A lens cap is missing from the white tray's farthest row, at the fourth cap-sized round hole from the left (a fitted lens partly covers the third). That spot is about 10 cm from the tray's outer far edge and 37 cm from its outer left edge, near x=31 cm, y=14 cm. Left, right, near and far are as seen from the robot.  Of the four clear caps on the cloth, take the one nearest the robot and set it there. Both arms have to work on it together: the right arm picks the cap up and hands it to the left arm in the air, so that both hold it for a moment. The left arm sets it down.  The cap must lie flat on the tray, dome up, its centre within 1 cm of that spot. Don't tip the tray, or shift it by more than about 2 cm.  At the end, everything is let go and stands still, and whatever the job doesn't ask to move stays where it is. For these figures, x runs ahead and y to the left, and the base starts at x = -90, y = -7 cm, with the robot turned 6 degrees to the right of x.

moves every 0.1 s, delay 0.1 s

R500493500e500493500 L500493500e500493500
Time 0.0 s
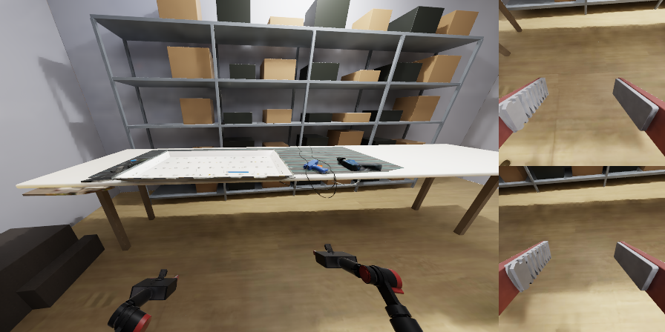C521 R593677385497566575600502501071e599641259 L396693366498568573600502501070e393643240 E500521

R501484501e500486501 L500484502e499486501
R501480501e500482501 L500480502e499482501
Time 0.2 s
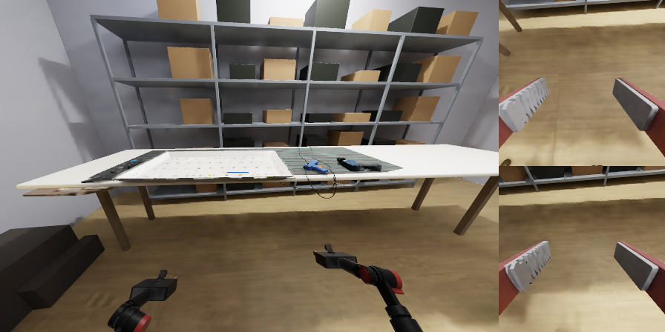C521 R593678385497566575600502501071e599641259 L396694366498568573600502501070e393644240 E500521

R500481501e500482501 L500481502e499482501
R500481501e500482501 L500481502e499482501
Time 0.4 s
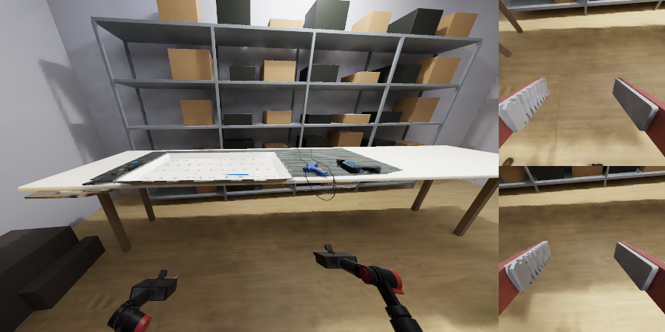C521 R593677385497566575600502501071e599641259 L396694366498568573600502501070e393644240 E500521

R500481501e500482501 L500481501e500482501
R500481501e500482501 L500481501e500482501
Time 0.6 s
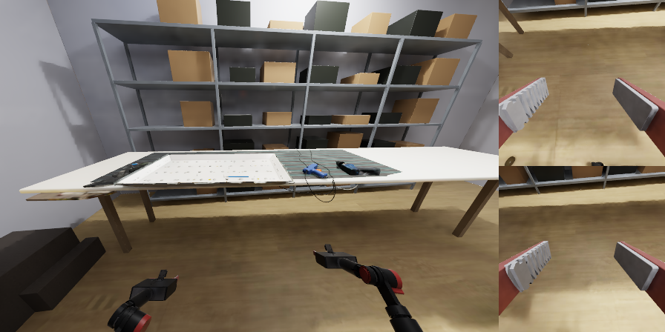C521 R593677385497566575600502501071e599641259 L396694366498568573600502501070e393644240 E500521

R500481500e500482500 L501481502e499482501
R500482500e500482500 L501481502e499482501
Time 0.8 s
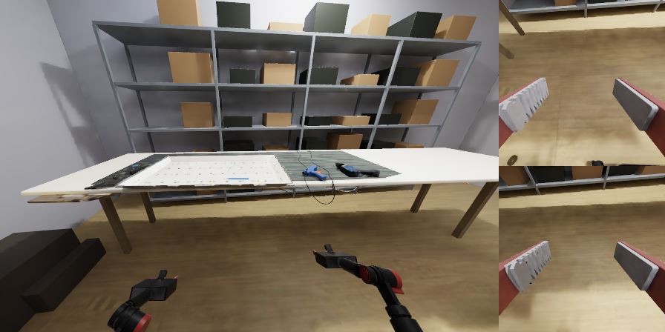C521 R593677385497566575600502501071e599641259 L396694366498568573600502501070e393644240 E500521

R500482500e500482501 L500481501e500483501
R500481501e500483501 L500481501e500483501
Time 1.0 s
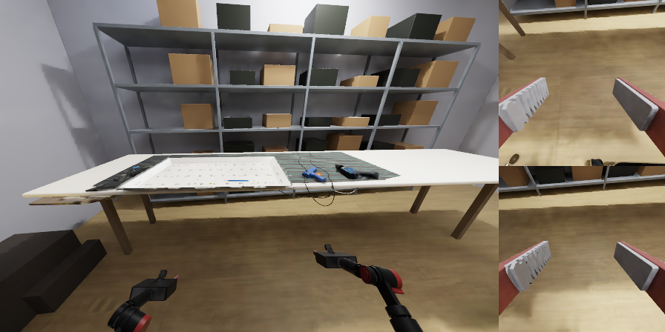C521 R593677385497566575600502501071e599641259 L396694366498568573600502501070e393644240 E500521

R500482501e500482501 L500481502e499482501
R500482500e500482500 L500481502e499482501
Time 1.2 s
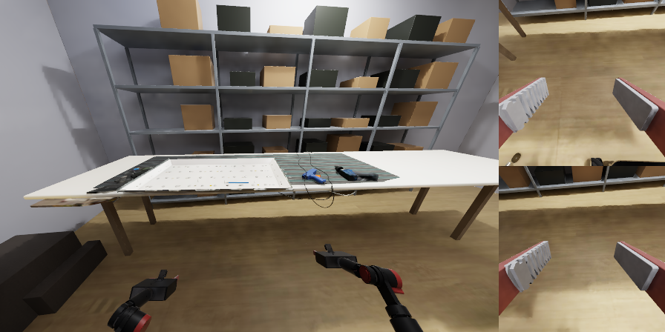C521 R593677386497565576600502501071e599641259 L396693366498568573600502501070e393644240 E500521

R500482500e500482500 L500481501e500482501
R501483500e500482500 L500481501e500482501
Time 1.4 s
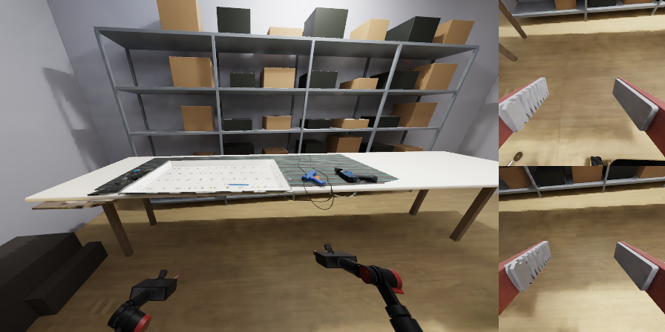C521 R593677386497565576600502501071e599641259 L396694366498568573600502501070e393644240 E500521

R500482500e500482500 L501481502e499482501
R500481500e500483500 L501481502e499483501
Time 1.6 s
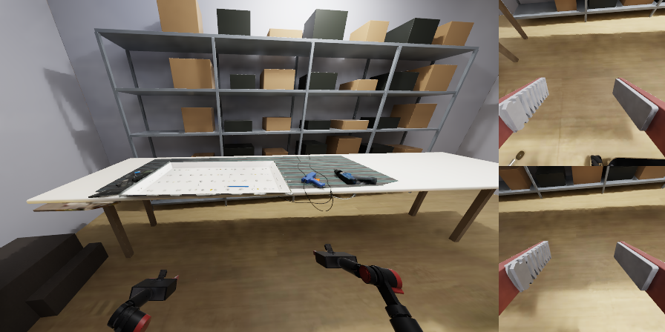C521 R593677386497566575600502501071e599641259 L396694366498568573600502501070e393644240 E500521

R500482500e500483500 L500481501e499483501
R500482501e500482500 L500481501e500482501
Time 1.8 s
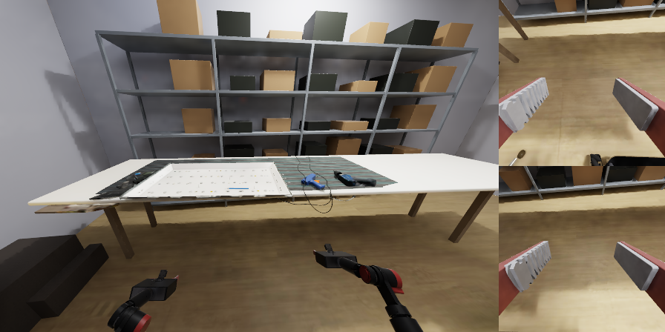C521 R593677386497565576600502501071e599641259 L396694366498568573600502501070e393644240 E500521

R500482501e500482501 L500481502e500482501
R500482500e500482500 L500481502e499482501
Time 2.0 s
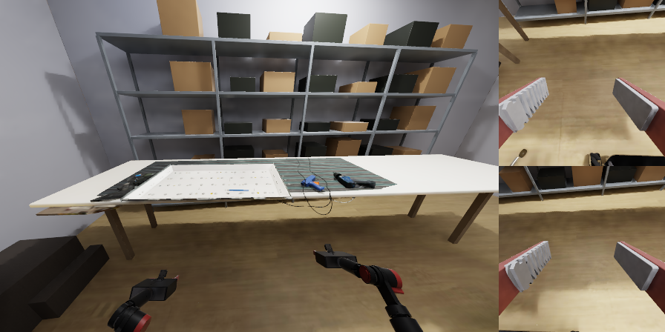C521 R593677386497565576600502501071e599641259 L396694366498568573600502501070e393644240 E500521

R500482500e500482500 L500481501e499482501
R500482500e500482500 L501481501e500482501
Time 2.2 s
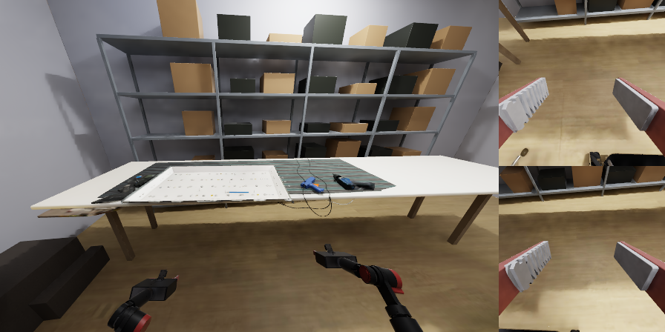C521 R593677386497566575600502501071e599641259 L396694366498568573600502501070e393644240 E500521

R500482500e500483500 L500481502e500483501
R500481500e500482500 L500481502e499483501
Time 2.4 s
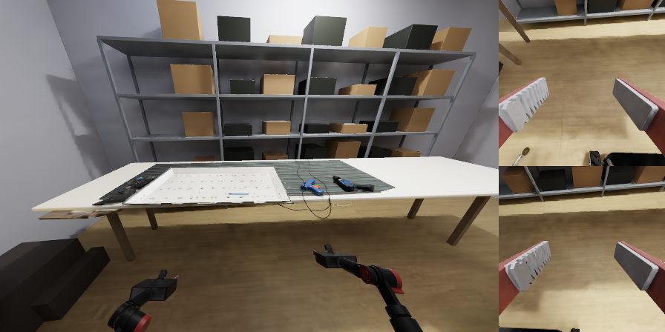C521 R593677386497566575600502501071e599641259 L396694366498568573600502501070e393644240 E500521

R500482500e500482500 L500482501e499482501
R500482501e500482500 L500481501e500482501
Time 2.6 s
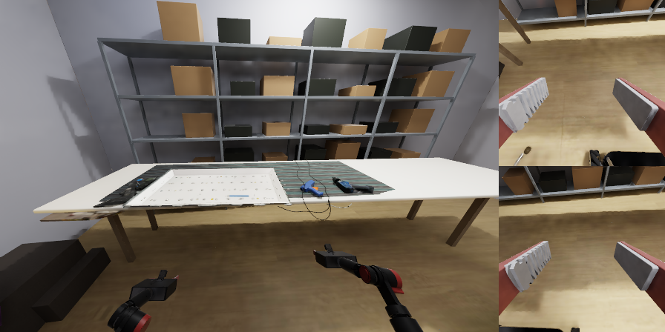C521 R593677386497565576600502501071e599641259 L396694366498568573600502501070e393644240 E500521

R500481501e500482501 L501481501e500482501
R501482500e500482500 L500481502e499482501
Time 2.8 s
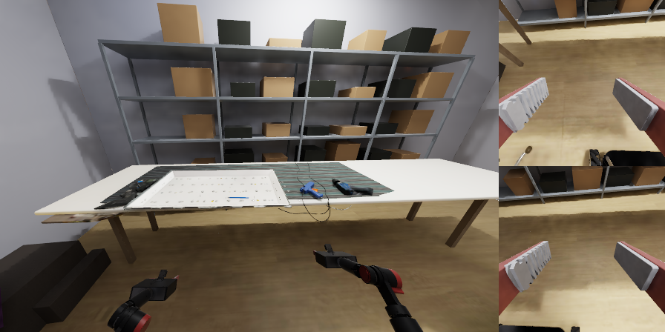C521 R593677386497566576600502501071e599641259 L396694366498568573600502501070e393644240 E500521

R501482500e500482500 L500481502e499482501
R500482500e500483500 L500481501e500483501
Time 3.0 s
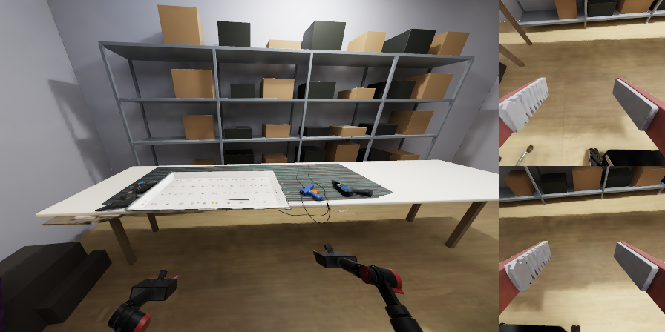C521 R593677386497566575600502501071e599641259 L396694366498568573600502501070e393644240 E500521

R499482500e500483500 L500481501e500483501
R500482500e500482500 L501481502e499482501
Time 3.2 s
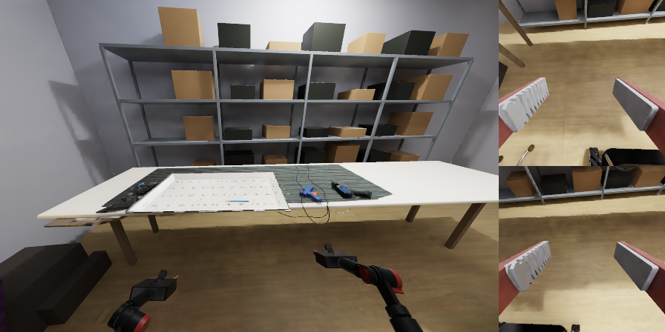C521 R593677386497565576600502501071e599641259 L396694366498568573600502501070e393644240 E500521

R500482500e500482500 L501481502e499482501
R500482500e500482501 L500481501e499482501
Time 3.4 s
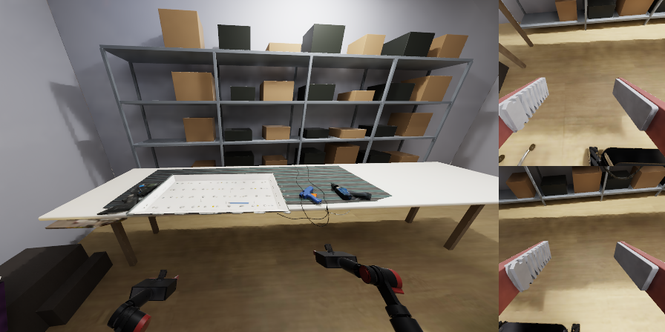C521 R593677386497565576600502501071e599641259 L396694366498568573600502501070e393644240 E500521

R500482501e500482501 L500481501e500482501
R500482501e500482501 L500481502e500482501
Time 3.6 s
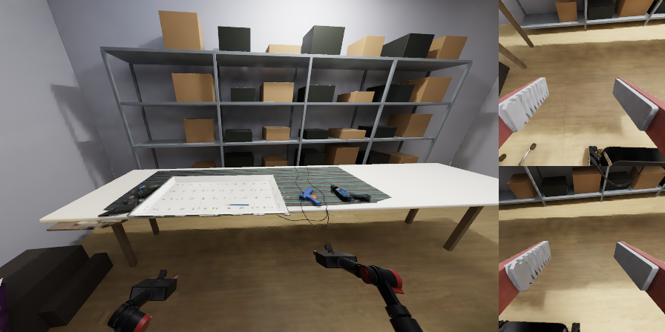C521 R593677386497565576600502501071e599641259 L396694366498568573600502501070e393644240 E500521

R500481500e500482500 L500481502e499482501
R500481500e500482500 L500481501e499482501
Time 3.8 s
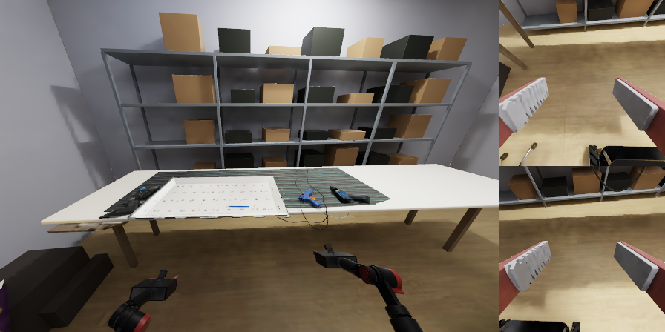C521 R593677385497566575600502501071e599641259 L396694366498568573600502501070e393644240 E500521

R500482500e500482500 L500481501e500483501
R500484500e500485500 L501483502e500485501
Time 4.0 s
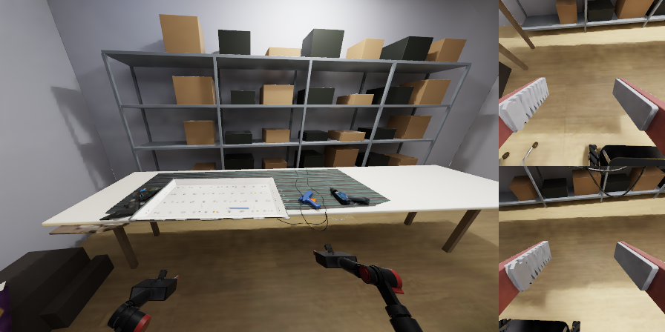C521 R593677386497566576600502501071e599641259 L396694366498568573600502501070e393644240 E500521

R500491500e500491500 L501490502e499491501
R501497501e501497500 L500496501e499497501
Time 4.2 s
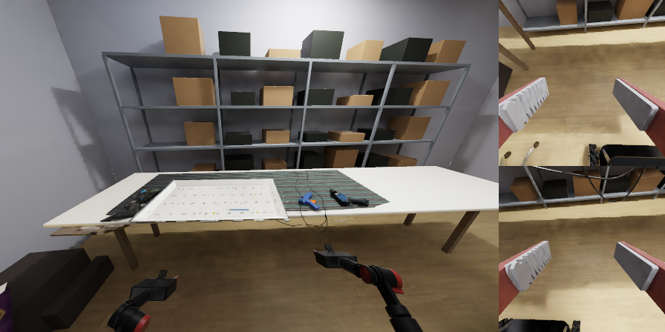C521 R593677386497565576600502501071e599641259 L396694366498568573600502501070e393644240 E500521

Re500499500 L500498501e500499501
Re500499500 L500498502e500499501
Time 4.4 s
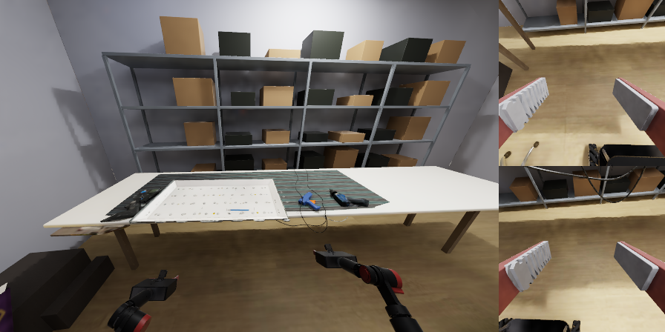C521 R593677386497565576600502501071e599641259 L396694366498568573600502501070e393644240 E500521

Re500499500 L500499502e499499501
L500498501
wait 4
R499498498500499500460 L502496501
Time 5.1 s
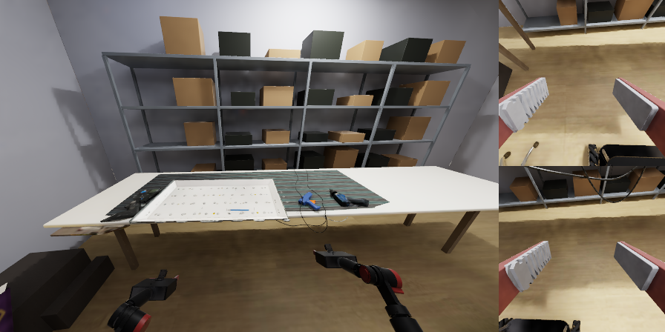C521 R593677386497565576600502501071e599641259 L396693366498568573600502501070e393644240 E500521

R498496497500498500460 L504494501501501500500
R496488492500492499468 L511480502503502500500
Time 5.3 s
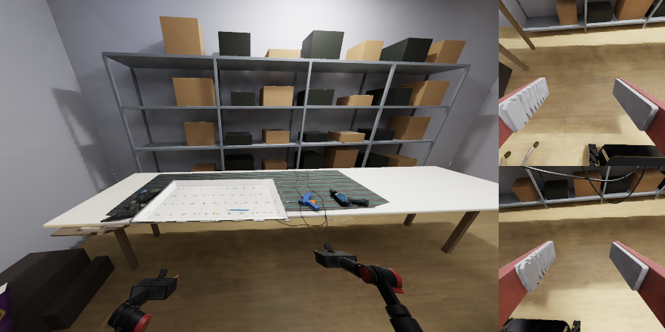C521 R592676386497565576600503502055e600641259 L396692366498568574600502501070e393644240 E500521

R494481486499487499480 L518467503505502499500
R493476483499485500492 L524459503506503499500
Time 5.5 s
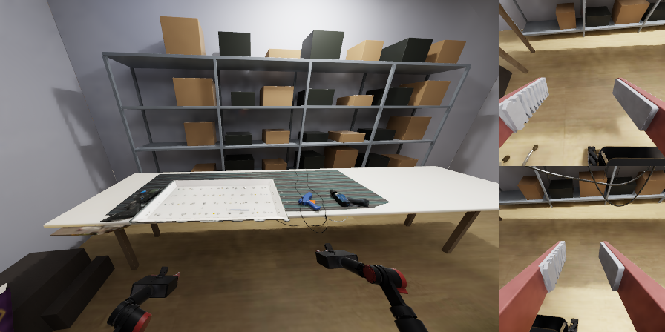C521 R591673383491566575599502510035e603641258 L399687367500565576600502499070e394644239 E500521

R492473480499483499500 L527454503507504499500
R492472479499482499500 L528451503507504499500
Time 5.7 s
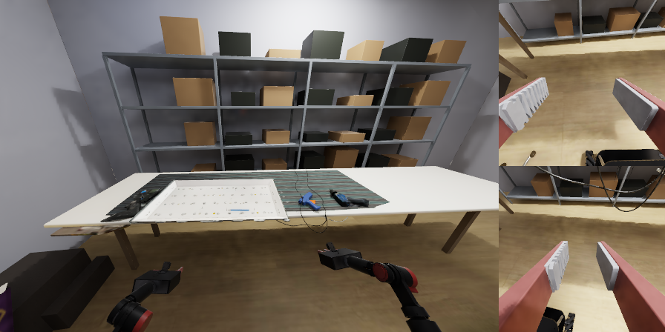C521 R589668379482566573597502522031e609640258 L405677368502561579600501496070e395644239 E500521

R492472480499482499500 L527452503507504499500
R492472479499482499500 L528451504507504499500
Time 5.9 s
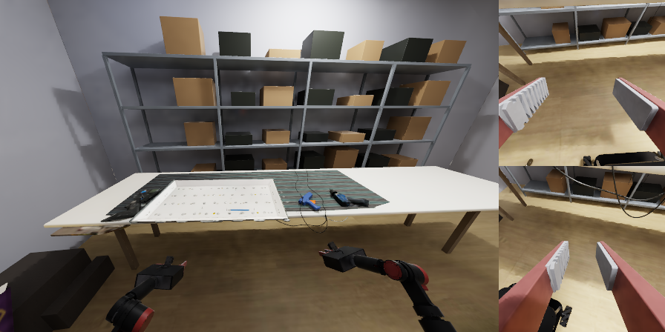C521 R587662375473567569593501536030e614638258 L411667368505557582600501493070e397644239 E500521

R491471479499482499500 L527451504507504499500
R492471479499481499500 L528450504507504499500
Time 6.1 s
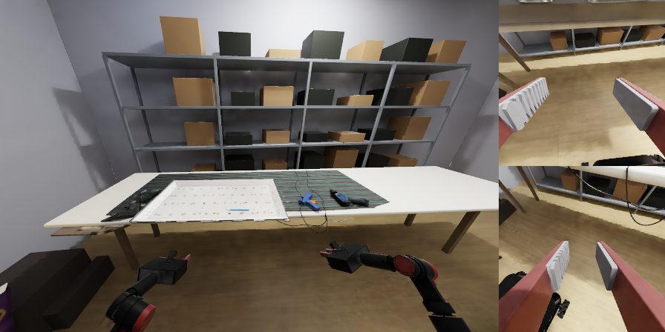C521 R585656370464568564587501549030e619636259 L417656369508553585600500490070e400644241 E500521

R492471480499481499500 L527451504507504499500
R492472480499482499500 L527451504507504499500
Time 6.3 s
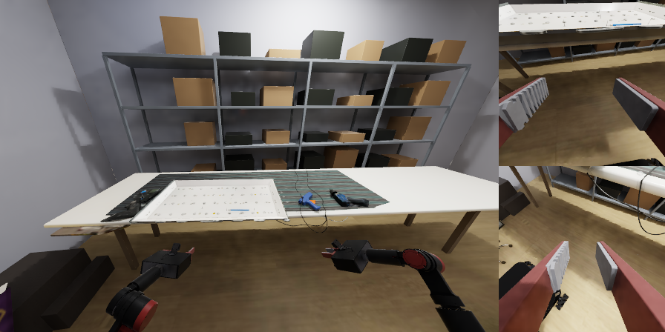C521 R583652367457568559581500558030e623634261 L422648370510549586599500488070e402644243 E500521

R492471480500482499500 L527452504507504499500
R492473481500484499500 L526455504507504499500
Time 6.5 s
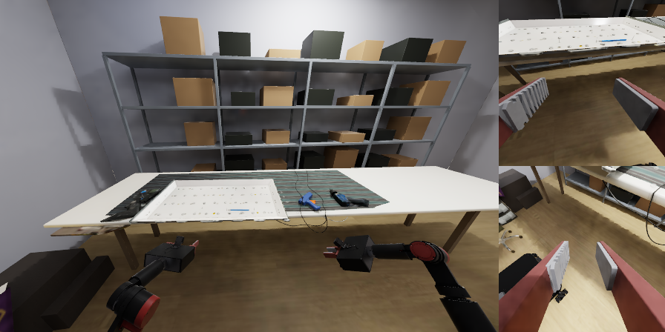C521 R581644361448569550570500572029e626631265 L429635371514543589599500484070e406644248 E500521

R493476483499485499500 L523459503506504499500
R495482488499488499500 L517469502504503500500
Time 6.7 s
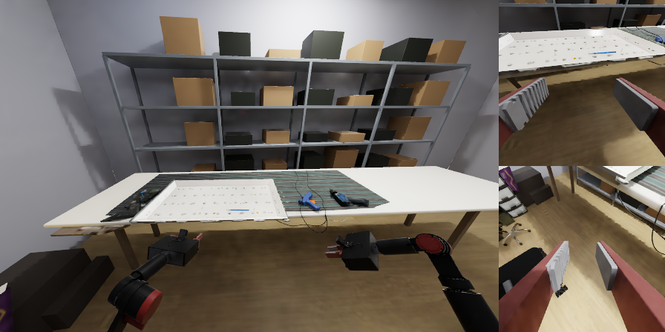C521 R579638357443570543561500580029e628628269 L435626372517539590598500481070e408644252 E500521

R496486492500492499500 L512477502503501500500
R498492495500496500500 L506487501
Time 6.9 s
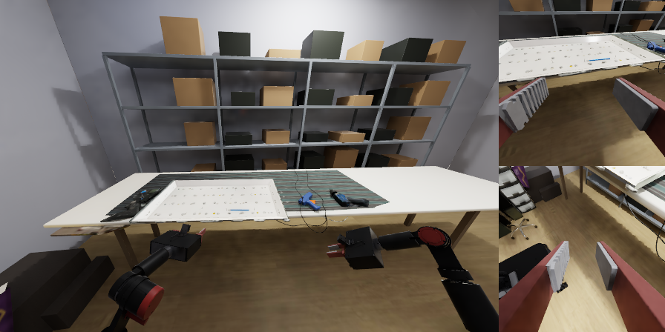C521 R578635355440570538554500584029e629626272 L438620372519537591598501479070e410643255 E500521

R499496498 L503494501
L501497500
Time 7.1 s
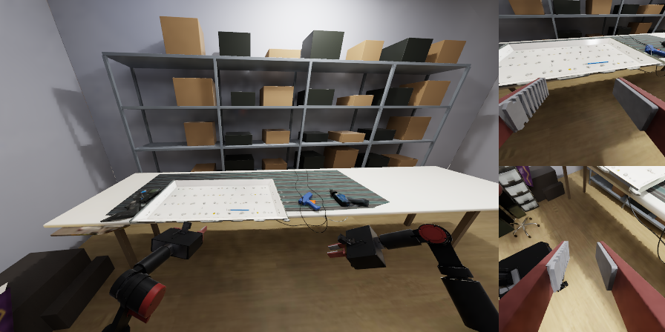C521 R578634354439570537552500585029e630625273 L439618373519536592598501479070e412643256 E500521

hold
hold
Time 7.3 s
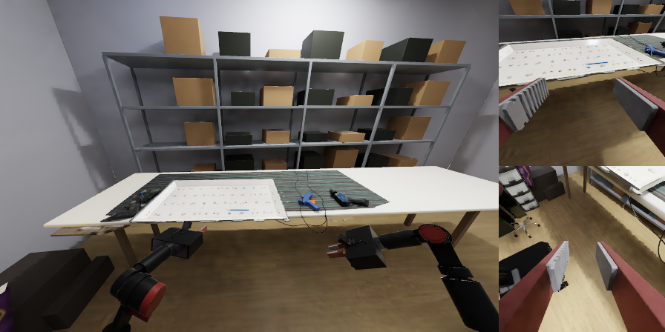C521 R578634354439571537552500585029e630625273 L439617373519536592598501479070e412642257 E500521

hold
B505500499
B510500499
B515500500
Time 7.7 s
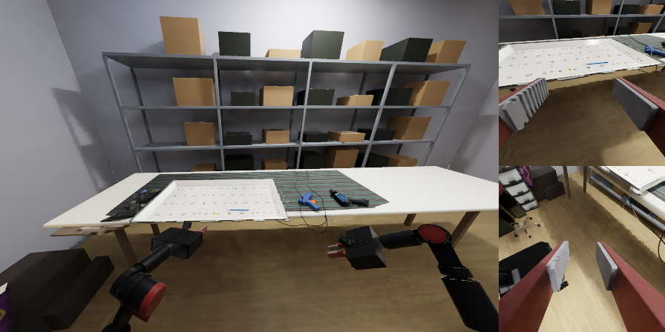C521 R578634354439571537552500585029e630625273 L439617373519536592598501479070e412642257 E500521

B517500500
B518500500
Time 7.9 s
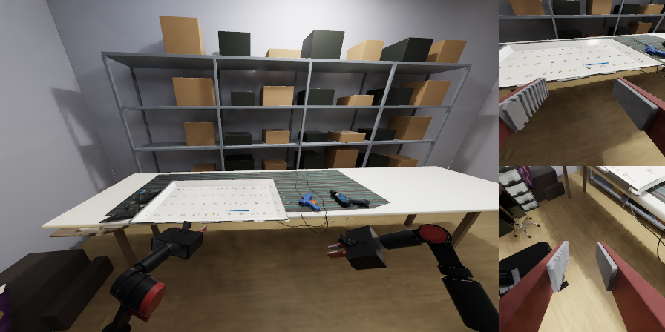C521 R578634354439571537552500585029e630625273 L439617373519536592598501479070e412642257 E500521

B518500500
B518500500
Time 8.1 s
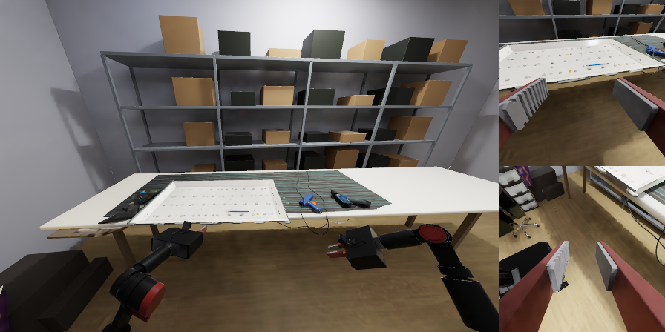C521 R578634354439571537552500585029e630625273 L439617373519536592598501479070e412642257 E500521

B518500500
B518500500
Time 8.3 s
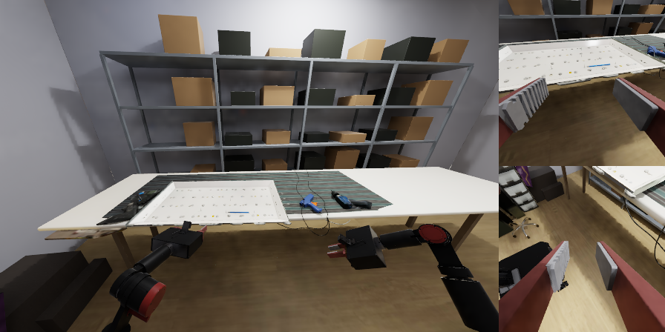C521 R578634354439571537552500585029e630625273 L439617373519536592598501479070e412642257 E500521

B518500500
B518500500
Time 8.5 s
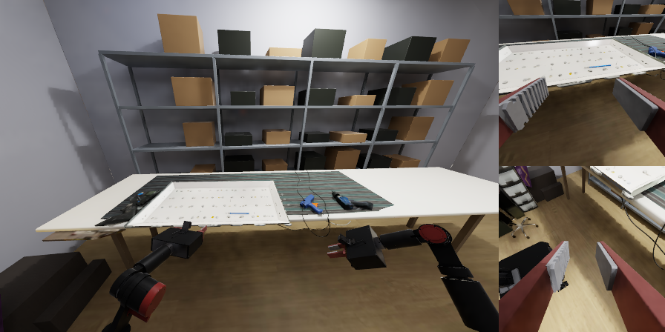C521 R578634354439571537552500585029e630625273 L439617373519536592598501479070e412642257 E500521

B518500500
B518500500
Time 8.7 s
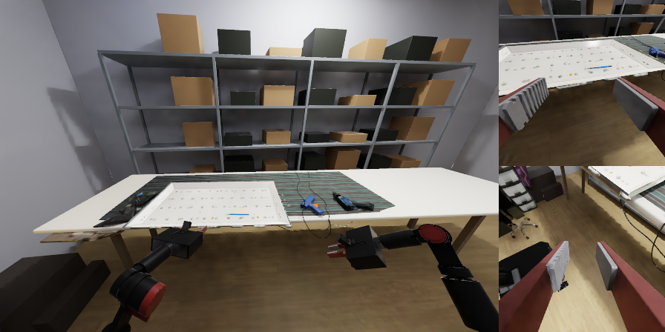C521 R578634354439571537552500585029e630625273 L439617373519536592598501479070e412642257 E500521

B519500500
B519500500
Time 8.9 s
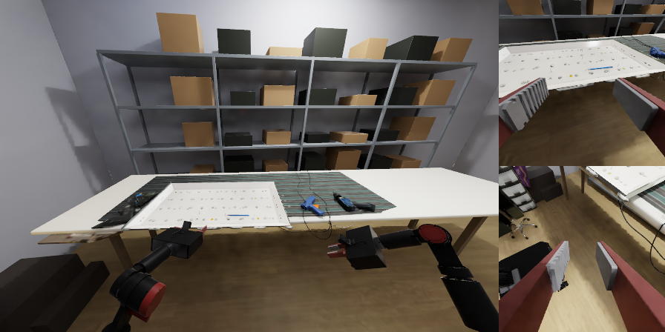C521 R578634354439571537552500585029e630625273 L439617373519536592598501479070e412642257 E500521

B519500500
B518500500
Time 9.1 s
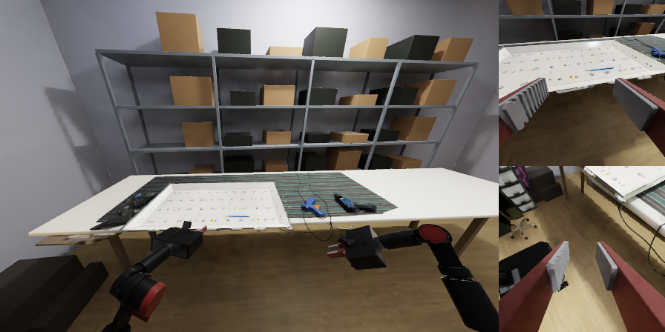C521 R578634354439571537552500585029e630625273 L439617373519536592598501479070e412642257 E500521

B518500500
B518500500
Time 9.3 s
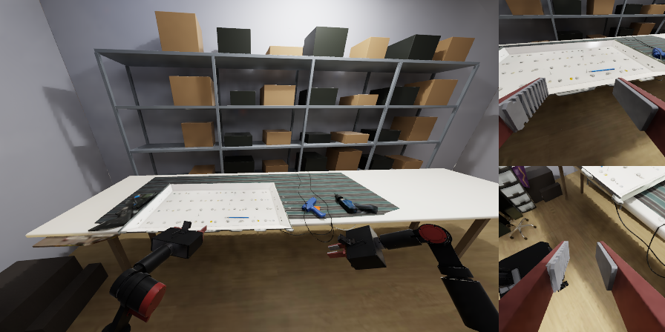C521 R578634354439571537552500585029e630625273 L439617373519536592598501479070e412642257 E500521

B518500500
B518500500
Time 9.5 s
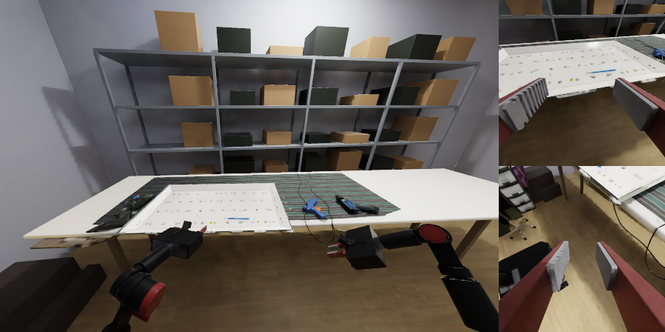C521 R578634354439571537552500585029e630625273 L439617373519536592598501479070e412642257 E500521

B518500500
B518500500
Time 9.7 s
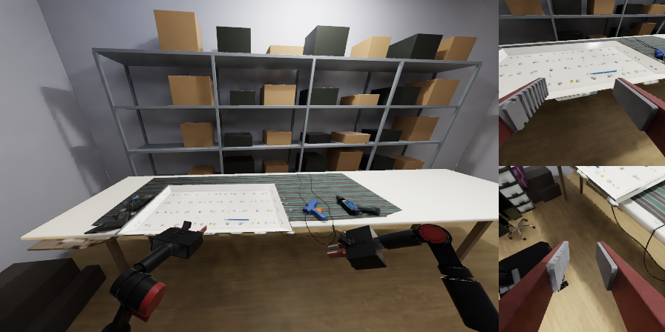C521 R578634354439571537552500585029e630625273 L439617373519536592598501479070e412642257 E500521

B518500500
B518500500
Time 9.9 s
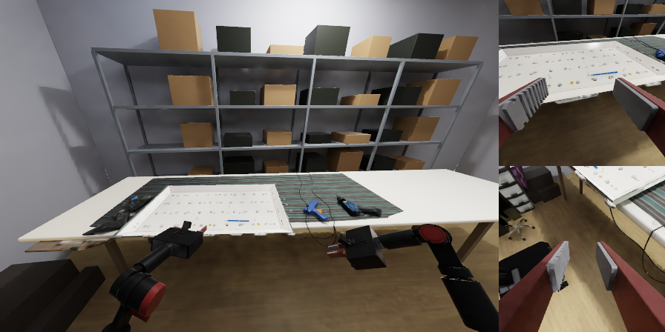C521 R578634354439571537552500585029e630625273 L439617373519536592598501479070e412642257 E500521

B518500500
B518500500
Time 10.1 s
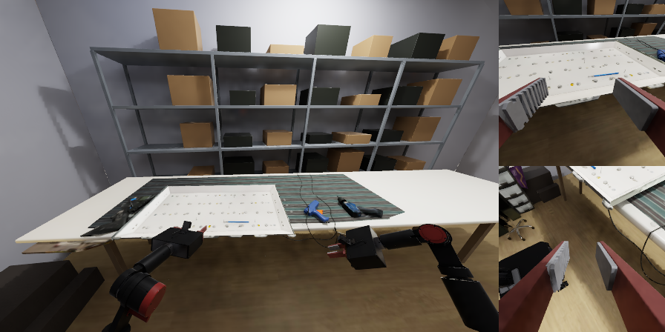C521 R578634354439571537552500585029e630625273 L439617373519536592598501479070e412642257 E500521

B518500500
B518500500
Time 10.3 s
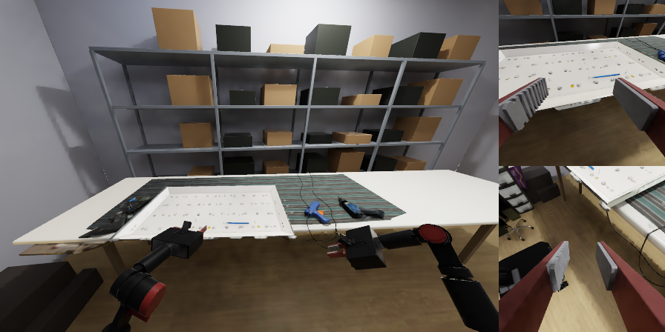C521 R578634354439571537552500585029e630625273 L439617373519536592598501479070e412642257 E500521

B518500500
B519500500
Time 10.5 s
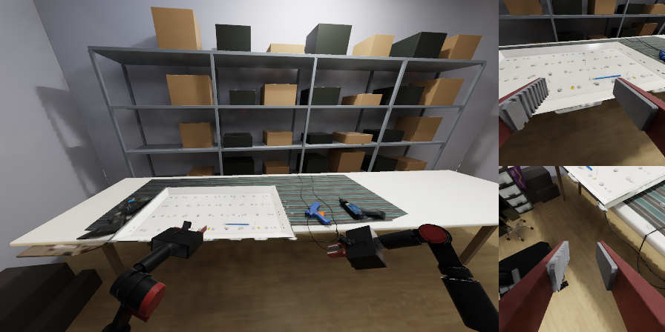C521 R578634354439571537552500585029e630625273 L439617373519536592598501479070e412642257 E500521

B519500500
B519500500
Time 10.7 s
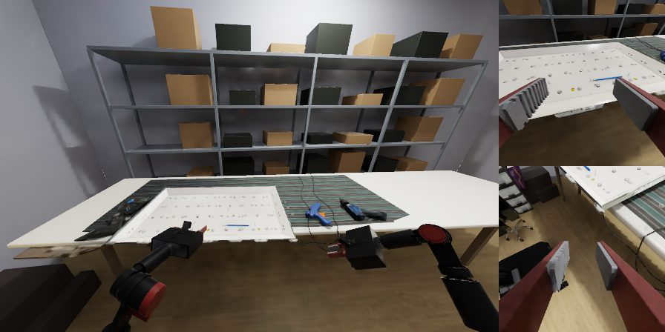C521 R578634354439571537552500585029e630625273 L439617373519536592598501479070e412642257 E500521

B518500500
B518500500
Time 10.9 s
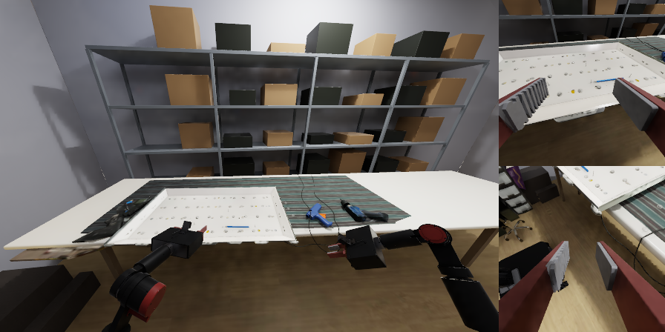C521 R578634354439571537552500585029e630625273 L439617373519536592598501479070e412642257 E500521

B518500500
B518500500
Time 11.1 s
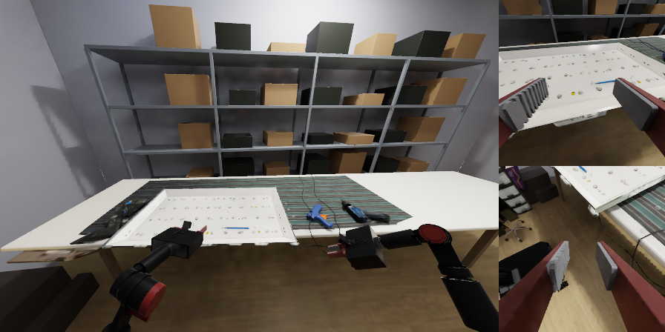C521 R578634354439571537552500585029e630625273 L439617373519536592598501479070e412642257 E500521

B518500500
B518500500
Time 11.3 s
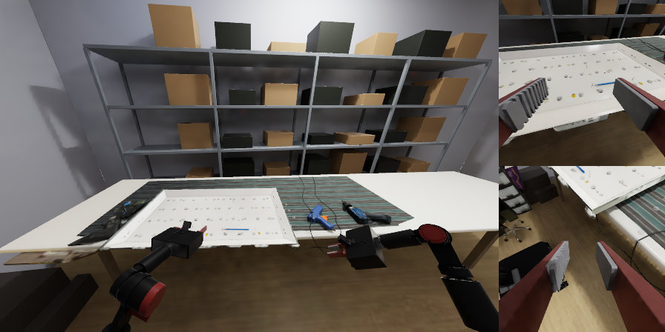C521 R578634354439571537552500585029e630625273 L439617373519536592598501479070e412642257 E500521

B518500500
B518500500
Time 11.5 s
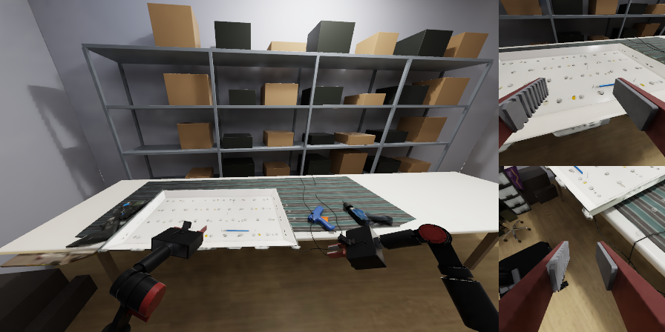C521 R578634354439571537552500585029e630625273 L439617373519536592598501479070e412642257 E500521

B518500500
B518500500
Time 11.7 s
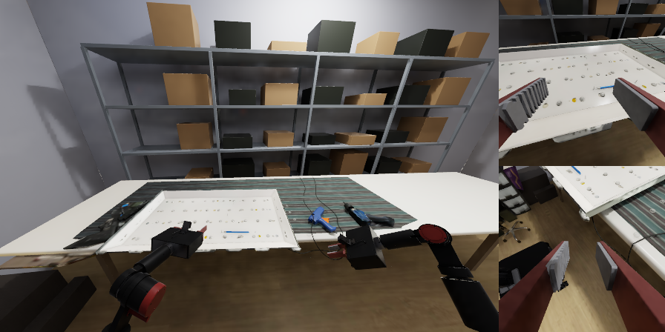C521 R578634354439571537552500585029e630625273 L439617373519536592598501479070e412642257 E500521

B518500500
B518500500
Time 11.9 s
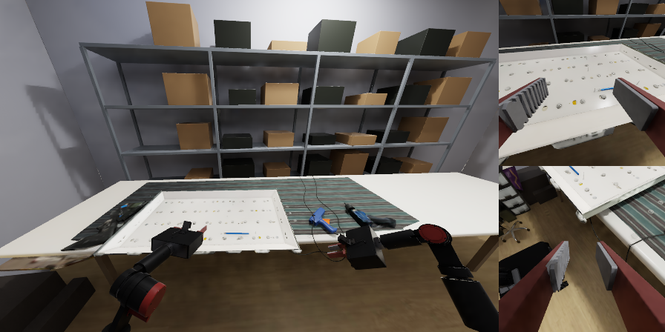C521 R578634354439571537552500585029e630625273 L439617373519536592598501479070e412642257 E500521

B519500500
B519500500
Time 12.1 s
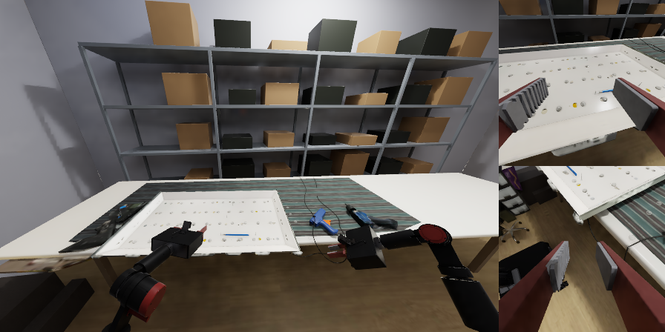C521 R578634354439571537552500585029e630625273 L439617373519536592598501479070e412642257 E500521

B519500500
B518500500
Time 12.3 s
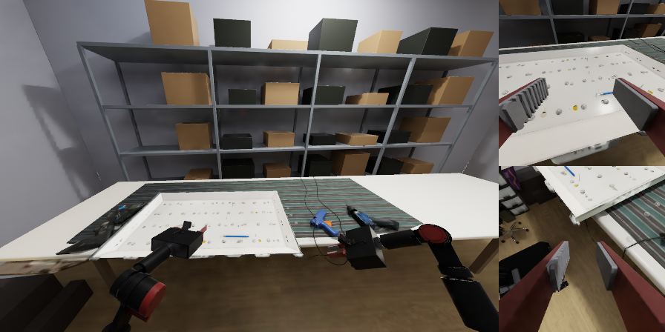C521 R578634354439571537552500585029e630625273 L439617373519536592598501479070e412642257 E500521

B518500500
B518500500
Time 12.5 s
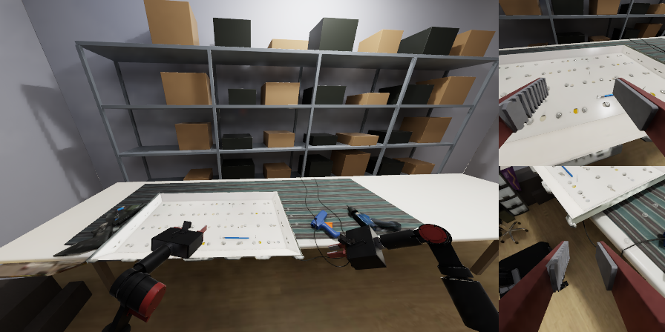C521 R578634354439571537552500585029e630625273 L439617373519536592598501479070e412642257 E500521

B518500500
B518500500
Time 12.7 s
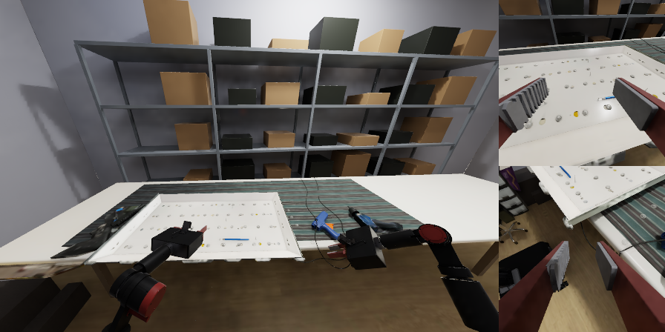C521 R578634354439571537552500585029e630625273 L439617373519536592598501479070e412642257 E500521

B518500500
B518500500
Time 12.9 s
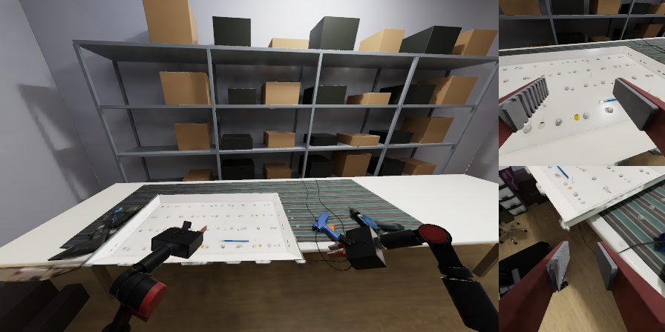C521 R578634354439571537552500585029e630625273 L439617373519536592598501479070e412642257 E500521

B518500500
B518500500
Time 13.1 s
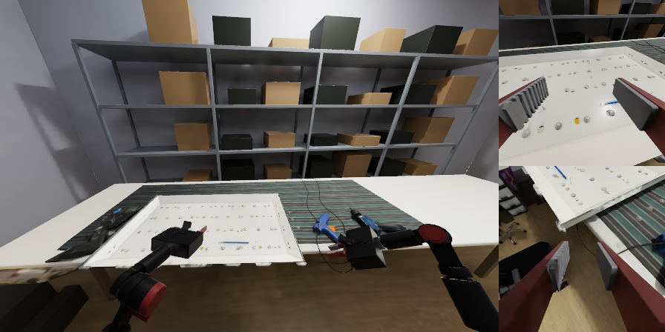C521 R578634354439571537552500585029e630625273 L439617373519536592598501479070e412642257 E500521

B518500500
B518500500
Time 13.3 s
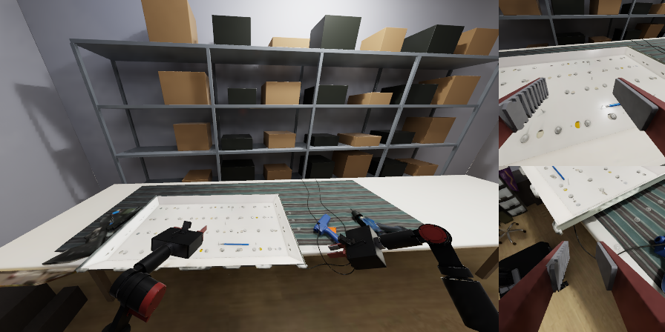C521 R578634354439571537552500585029e630625273 L439617373519536592598501479070e412642257 E500521

B518500500
B518500500
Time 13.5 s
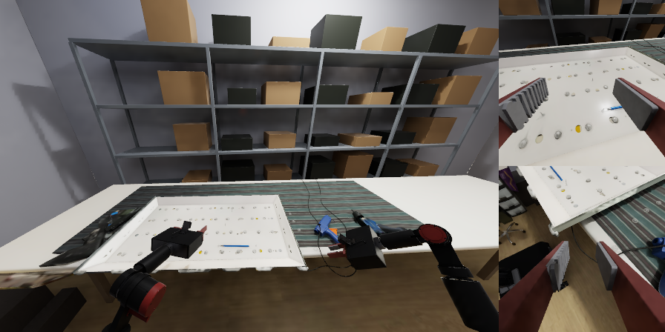C521 R578634354439571537552500585029e630625273 L439617373519536592598501479070e412642257 E500521

B518500500
B519500500
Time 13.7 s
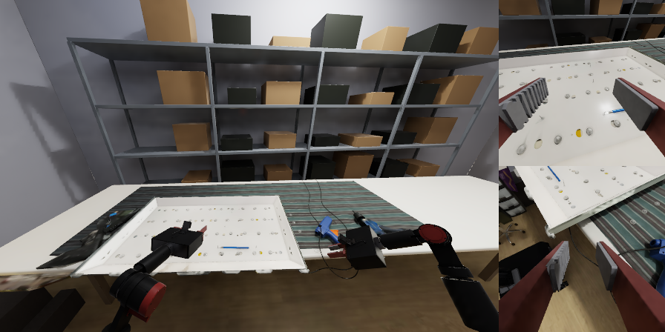C521 R578634354439571537552500585029e630625273 L439617373519536592598501479070e412642257 E500521

B519500500
B519500500
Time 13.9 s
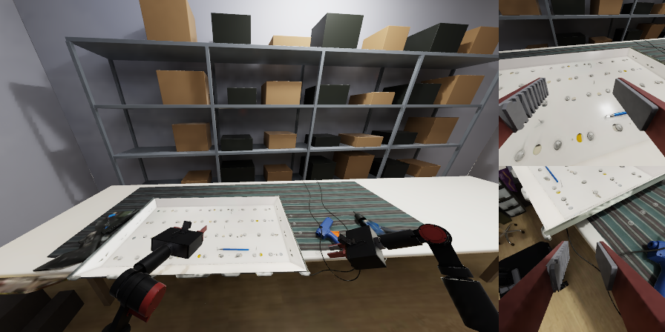C521 R578634354439571537552500585029e630625273 L439617373519536592598501479070e412642257 E500521

B518500500
B518500500
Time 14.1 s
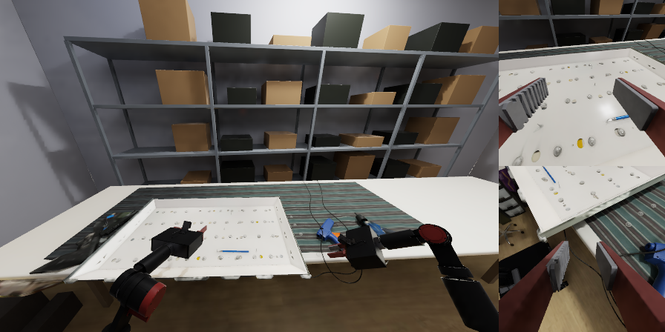C521 R578634354439571537552500585029e630625273 L439617373519536592598501479070e412642257 E500521

B518500500
B518500500
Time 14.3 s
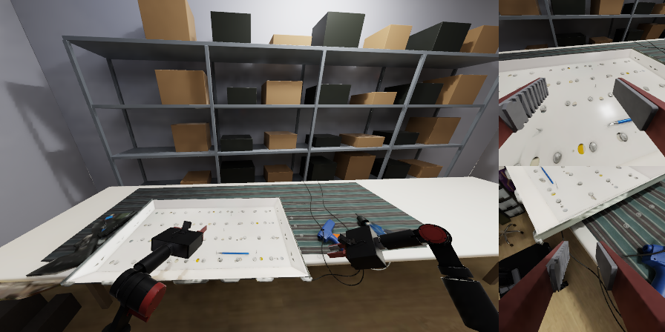C521 R578634354439571537552500585029e630625273 L439617373519536592598501479070e412642257 E500521

B518500500
B518500500
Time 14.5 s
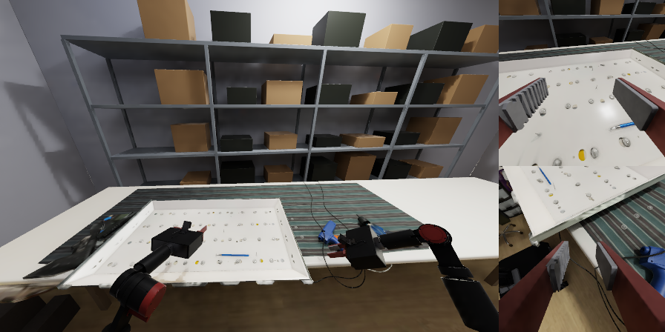C521 R578634354439571537552500585029e630625273 L439617373519536592598501479070e412642257 E500521

B518500500
B518500500
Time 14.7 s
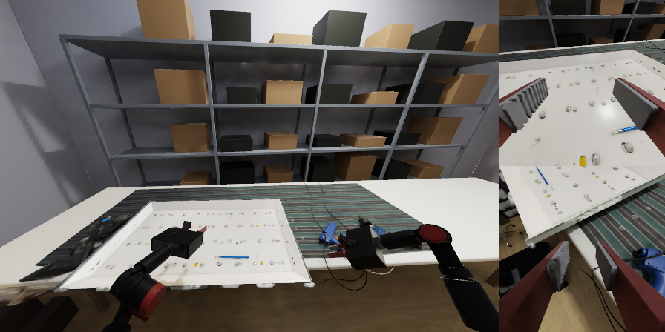C521 R578634354439571537552500585029e630625273 L439617373519536592598501479070e412642257 E500521

B518500500
B518500500
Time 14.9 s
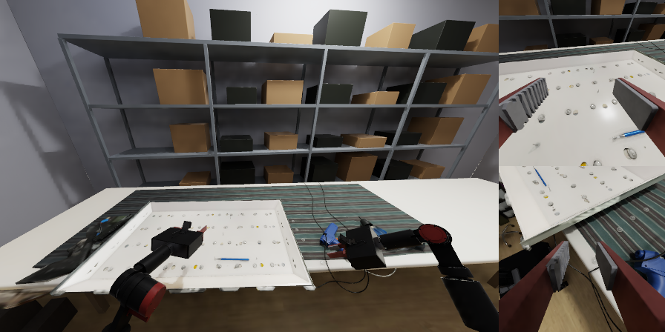C521 R578634354439571537552500585029e630625273 L439617373519536592598501479070e412642257 E500521

B518500500
B518500500
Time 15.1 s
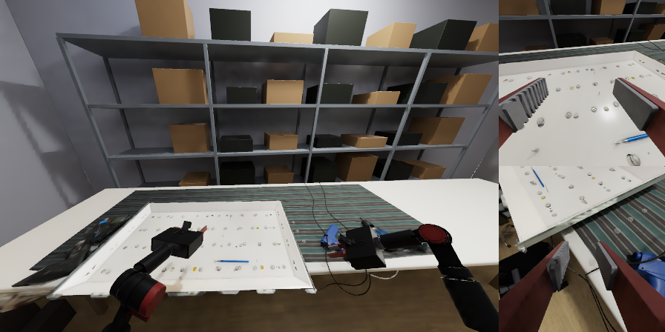C521 R578634354439571537552500585029e630625273 L439617373519536592598501479070e412642257 E500521

B513500500
B509500500
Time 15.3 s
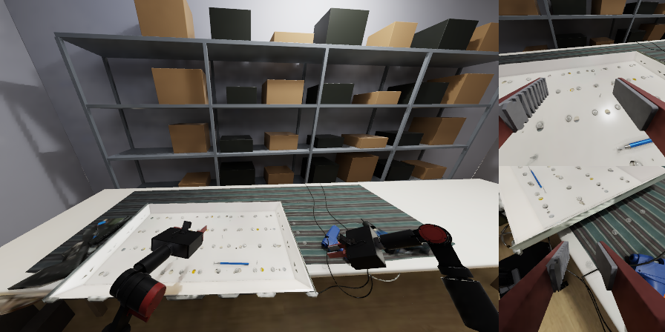C521 R578634354439571537552500585029e630625273 L439617373519536592598501479070e412642257 E500521

hold
hold
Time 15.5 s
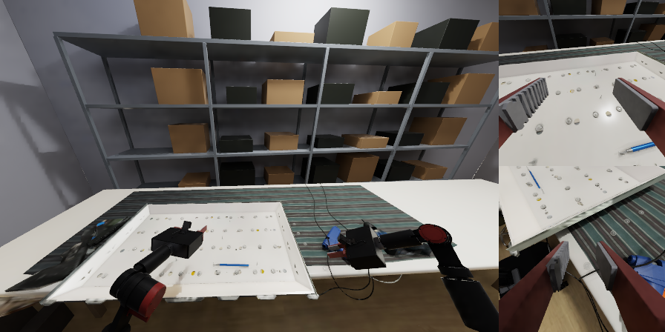C521 R578634354439571537552500585029e630625273 L439617373519536592598501479070e412642257 E500521

hold
hold
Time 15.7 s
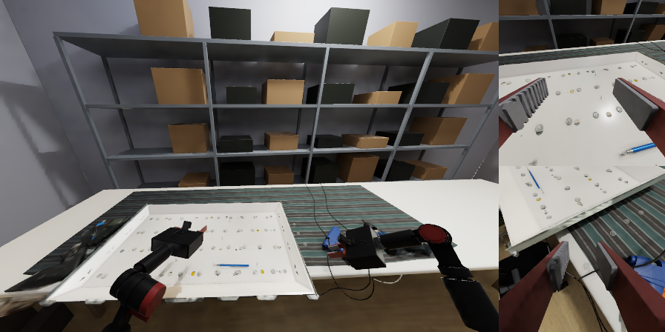C521 R578634354439571537552500585029e630625273 L439617373519536592598501479070e412642257 E500521

hold
R500504500500499500500
R501509501
R502526503500497500500
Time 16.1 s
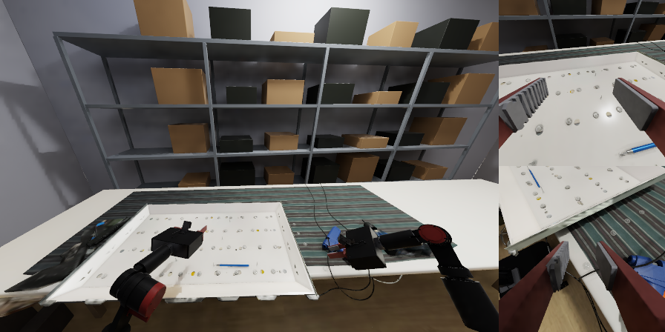C521 R578635354439571536551500586029e630626272 L439617373519536592598501479070e412642257 E500521

R502542504500495500500
R502545504500495500500
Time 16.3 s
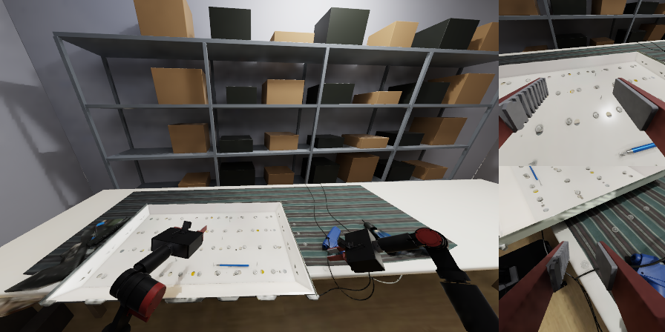C521 R579641355438570535548499588029e629627270 L439617373519536592598501479070e412642257 E500521

R501542504500495500500
R501527503
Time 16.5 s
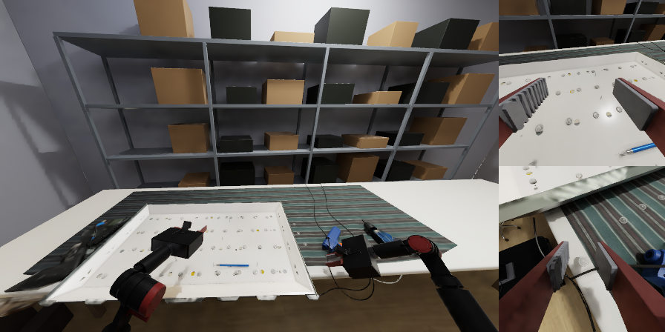C521 R579651355437570532545499589029e628629268 L439617373519536592598501479070e412642257 E500521

R500512501
R500504501
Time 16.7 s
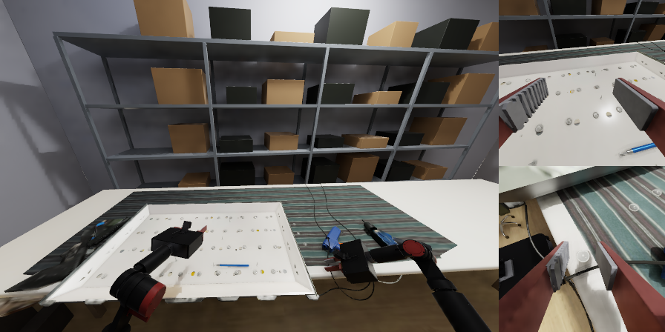C521 R579657356437571531544500590029e627629267 L439617373519536592598501479070e412642257 E500521

hold
hold
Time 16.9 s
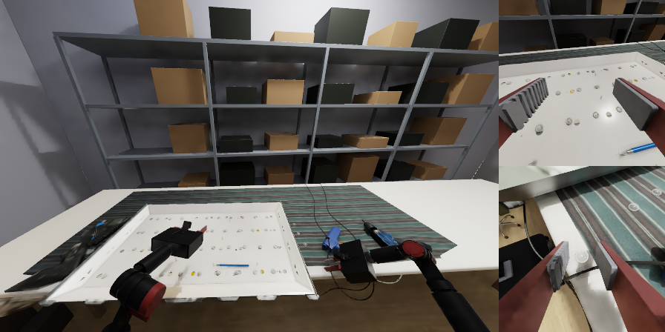C521 R579657356437571531544500590029e627630267 L439617373519536592598501479070e412642257 E500521

hold
R500503500
R499506501
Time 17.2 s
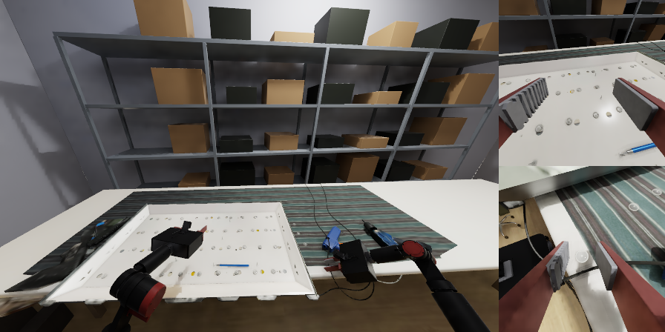C521 R579657356437571531544500590029e627630267 L439617373519536592598501479070e412642257 E500521

R498509501
R498510500
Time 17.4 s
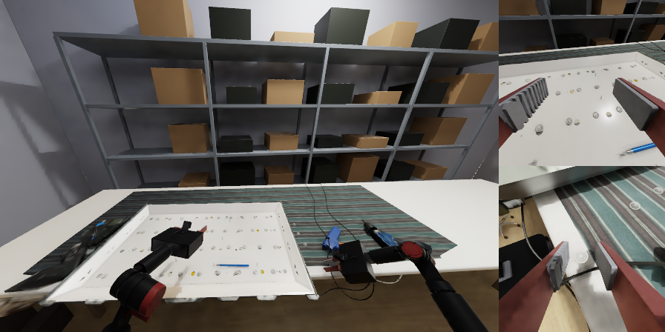C521 R579659356436571531544500590029e627630267 L439617373519536592598501479070e412642257 E500521

R499506500
R499503500
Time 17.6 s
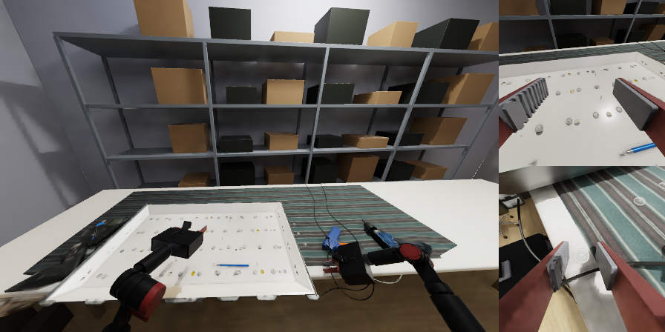C521 R579661356436571531544500590029e626630266 L439617373519536592598501479070e412642257 E500521

hold
hold
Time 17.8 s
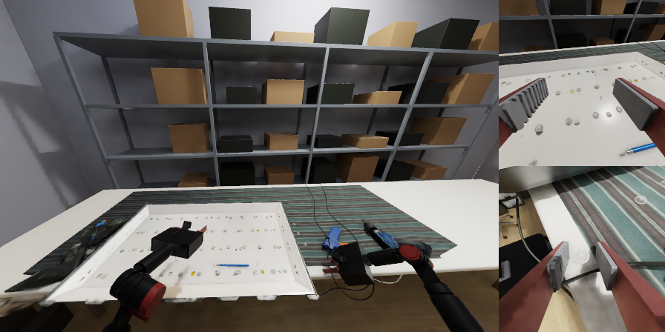C521 R578661356436570531544500590029e626631266 L439617373519536592598501479070e412642257 E500521

hold
hold
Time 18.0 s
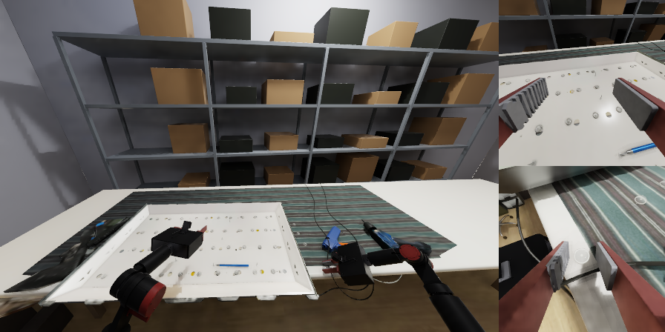C521 R578661356436570531544500590029e626631266 L439617373519536592598501479070e412642257 E500521

R500500500500499500495
R500499500500499500495
R500499500500500500493
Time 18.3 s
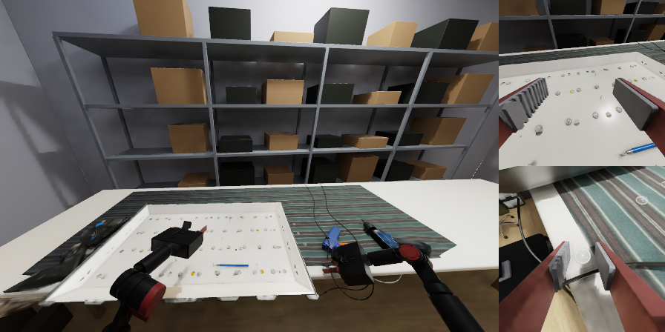C521 R578661356436570531543500590027e626631266 L439617373519536592598501479070e412642257 E500521

R501500501500500500493
R500500500500500500493
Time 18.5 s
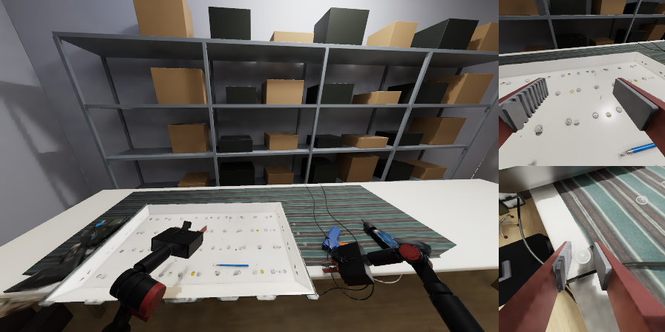C521 R578661356436570531543500590022e626631266 L439617373519536592598501479070e412642257 E500521

R500499500500500500493
R501499501500500500493
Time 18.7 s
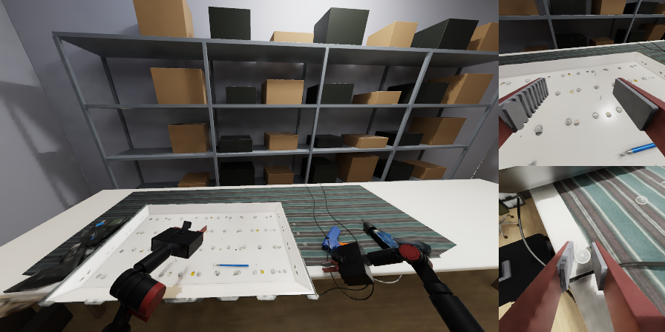C521 R578661356436570531543500590018e626631266 L439617373519536592598501479070e412642257 E500521

R500500500500500500493
R500500500500500500494
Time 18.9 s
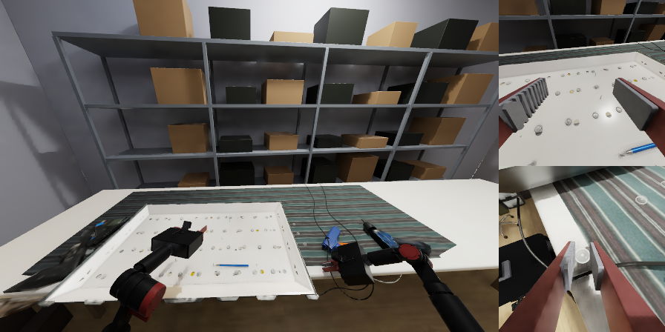C521 R578661356436570531543500590016e626630266 L439617373519536592598501479070e412642257 E500521

R500500500500500500495
R500499500500500500495
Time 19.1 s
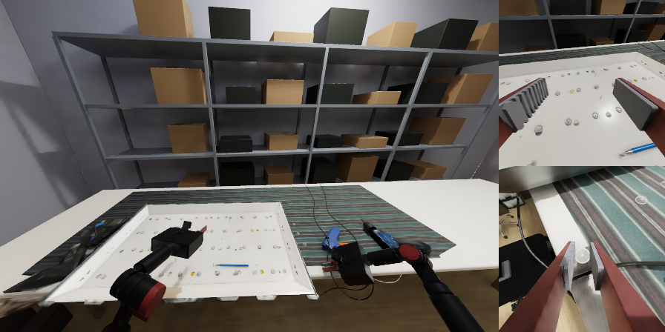C521 R578661356436570531543500590016e626630266 L439617373519536592598501479070e412642257 E500521

R500499500500500500506
hold
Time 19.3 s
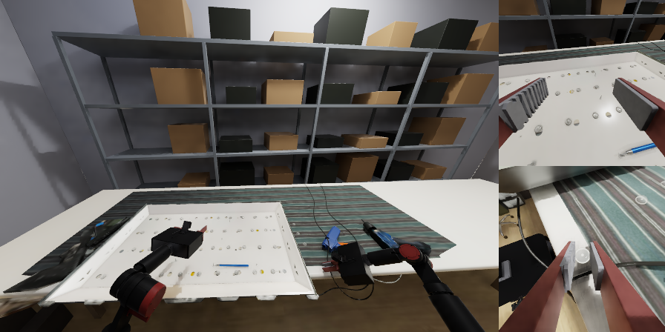C521 R578661356436570531543500590016e626630266 L439617373519536592598501479070e412642257 E500521

hold
hold
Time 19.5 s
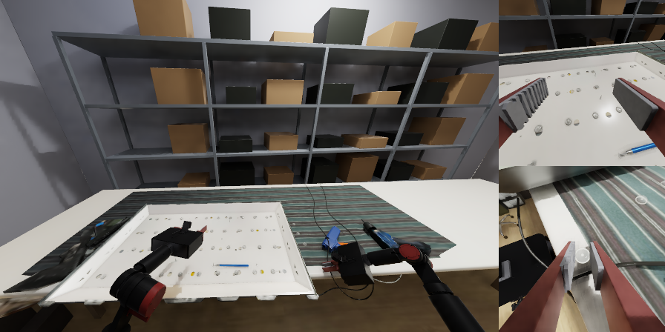C521 R578661356436570531543500590016e626630266 L439617373519536592598501479070e412642257 E500521

R500496500 L502500499501501500461
R500492500 L504500499502502499461
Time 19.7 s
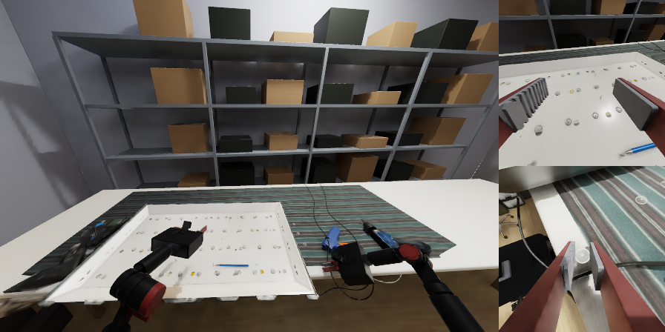C521 R578661356436570531543500590016e626630266 L439617373519535592598501479065e412643257 E500521

R500476500 L513502495503504499471
R500461500 L522502490504507498483
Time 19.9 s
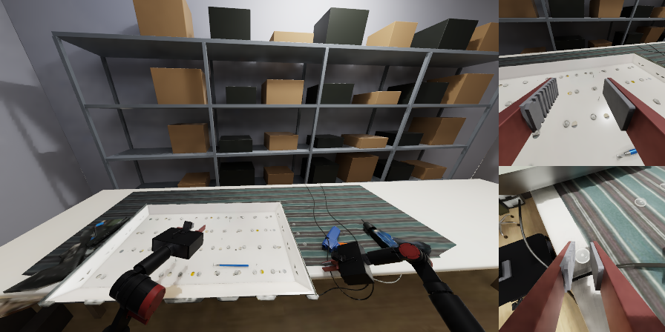C521 R578659356436571531543500590016e626630267 L441617372521533592597500477042e412643255 E500521

R490452503500501500500 L527503487504508497494
R480449504 L530503486505509497500
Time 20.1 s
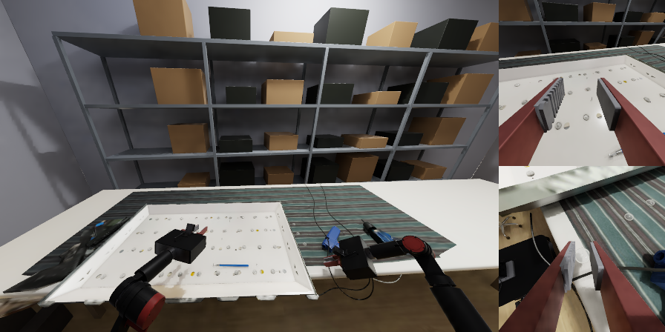C521 R578650356437571531544500590016e627628271 L446617370527529592596499472034e410644251 E500521

R465459506501503500500 L531503486506510497500
R453470507501505500500 L531504486506510497500
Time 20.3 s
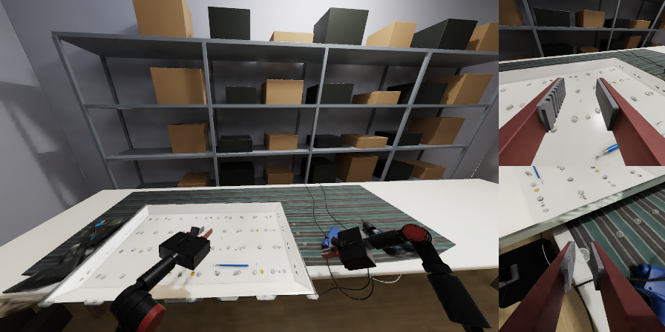C521 R572639358437571532545500589016e625626276 L453617367534524591594498465032e409644247 E500521

R446478507501504500500 L532503485506510497500
R444484507501504500500 L531504485506509498500
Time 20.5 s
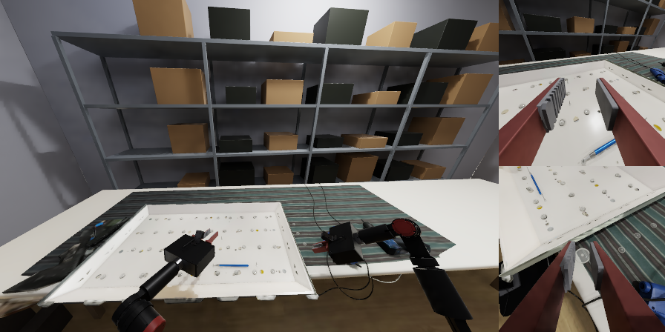C521 R561634359439571534549500587016e620626281 L460618364542519589591498458032e406645243 E500521

R443485507501504500500 L531504486506509497500
R443485507500504500500 L532503486506510497500
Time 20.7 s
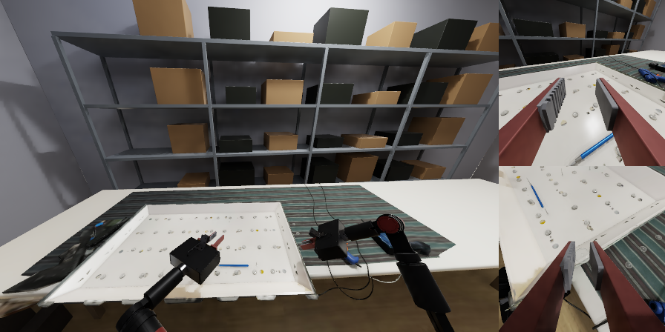C521 R550631360440571537552500585016e613626286 L467618361548514586587499451032e404645240 E500521

R444484508500505501500 L532502488505510498500
R443484508501505500500 L532502490505509497500
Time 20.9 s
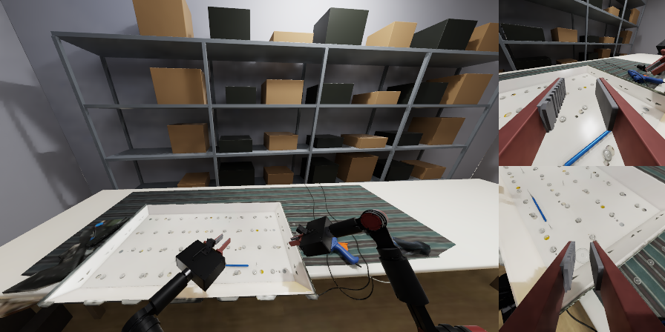C521 R538628362441571539555500583016e604625290 L474619358555509583583499445032e403645239 E500521

R443484507501504500500 L533503494505508497500
R444484507500504500500 L534502496505508498500
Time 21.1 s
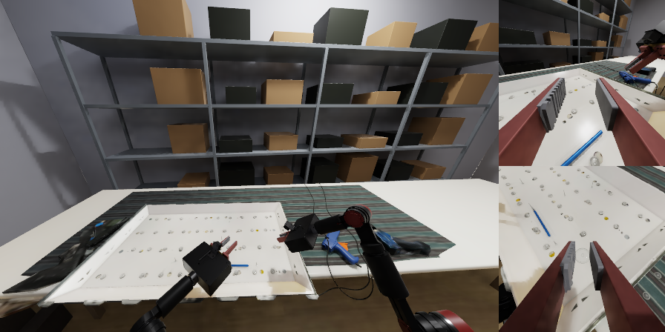C521 R526625364443571541559500581016e596623294 L481620356561505579579500439032e402645240 E500521

R449486506500504500500 L528500505504505498500
R452487505501503500500 L523500513502502499500
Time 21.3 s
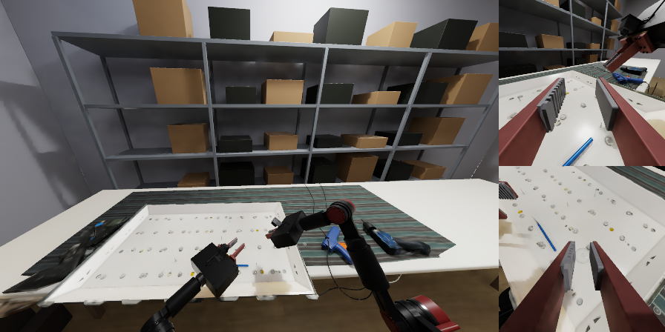C521 R514622365445571543562500579016e587620298 L488621355565502576576501435032e402645242 E500521

R464490504500502500500 L516498513
R474492502500502500500 L510499511
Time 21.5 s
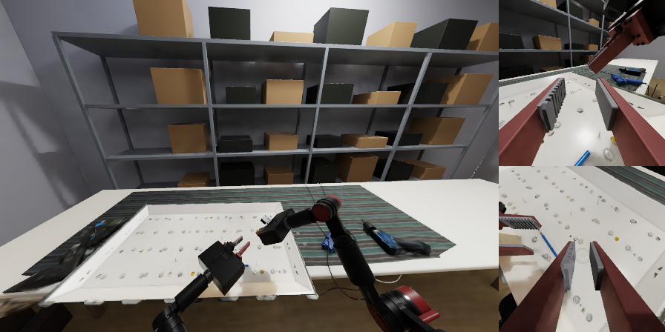C521 R504620366446571545563500577016e580618300 L493621358566501575575501434032e405645246 E500521

R485495502e481498497 L505499507
R493498500e485502495 L502499503
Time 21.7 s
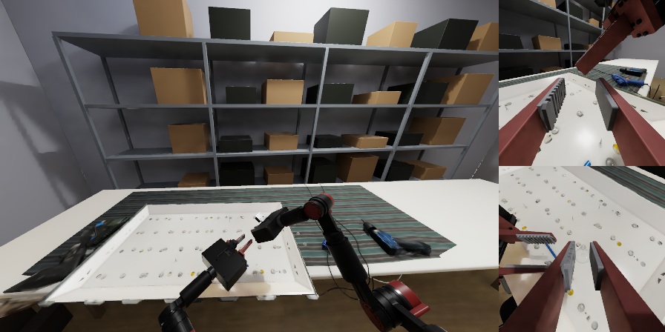C521 R500618368447571546565499576016e576616301 L495621360566501575575501434032e407644248 E500521

R497499499
hold
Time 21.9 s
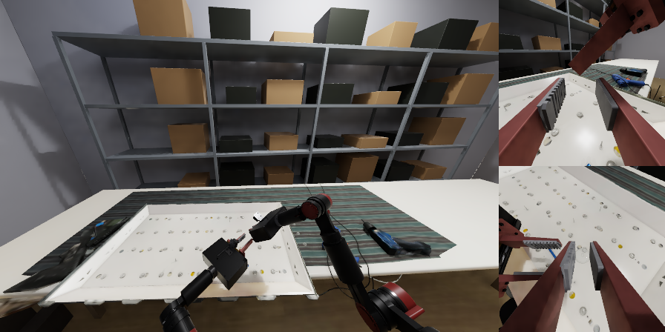C521 R499618368447571546565499576016e573616300 L495621360566500575575501434032e407644248 E500521

hold
hold
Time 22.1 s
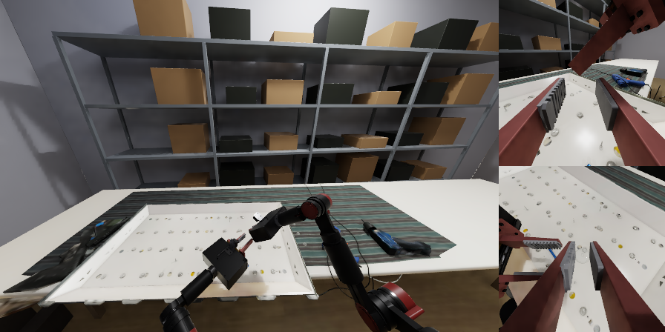C521 R499618368447571546565499576016e573616300 L495621360566500575575501434032e407644248 E500521

L501499501
L502499503
L505499506
L507498509
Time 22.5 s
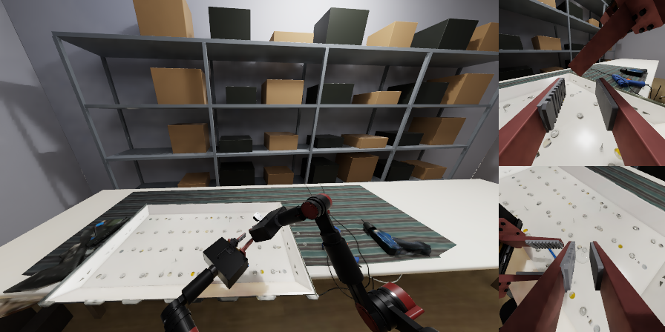C521 R499618368447571546565499576016e573616300 L496621361566501575575502434032e408644249 E500521

L508498510
L508498511
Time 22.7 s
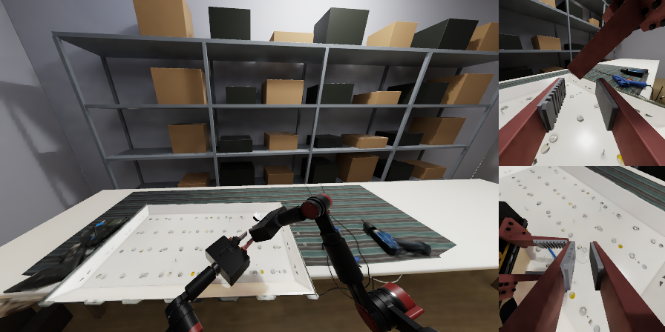C521 R499618368447571546565499576016e573616300 L497621363566501575575502434032e410644251 E500521

L507498509
L506498507
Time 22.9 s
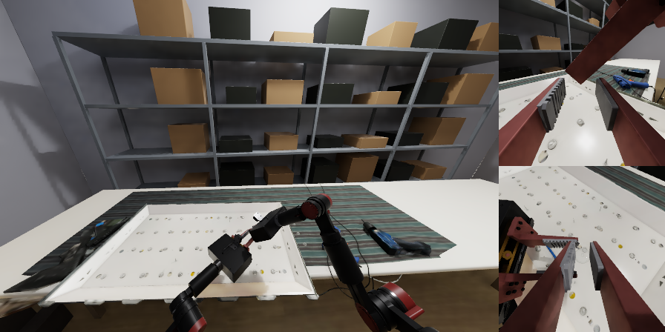C521 R499618368447571546565499576016e573616300 L499620365566501575575502434032e411643253 E500521

L504499504
L502499502
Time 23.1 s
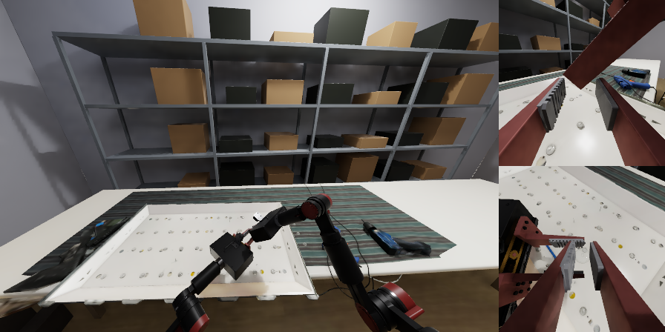C521 R499618368447571546565499576016e573616300 L500620367566501575575502434032e412643254 E500521

hold
hold
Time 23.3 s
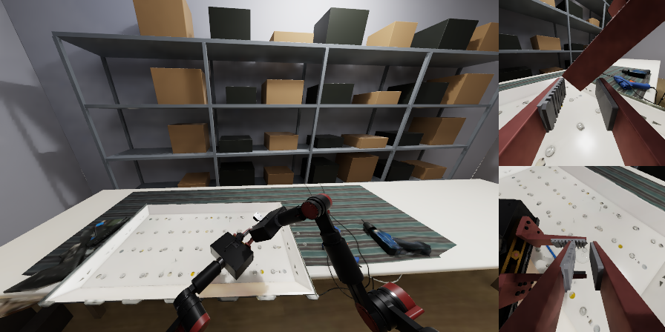C521 R499618368447571546565499576016e573616300 L500620367566500575575502434032e413643255 E500521

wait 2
L500500500500501500495
L500499500500500500495
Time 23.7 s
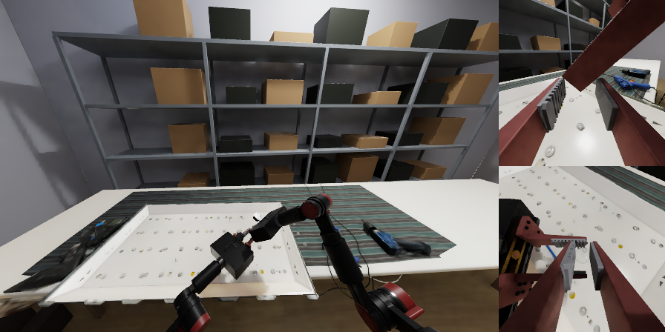C521 R499618368447571546565499576016e573616300 L500620367566500575575501434030e413643255 E500521

L500499500500500500493
L500500500500500500493
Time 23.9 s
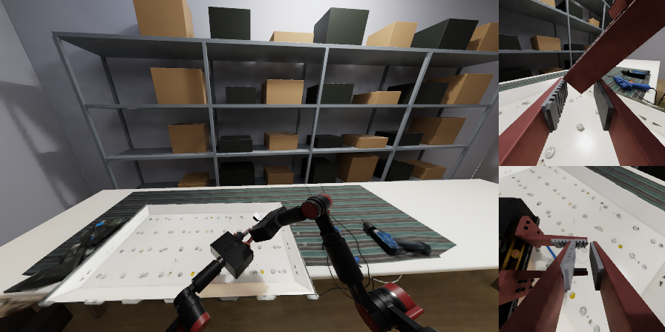C521 R499618368447571546565499576016e573616300 L500620367566500575575501434026e412643255 E500521

L500500500500500500493
L500500500500500500493
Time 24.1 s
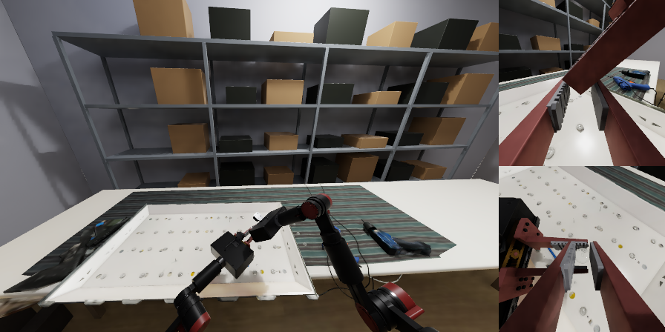C521 R499618368447571546565499576016e573616300 L501620367566500575575501434021e413643255 E500521

L500500500500500500493
L500499500500500500493
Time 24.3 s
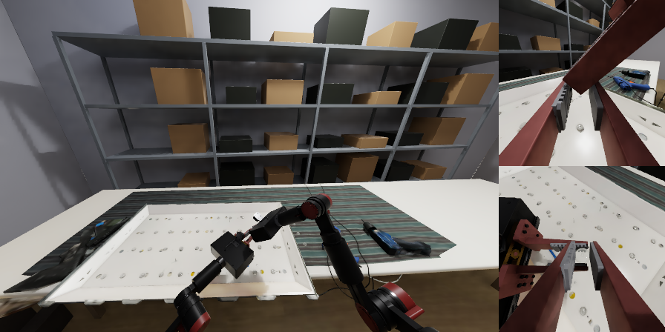C521 R499618368447571546565499576016e573616300 L500620367566500575575501434017e413643255 E500521

L500499500500500500493
L500500500500500500495
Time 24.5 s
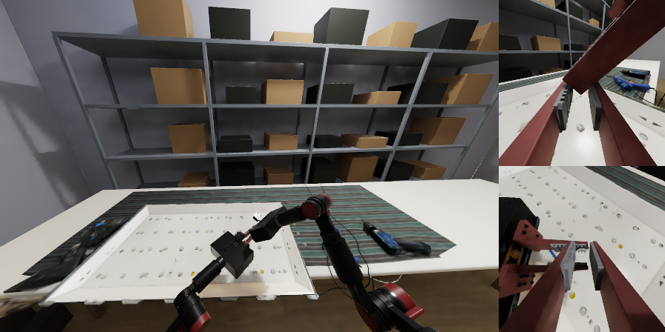C521 R499618368447571546565500576016e573616300 L500620367566500575575502434016e413643255 E500521

L500500500500500500495
L500499500500500500506
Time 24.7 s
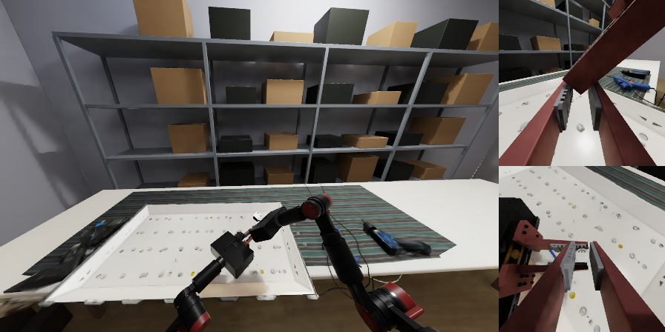C521 R499618368447571546565500576016e573616300 L500620367566500575575502434016e413643255 E500521

hold
hold
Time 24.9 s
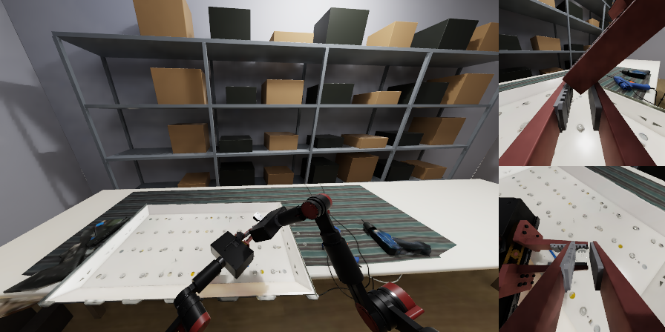C521 R499618368447571546565500576016e573616300 L500620367566500575575502434016e413643255 E500521

hold
R500499500500500500514
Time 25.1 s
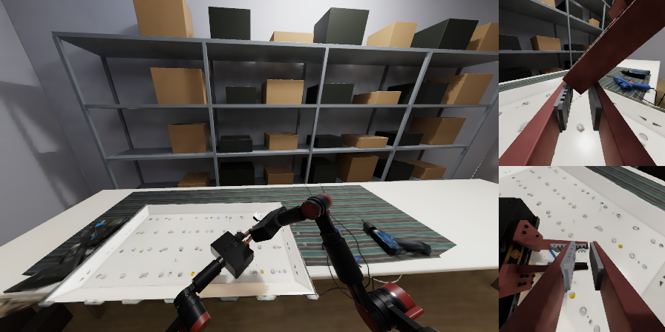C521 R499618368447571546565500576016e573616300 L500620367566500575575502434016e413643255 E500521

R500500500500500500513
R500500500500500501506
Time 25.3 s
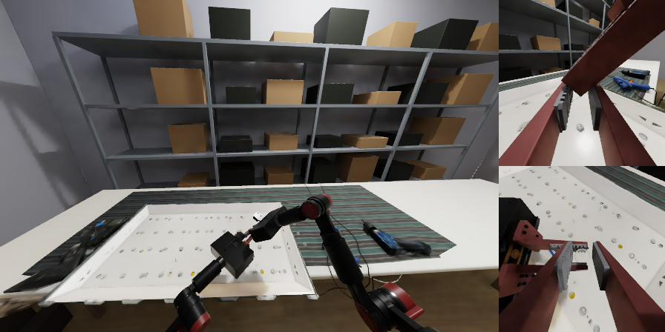C521 R499618368447571546565499576025e573616300 L500620367566500575575501434016e413643255 E500521

hold
hold
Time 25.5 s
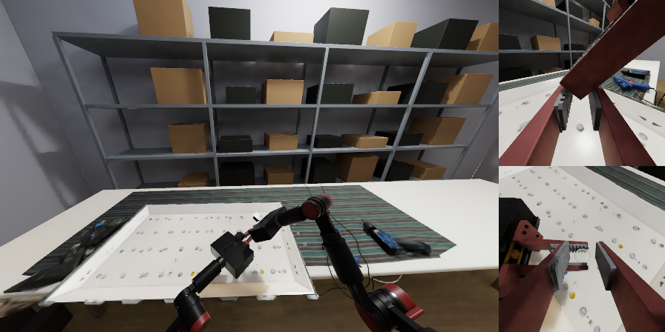C521 R499618368446571546565500576028e573616300 L500620367566500575575501434016e413643255 E500521

hold
R501494499
R502488498
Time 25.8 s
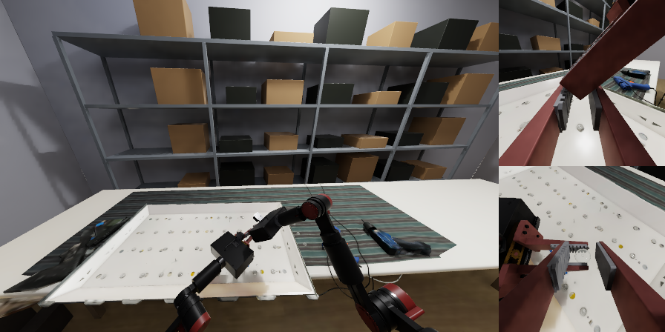C521 R499618367446571546565500576028e573616300 L501620367566500575575501434016e413643255 E500521

R510479492 L496500502
R519472485 L493501504499499500500
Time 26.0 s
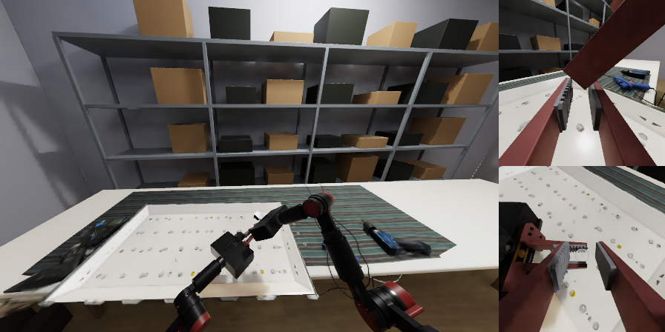C521 R500616367446571546565499576028e573615300 L501620367566500575575501434016e413643255 E500521

R527481479e502502498 L478502513497495501500
R533492475e506511491 L463503521495493502500
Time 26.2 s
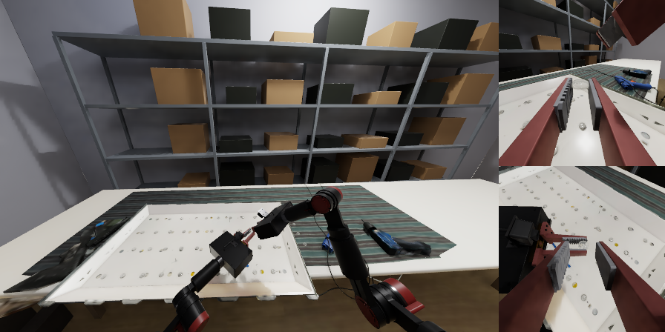C521 R505609362446570546564500577028e574614301 L498620369565501576576501435016e411643256 E500521

R532497476 L452504527493491503500
R530496478 L446505531493490504500
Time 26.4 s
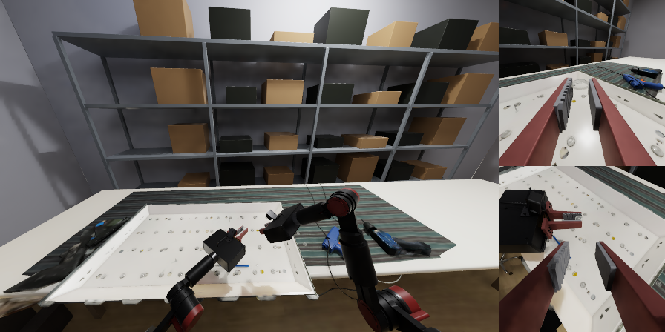C521 R512607357446570546565500576028e576616300 L488621374560506580580499440016e409643257 E500521

R522498484 L445504532493490503500
R516498489 L444504532493489503500
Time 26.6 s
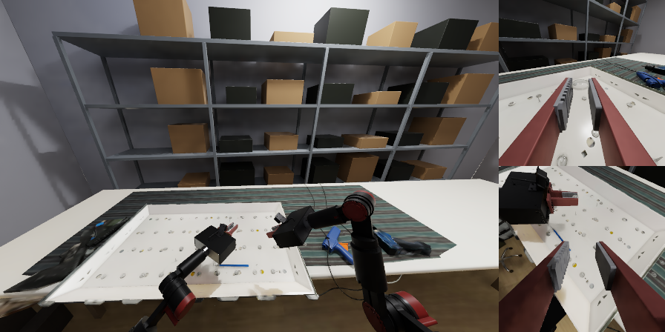C521 R518607353446570546564500576028e579618299 L477623381553512584584498447016e405642260 E500521

R509499493 L444504532493489504500
R504499497 L445503531492490504500
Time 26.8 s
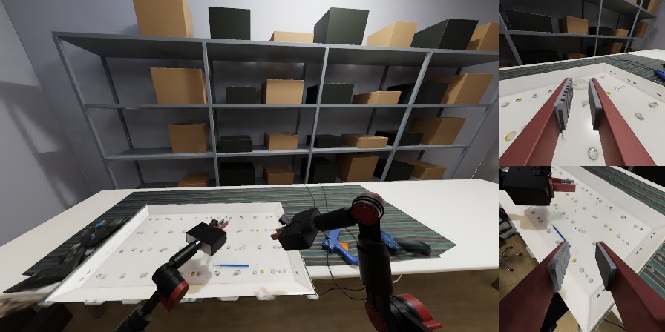C521 R520606351446570546564500576028e580618299 L464624388546519587589498454016e402641264 E500521

L443503532492489503500
Re493501498 L444503532493489503500
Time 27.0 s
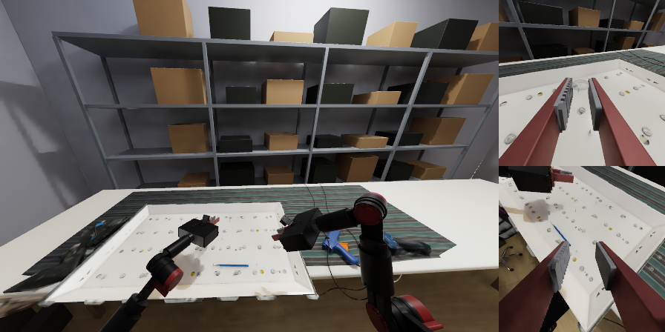C521 R521606350446570546564500576028e580619299 L452625395538525589592497461016e398639270 E500521

Re492501497 L444504532493489504500
L444503532493490503500
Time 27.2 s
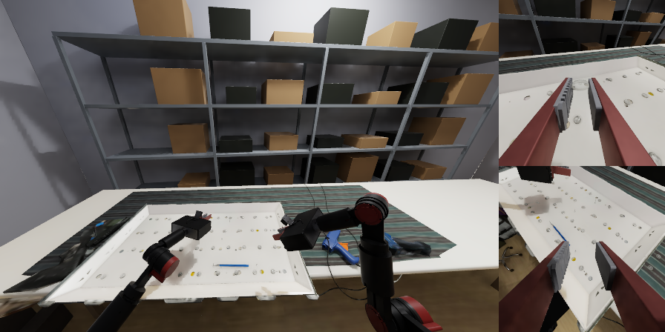C521 R522606350446570546565500576028e579619298 L440626402530531590595498469016e395636275 E500521

L445506533493489503500
L448510533492489503500
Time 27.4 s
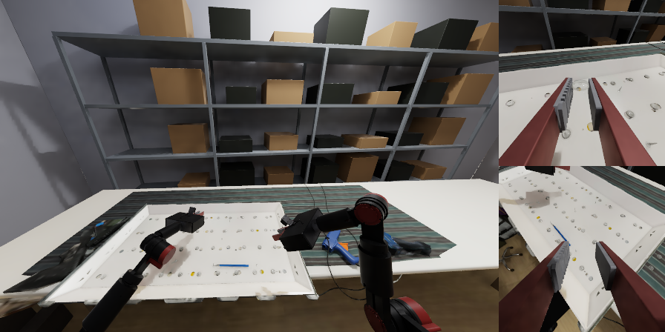C521 R521607350446570546565500576028e579619298 L427628409522537590597499477016e392633280 E500521

L461519531492490503500
L473527529493490502500
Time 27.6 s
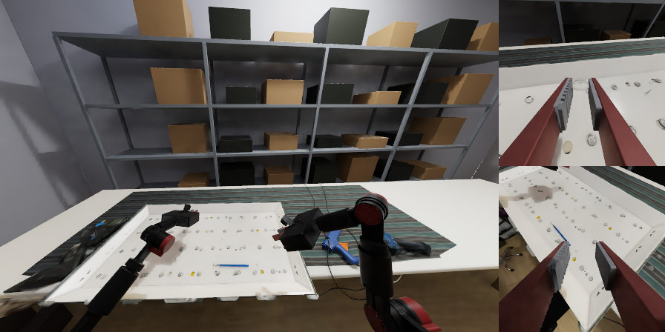C521 R521607350446570546565500576028e579619298 L417632416513543589599500486016e392630286 E500521

L487526521495492501500
L499522513497496500500
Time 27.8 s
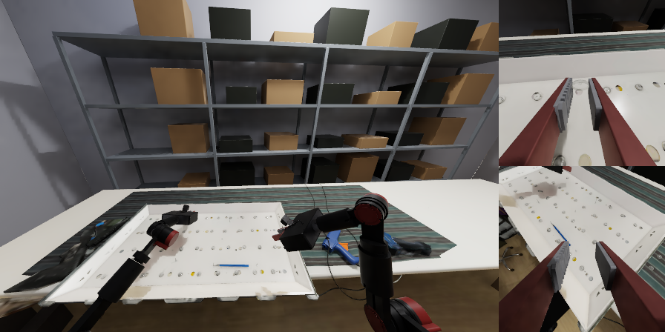C521 R521607350446570546565500576028e579619298 L411639421506548587600501493016e394627290 E500521

L501512507498498500500
L500505503
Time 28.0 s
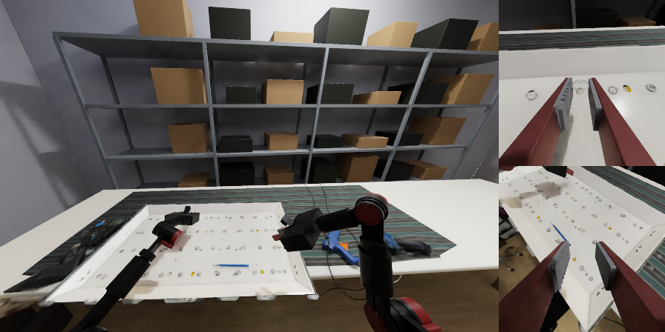C521 R521607350446570546565500576028e579619298 L411643424504550587600501495016e396626291 E500521

Re494500498 L500501502
Re494500498
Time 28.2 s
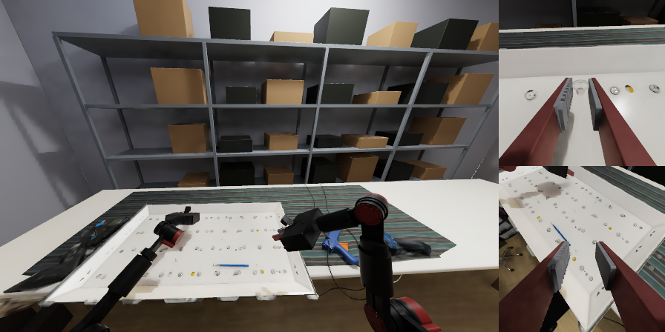C521 R522607350446570546565500576028e578619298 L411643424503550586600501496016e397626292 E500521

hold
hold
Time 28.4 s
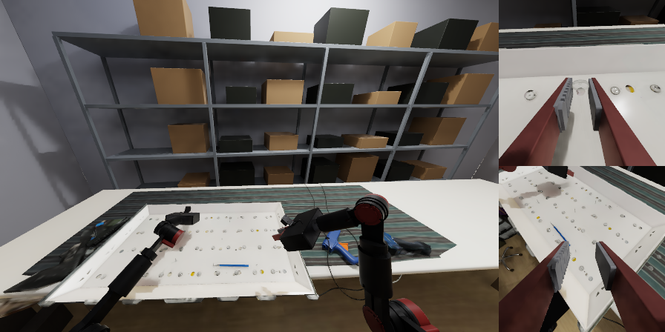C521 R521606350446570546565500576028e577619297 L411643424503550586600501496016e397626292 E500521

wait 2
L501502502
L500505503
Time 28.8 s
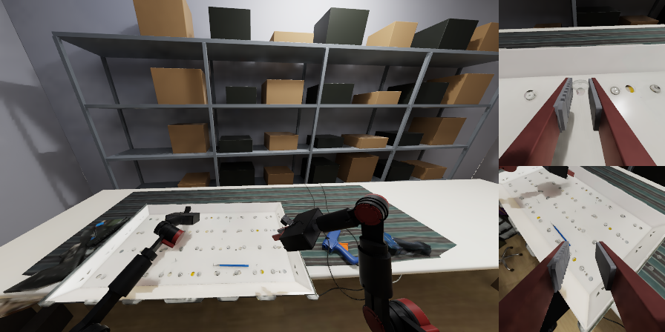C521 R521606350446570546565500576028e577619297 L411644425503550586600501496016e397626292 E500521

L500512507
L500518511
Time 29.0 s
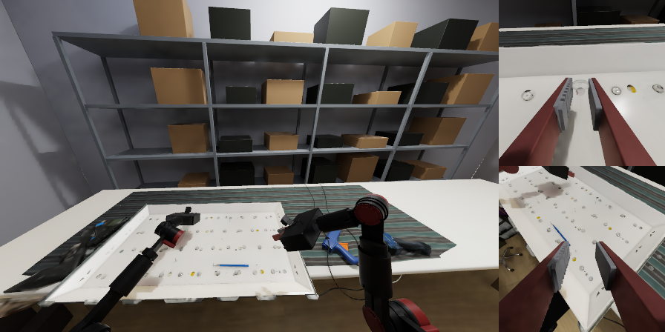C521 R521606350446570546565500576028e577619297 L411645426503550586600501496016e397625292 E500521

L500517511
L501515510
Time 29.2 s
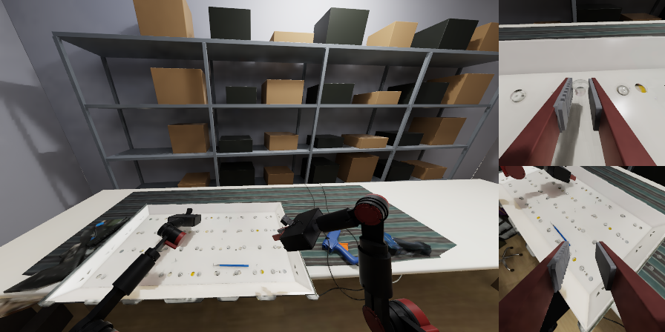C521 R521606350446570546565500576028e577619297 L411650428503550586600501496016e398624293 E500521

L501511507
L500508505
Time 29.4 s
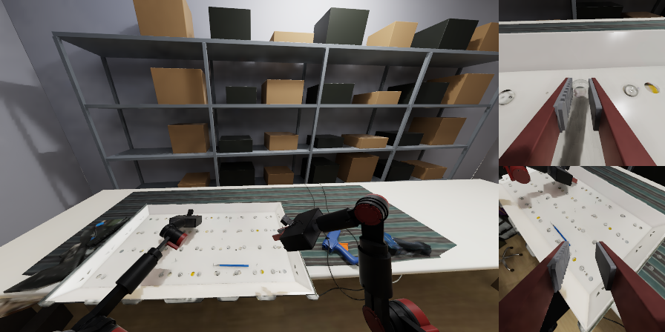C521 R521607350446570546565500576028e577619297 L411653430503550586600501496016e399624295 E500521

L500504503
L500501502
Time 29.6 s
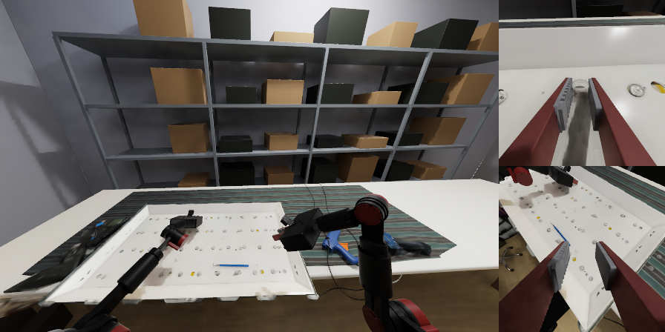C521 R521607350446570546565500576028e577619297 L411655431503550586600501496016e399623295 E500521

hold
hold
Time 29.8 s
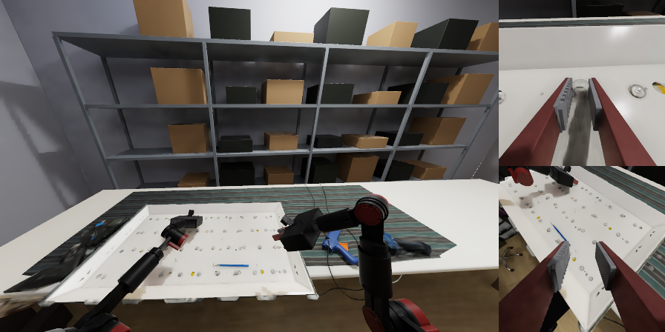C521 R521607350446570546565500576028e577619297 L411655431503550586600501496016e400623295 E500521

hold
hold
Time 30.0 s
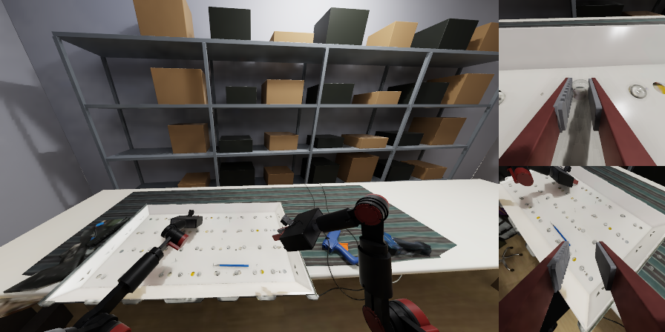C521 R521607350446570546565500576028e577619297 L411655431503550586600501496016e400623295 E500521

L500500500500500500514
L500500500500500500514
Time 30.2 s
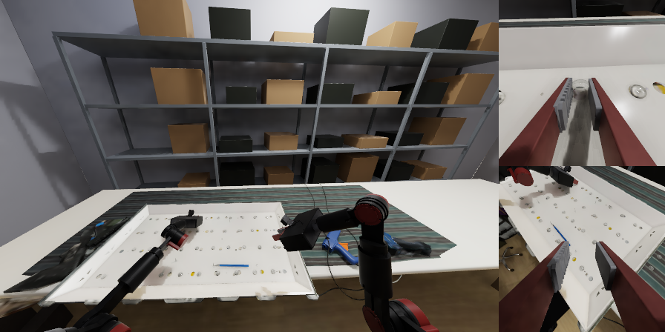C521 R521607350446570546565500576028e577619297 L411655431503550586600501496019e400623295 E500521

L500500500500500500507
hold
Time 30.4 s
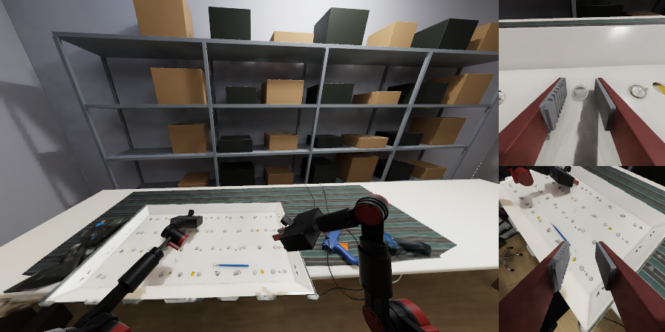C521 R521607350446570546565500576028e577619297 L411655431503550586600501496029e400623295 E500521

hold
hold
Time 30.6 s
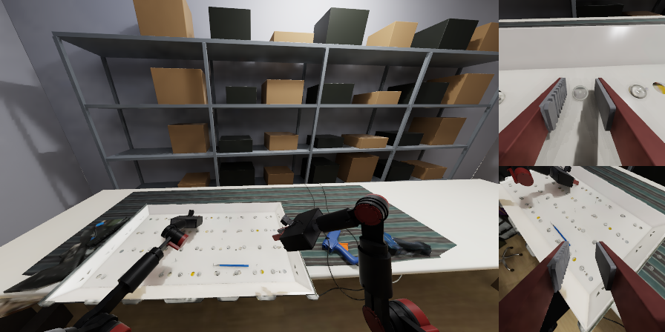C521 R521607350446570546565500576028e577619297 L411655431503550586600501496029e400623295 E500521

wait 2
L500496499
L500492498
L500481492
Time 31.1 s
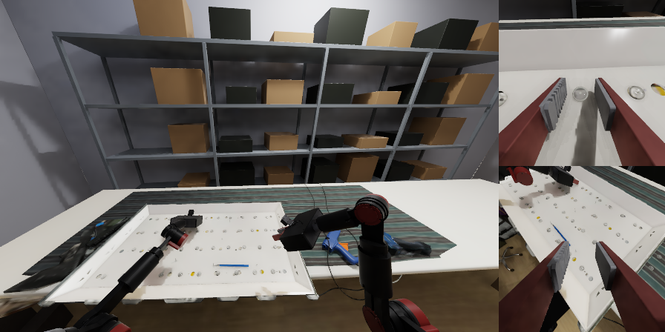C521 R521607350446570546565500576028e577619297 L412653431503550587600500496029e400623295 E500521

L499470486
L499469483
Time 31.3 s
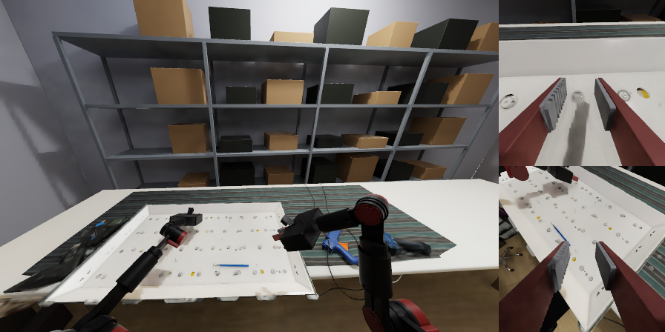C521 R521607350446570546565500576028e577619297 L412648429504550587600500496029e399624294 E500521

L499474481
L499483487
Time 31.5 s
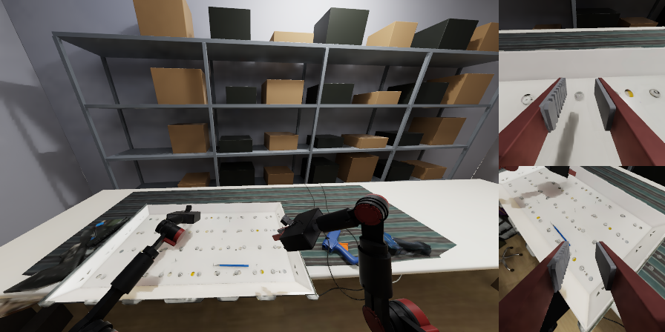C521 R521607350446570546565500576028e577619297 L412641425504550587600500496029e397625293 E500521

L500492494
L500497498
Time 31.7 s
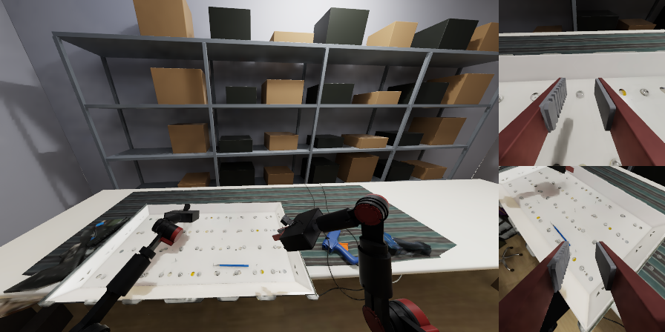C521 R521607350446570546565500576028e577619297 L412638423504550587600500496029e397626292 E500521

hold
hold
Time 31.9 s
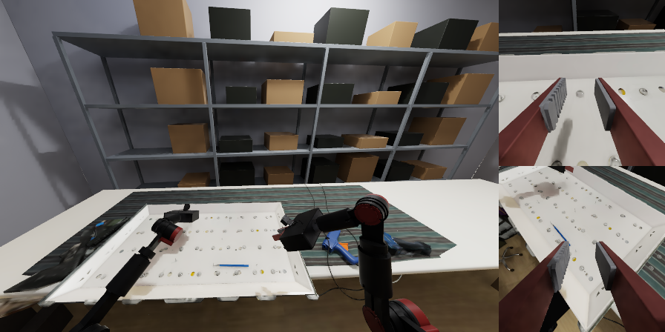C521 R521607350446570546565500576028e577619297 L412638423504550587600500496029e397626292 E500521

hold
hold
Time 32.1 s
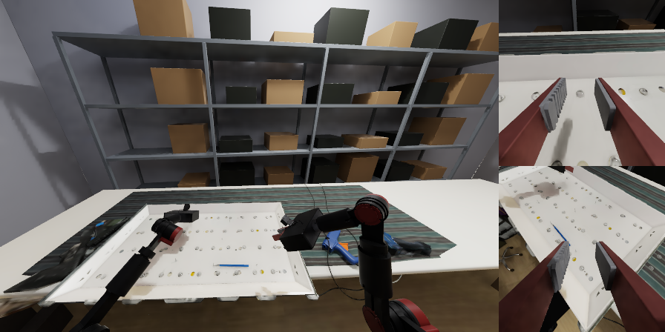C521 R521607350446570546565500576028e577619297 L412638423504550587600500496029e397626292 E500521

hold
hold
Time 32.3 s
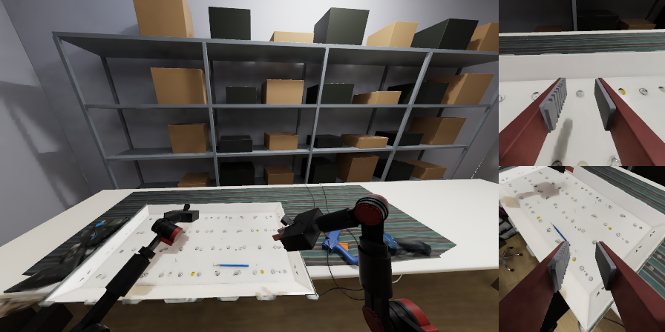C521 R521607350446570546565500576028e577619297 L412638423504550587600500496029e397626292 E500521

hold
hold
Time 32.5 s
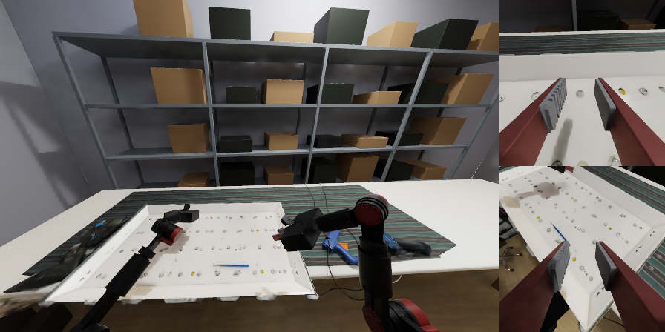C521 R521607350446570546565500576028e577619297 L412638423504550587600500496029e397626292 E500521

hold
hold
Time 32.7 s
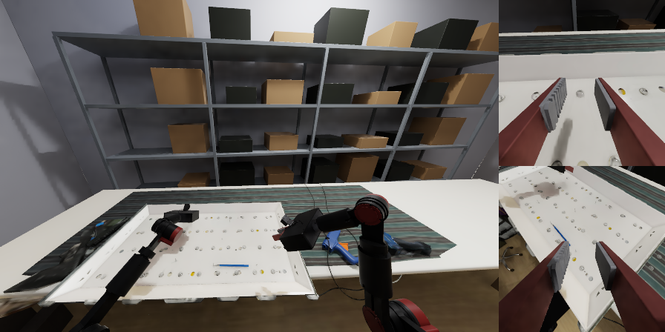C521 R521607350446570546565500576028e577619297 L412638423504550587600500496029e397626292 E500521

hold
hold
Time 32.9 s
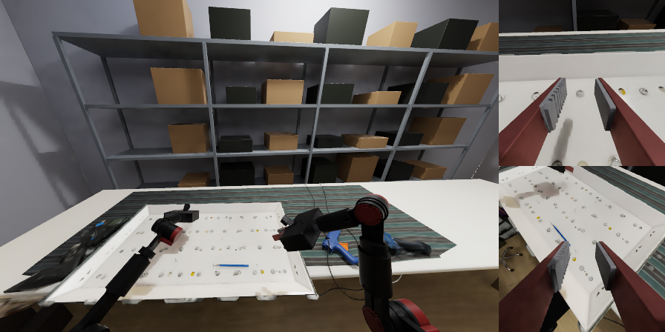C521 R521607350446570546565500576028e577619297 L412638423504550587600500496029e397626292 E500521

hold
hold
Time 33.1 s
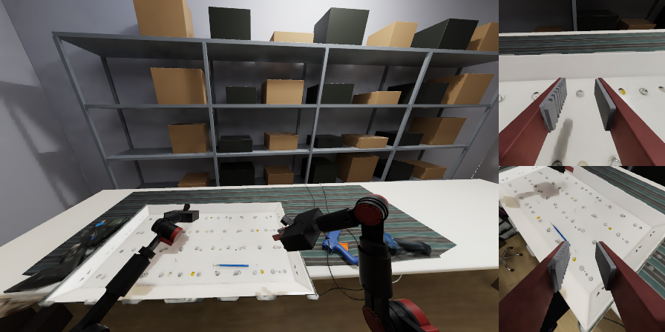C521 R521607350446570546565500576028e577619297 L412638423504550587600500496029e397626292 E500521

done
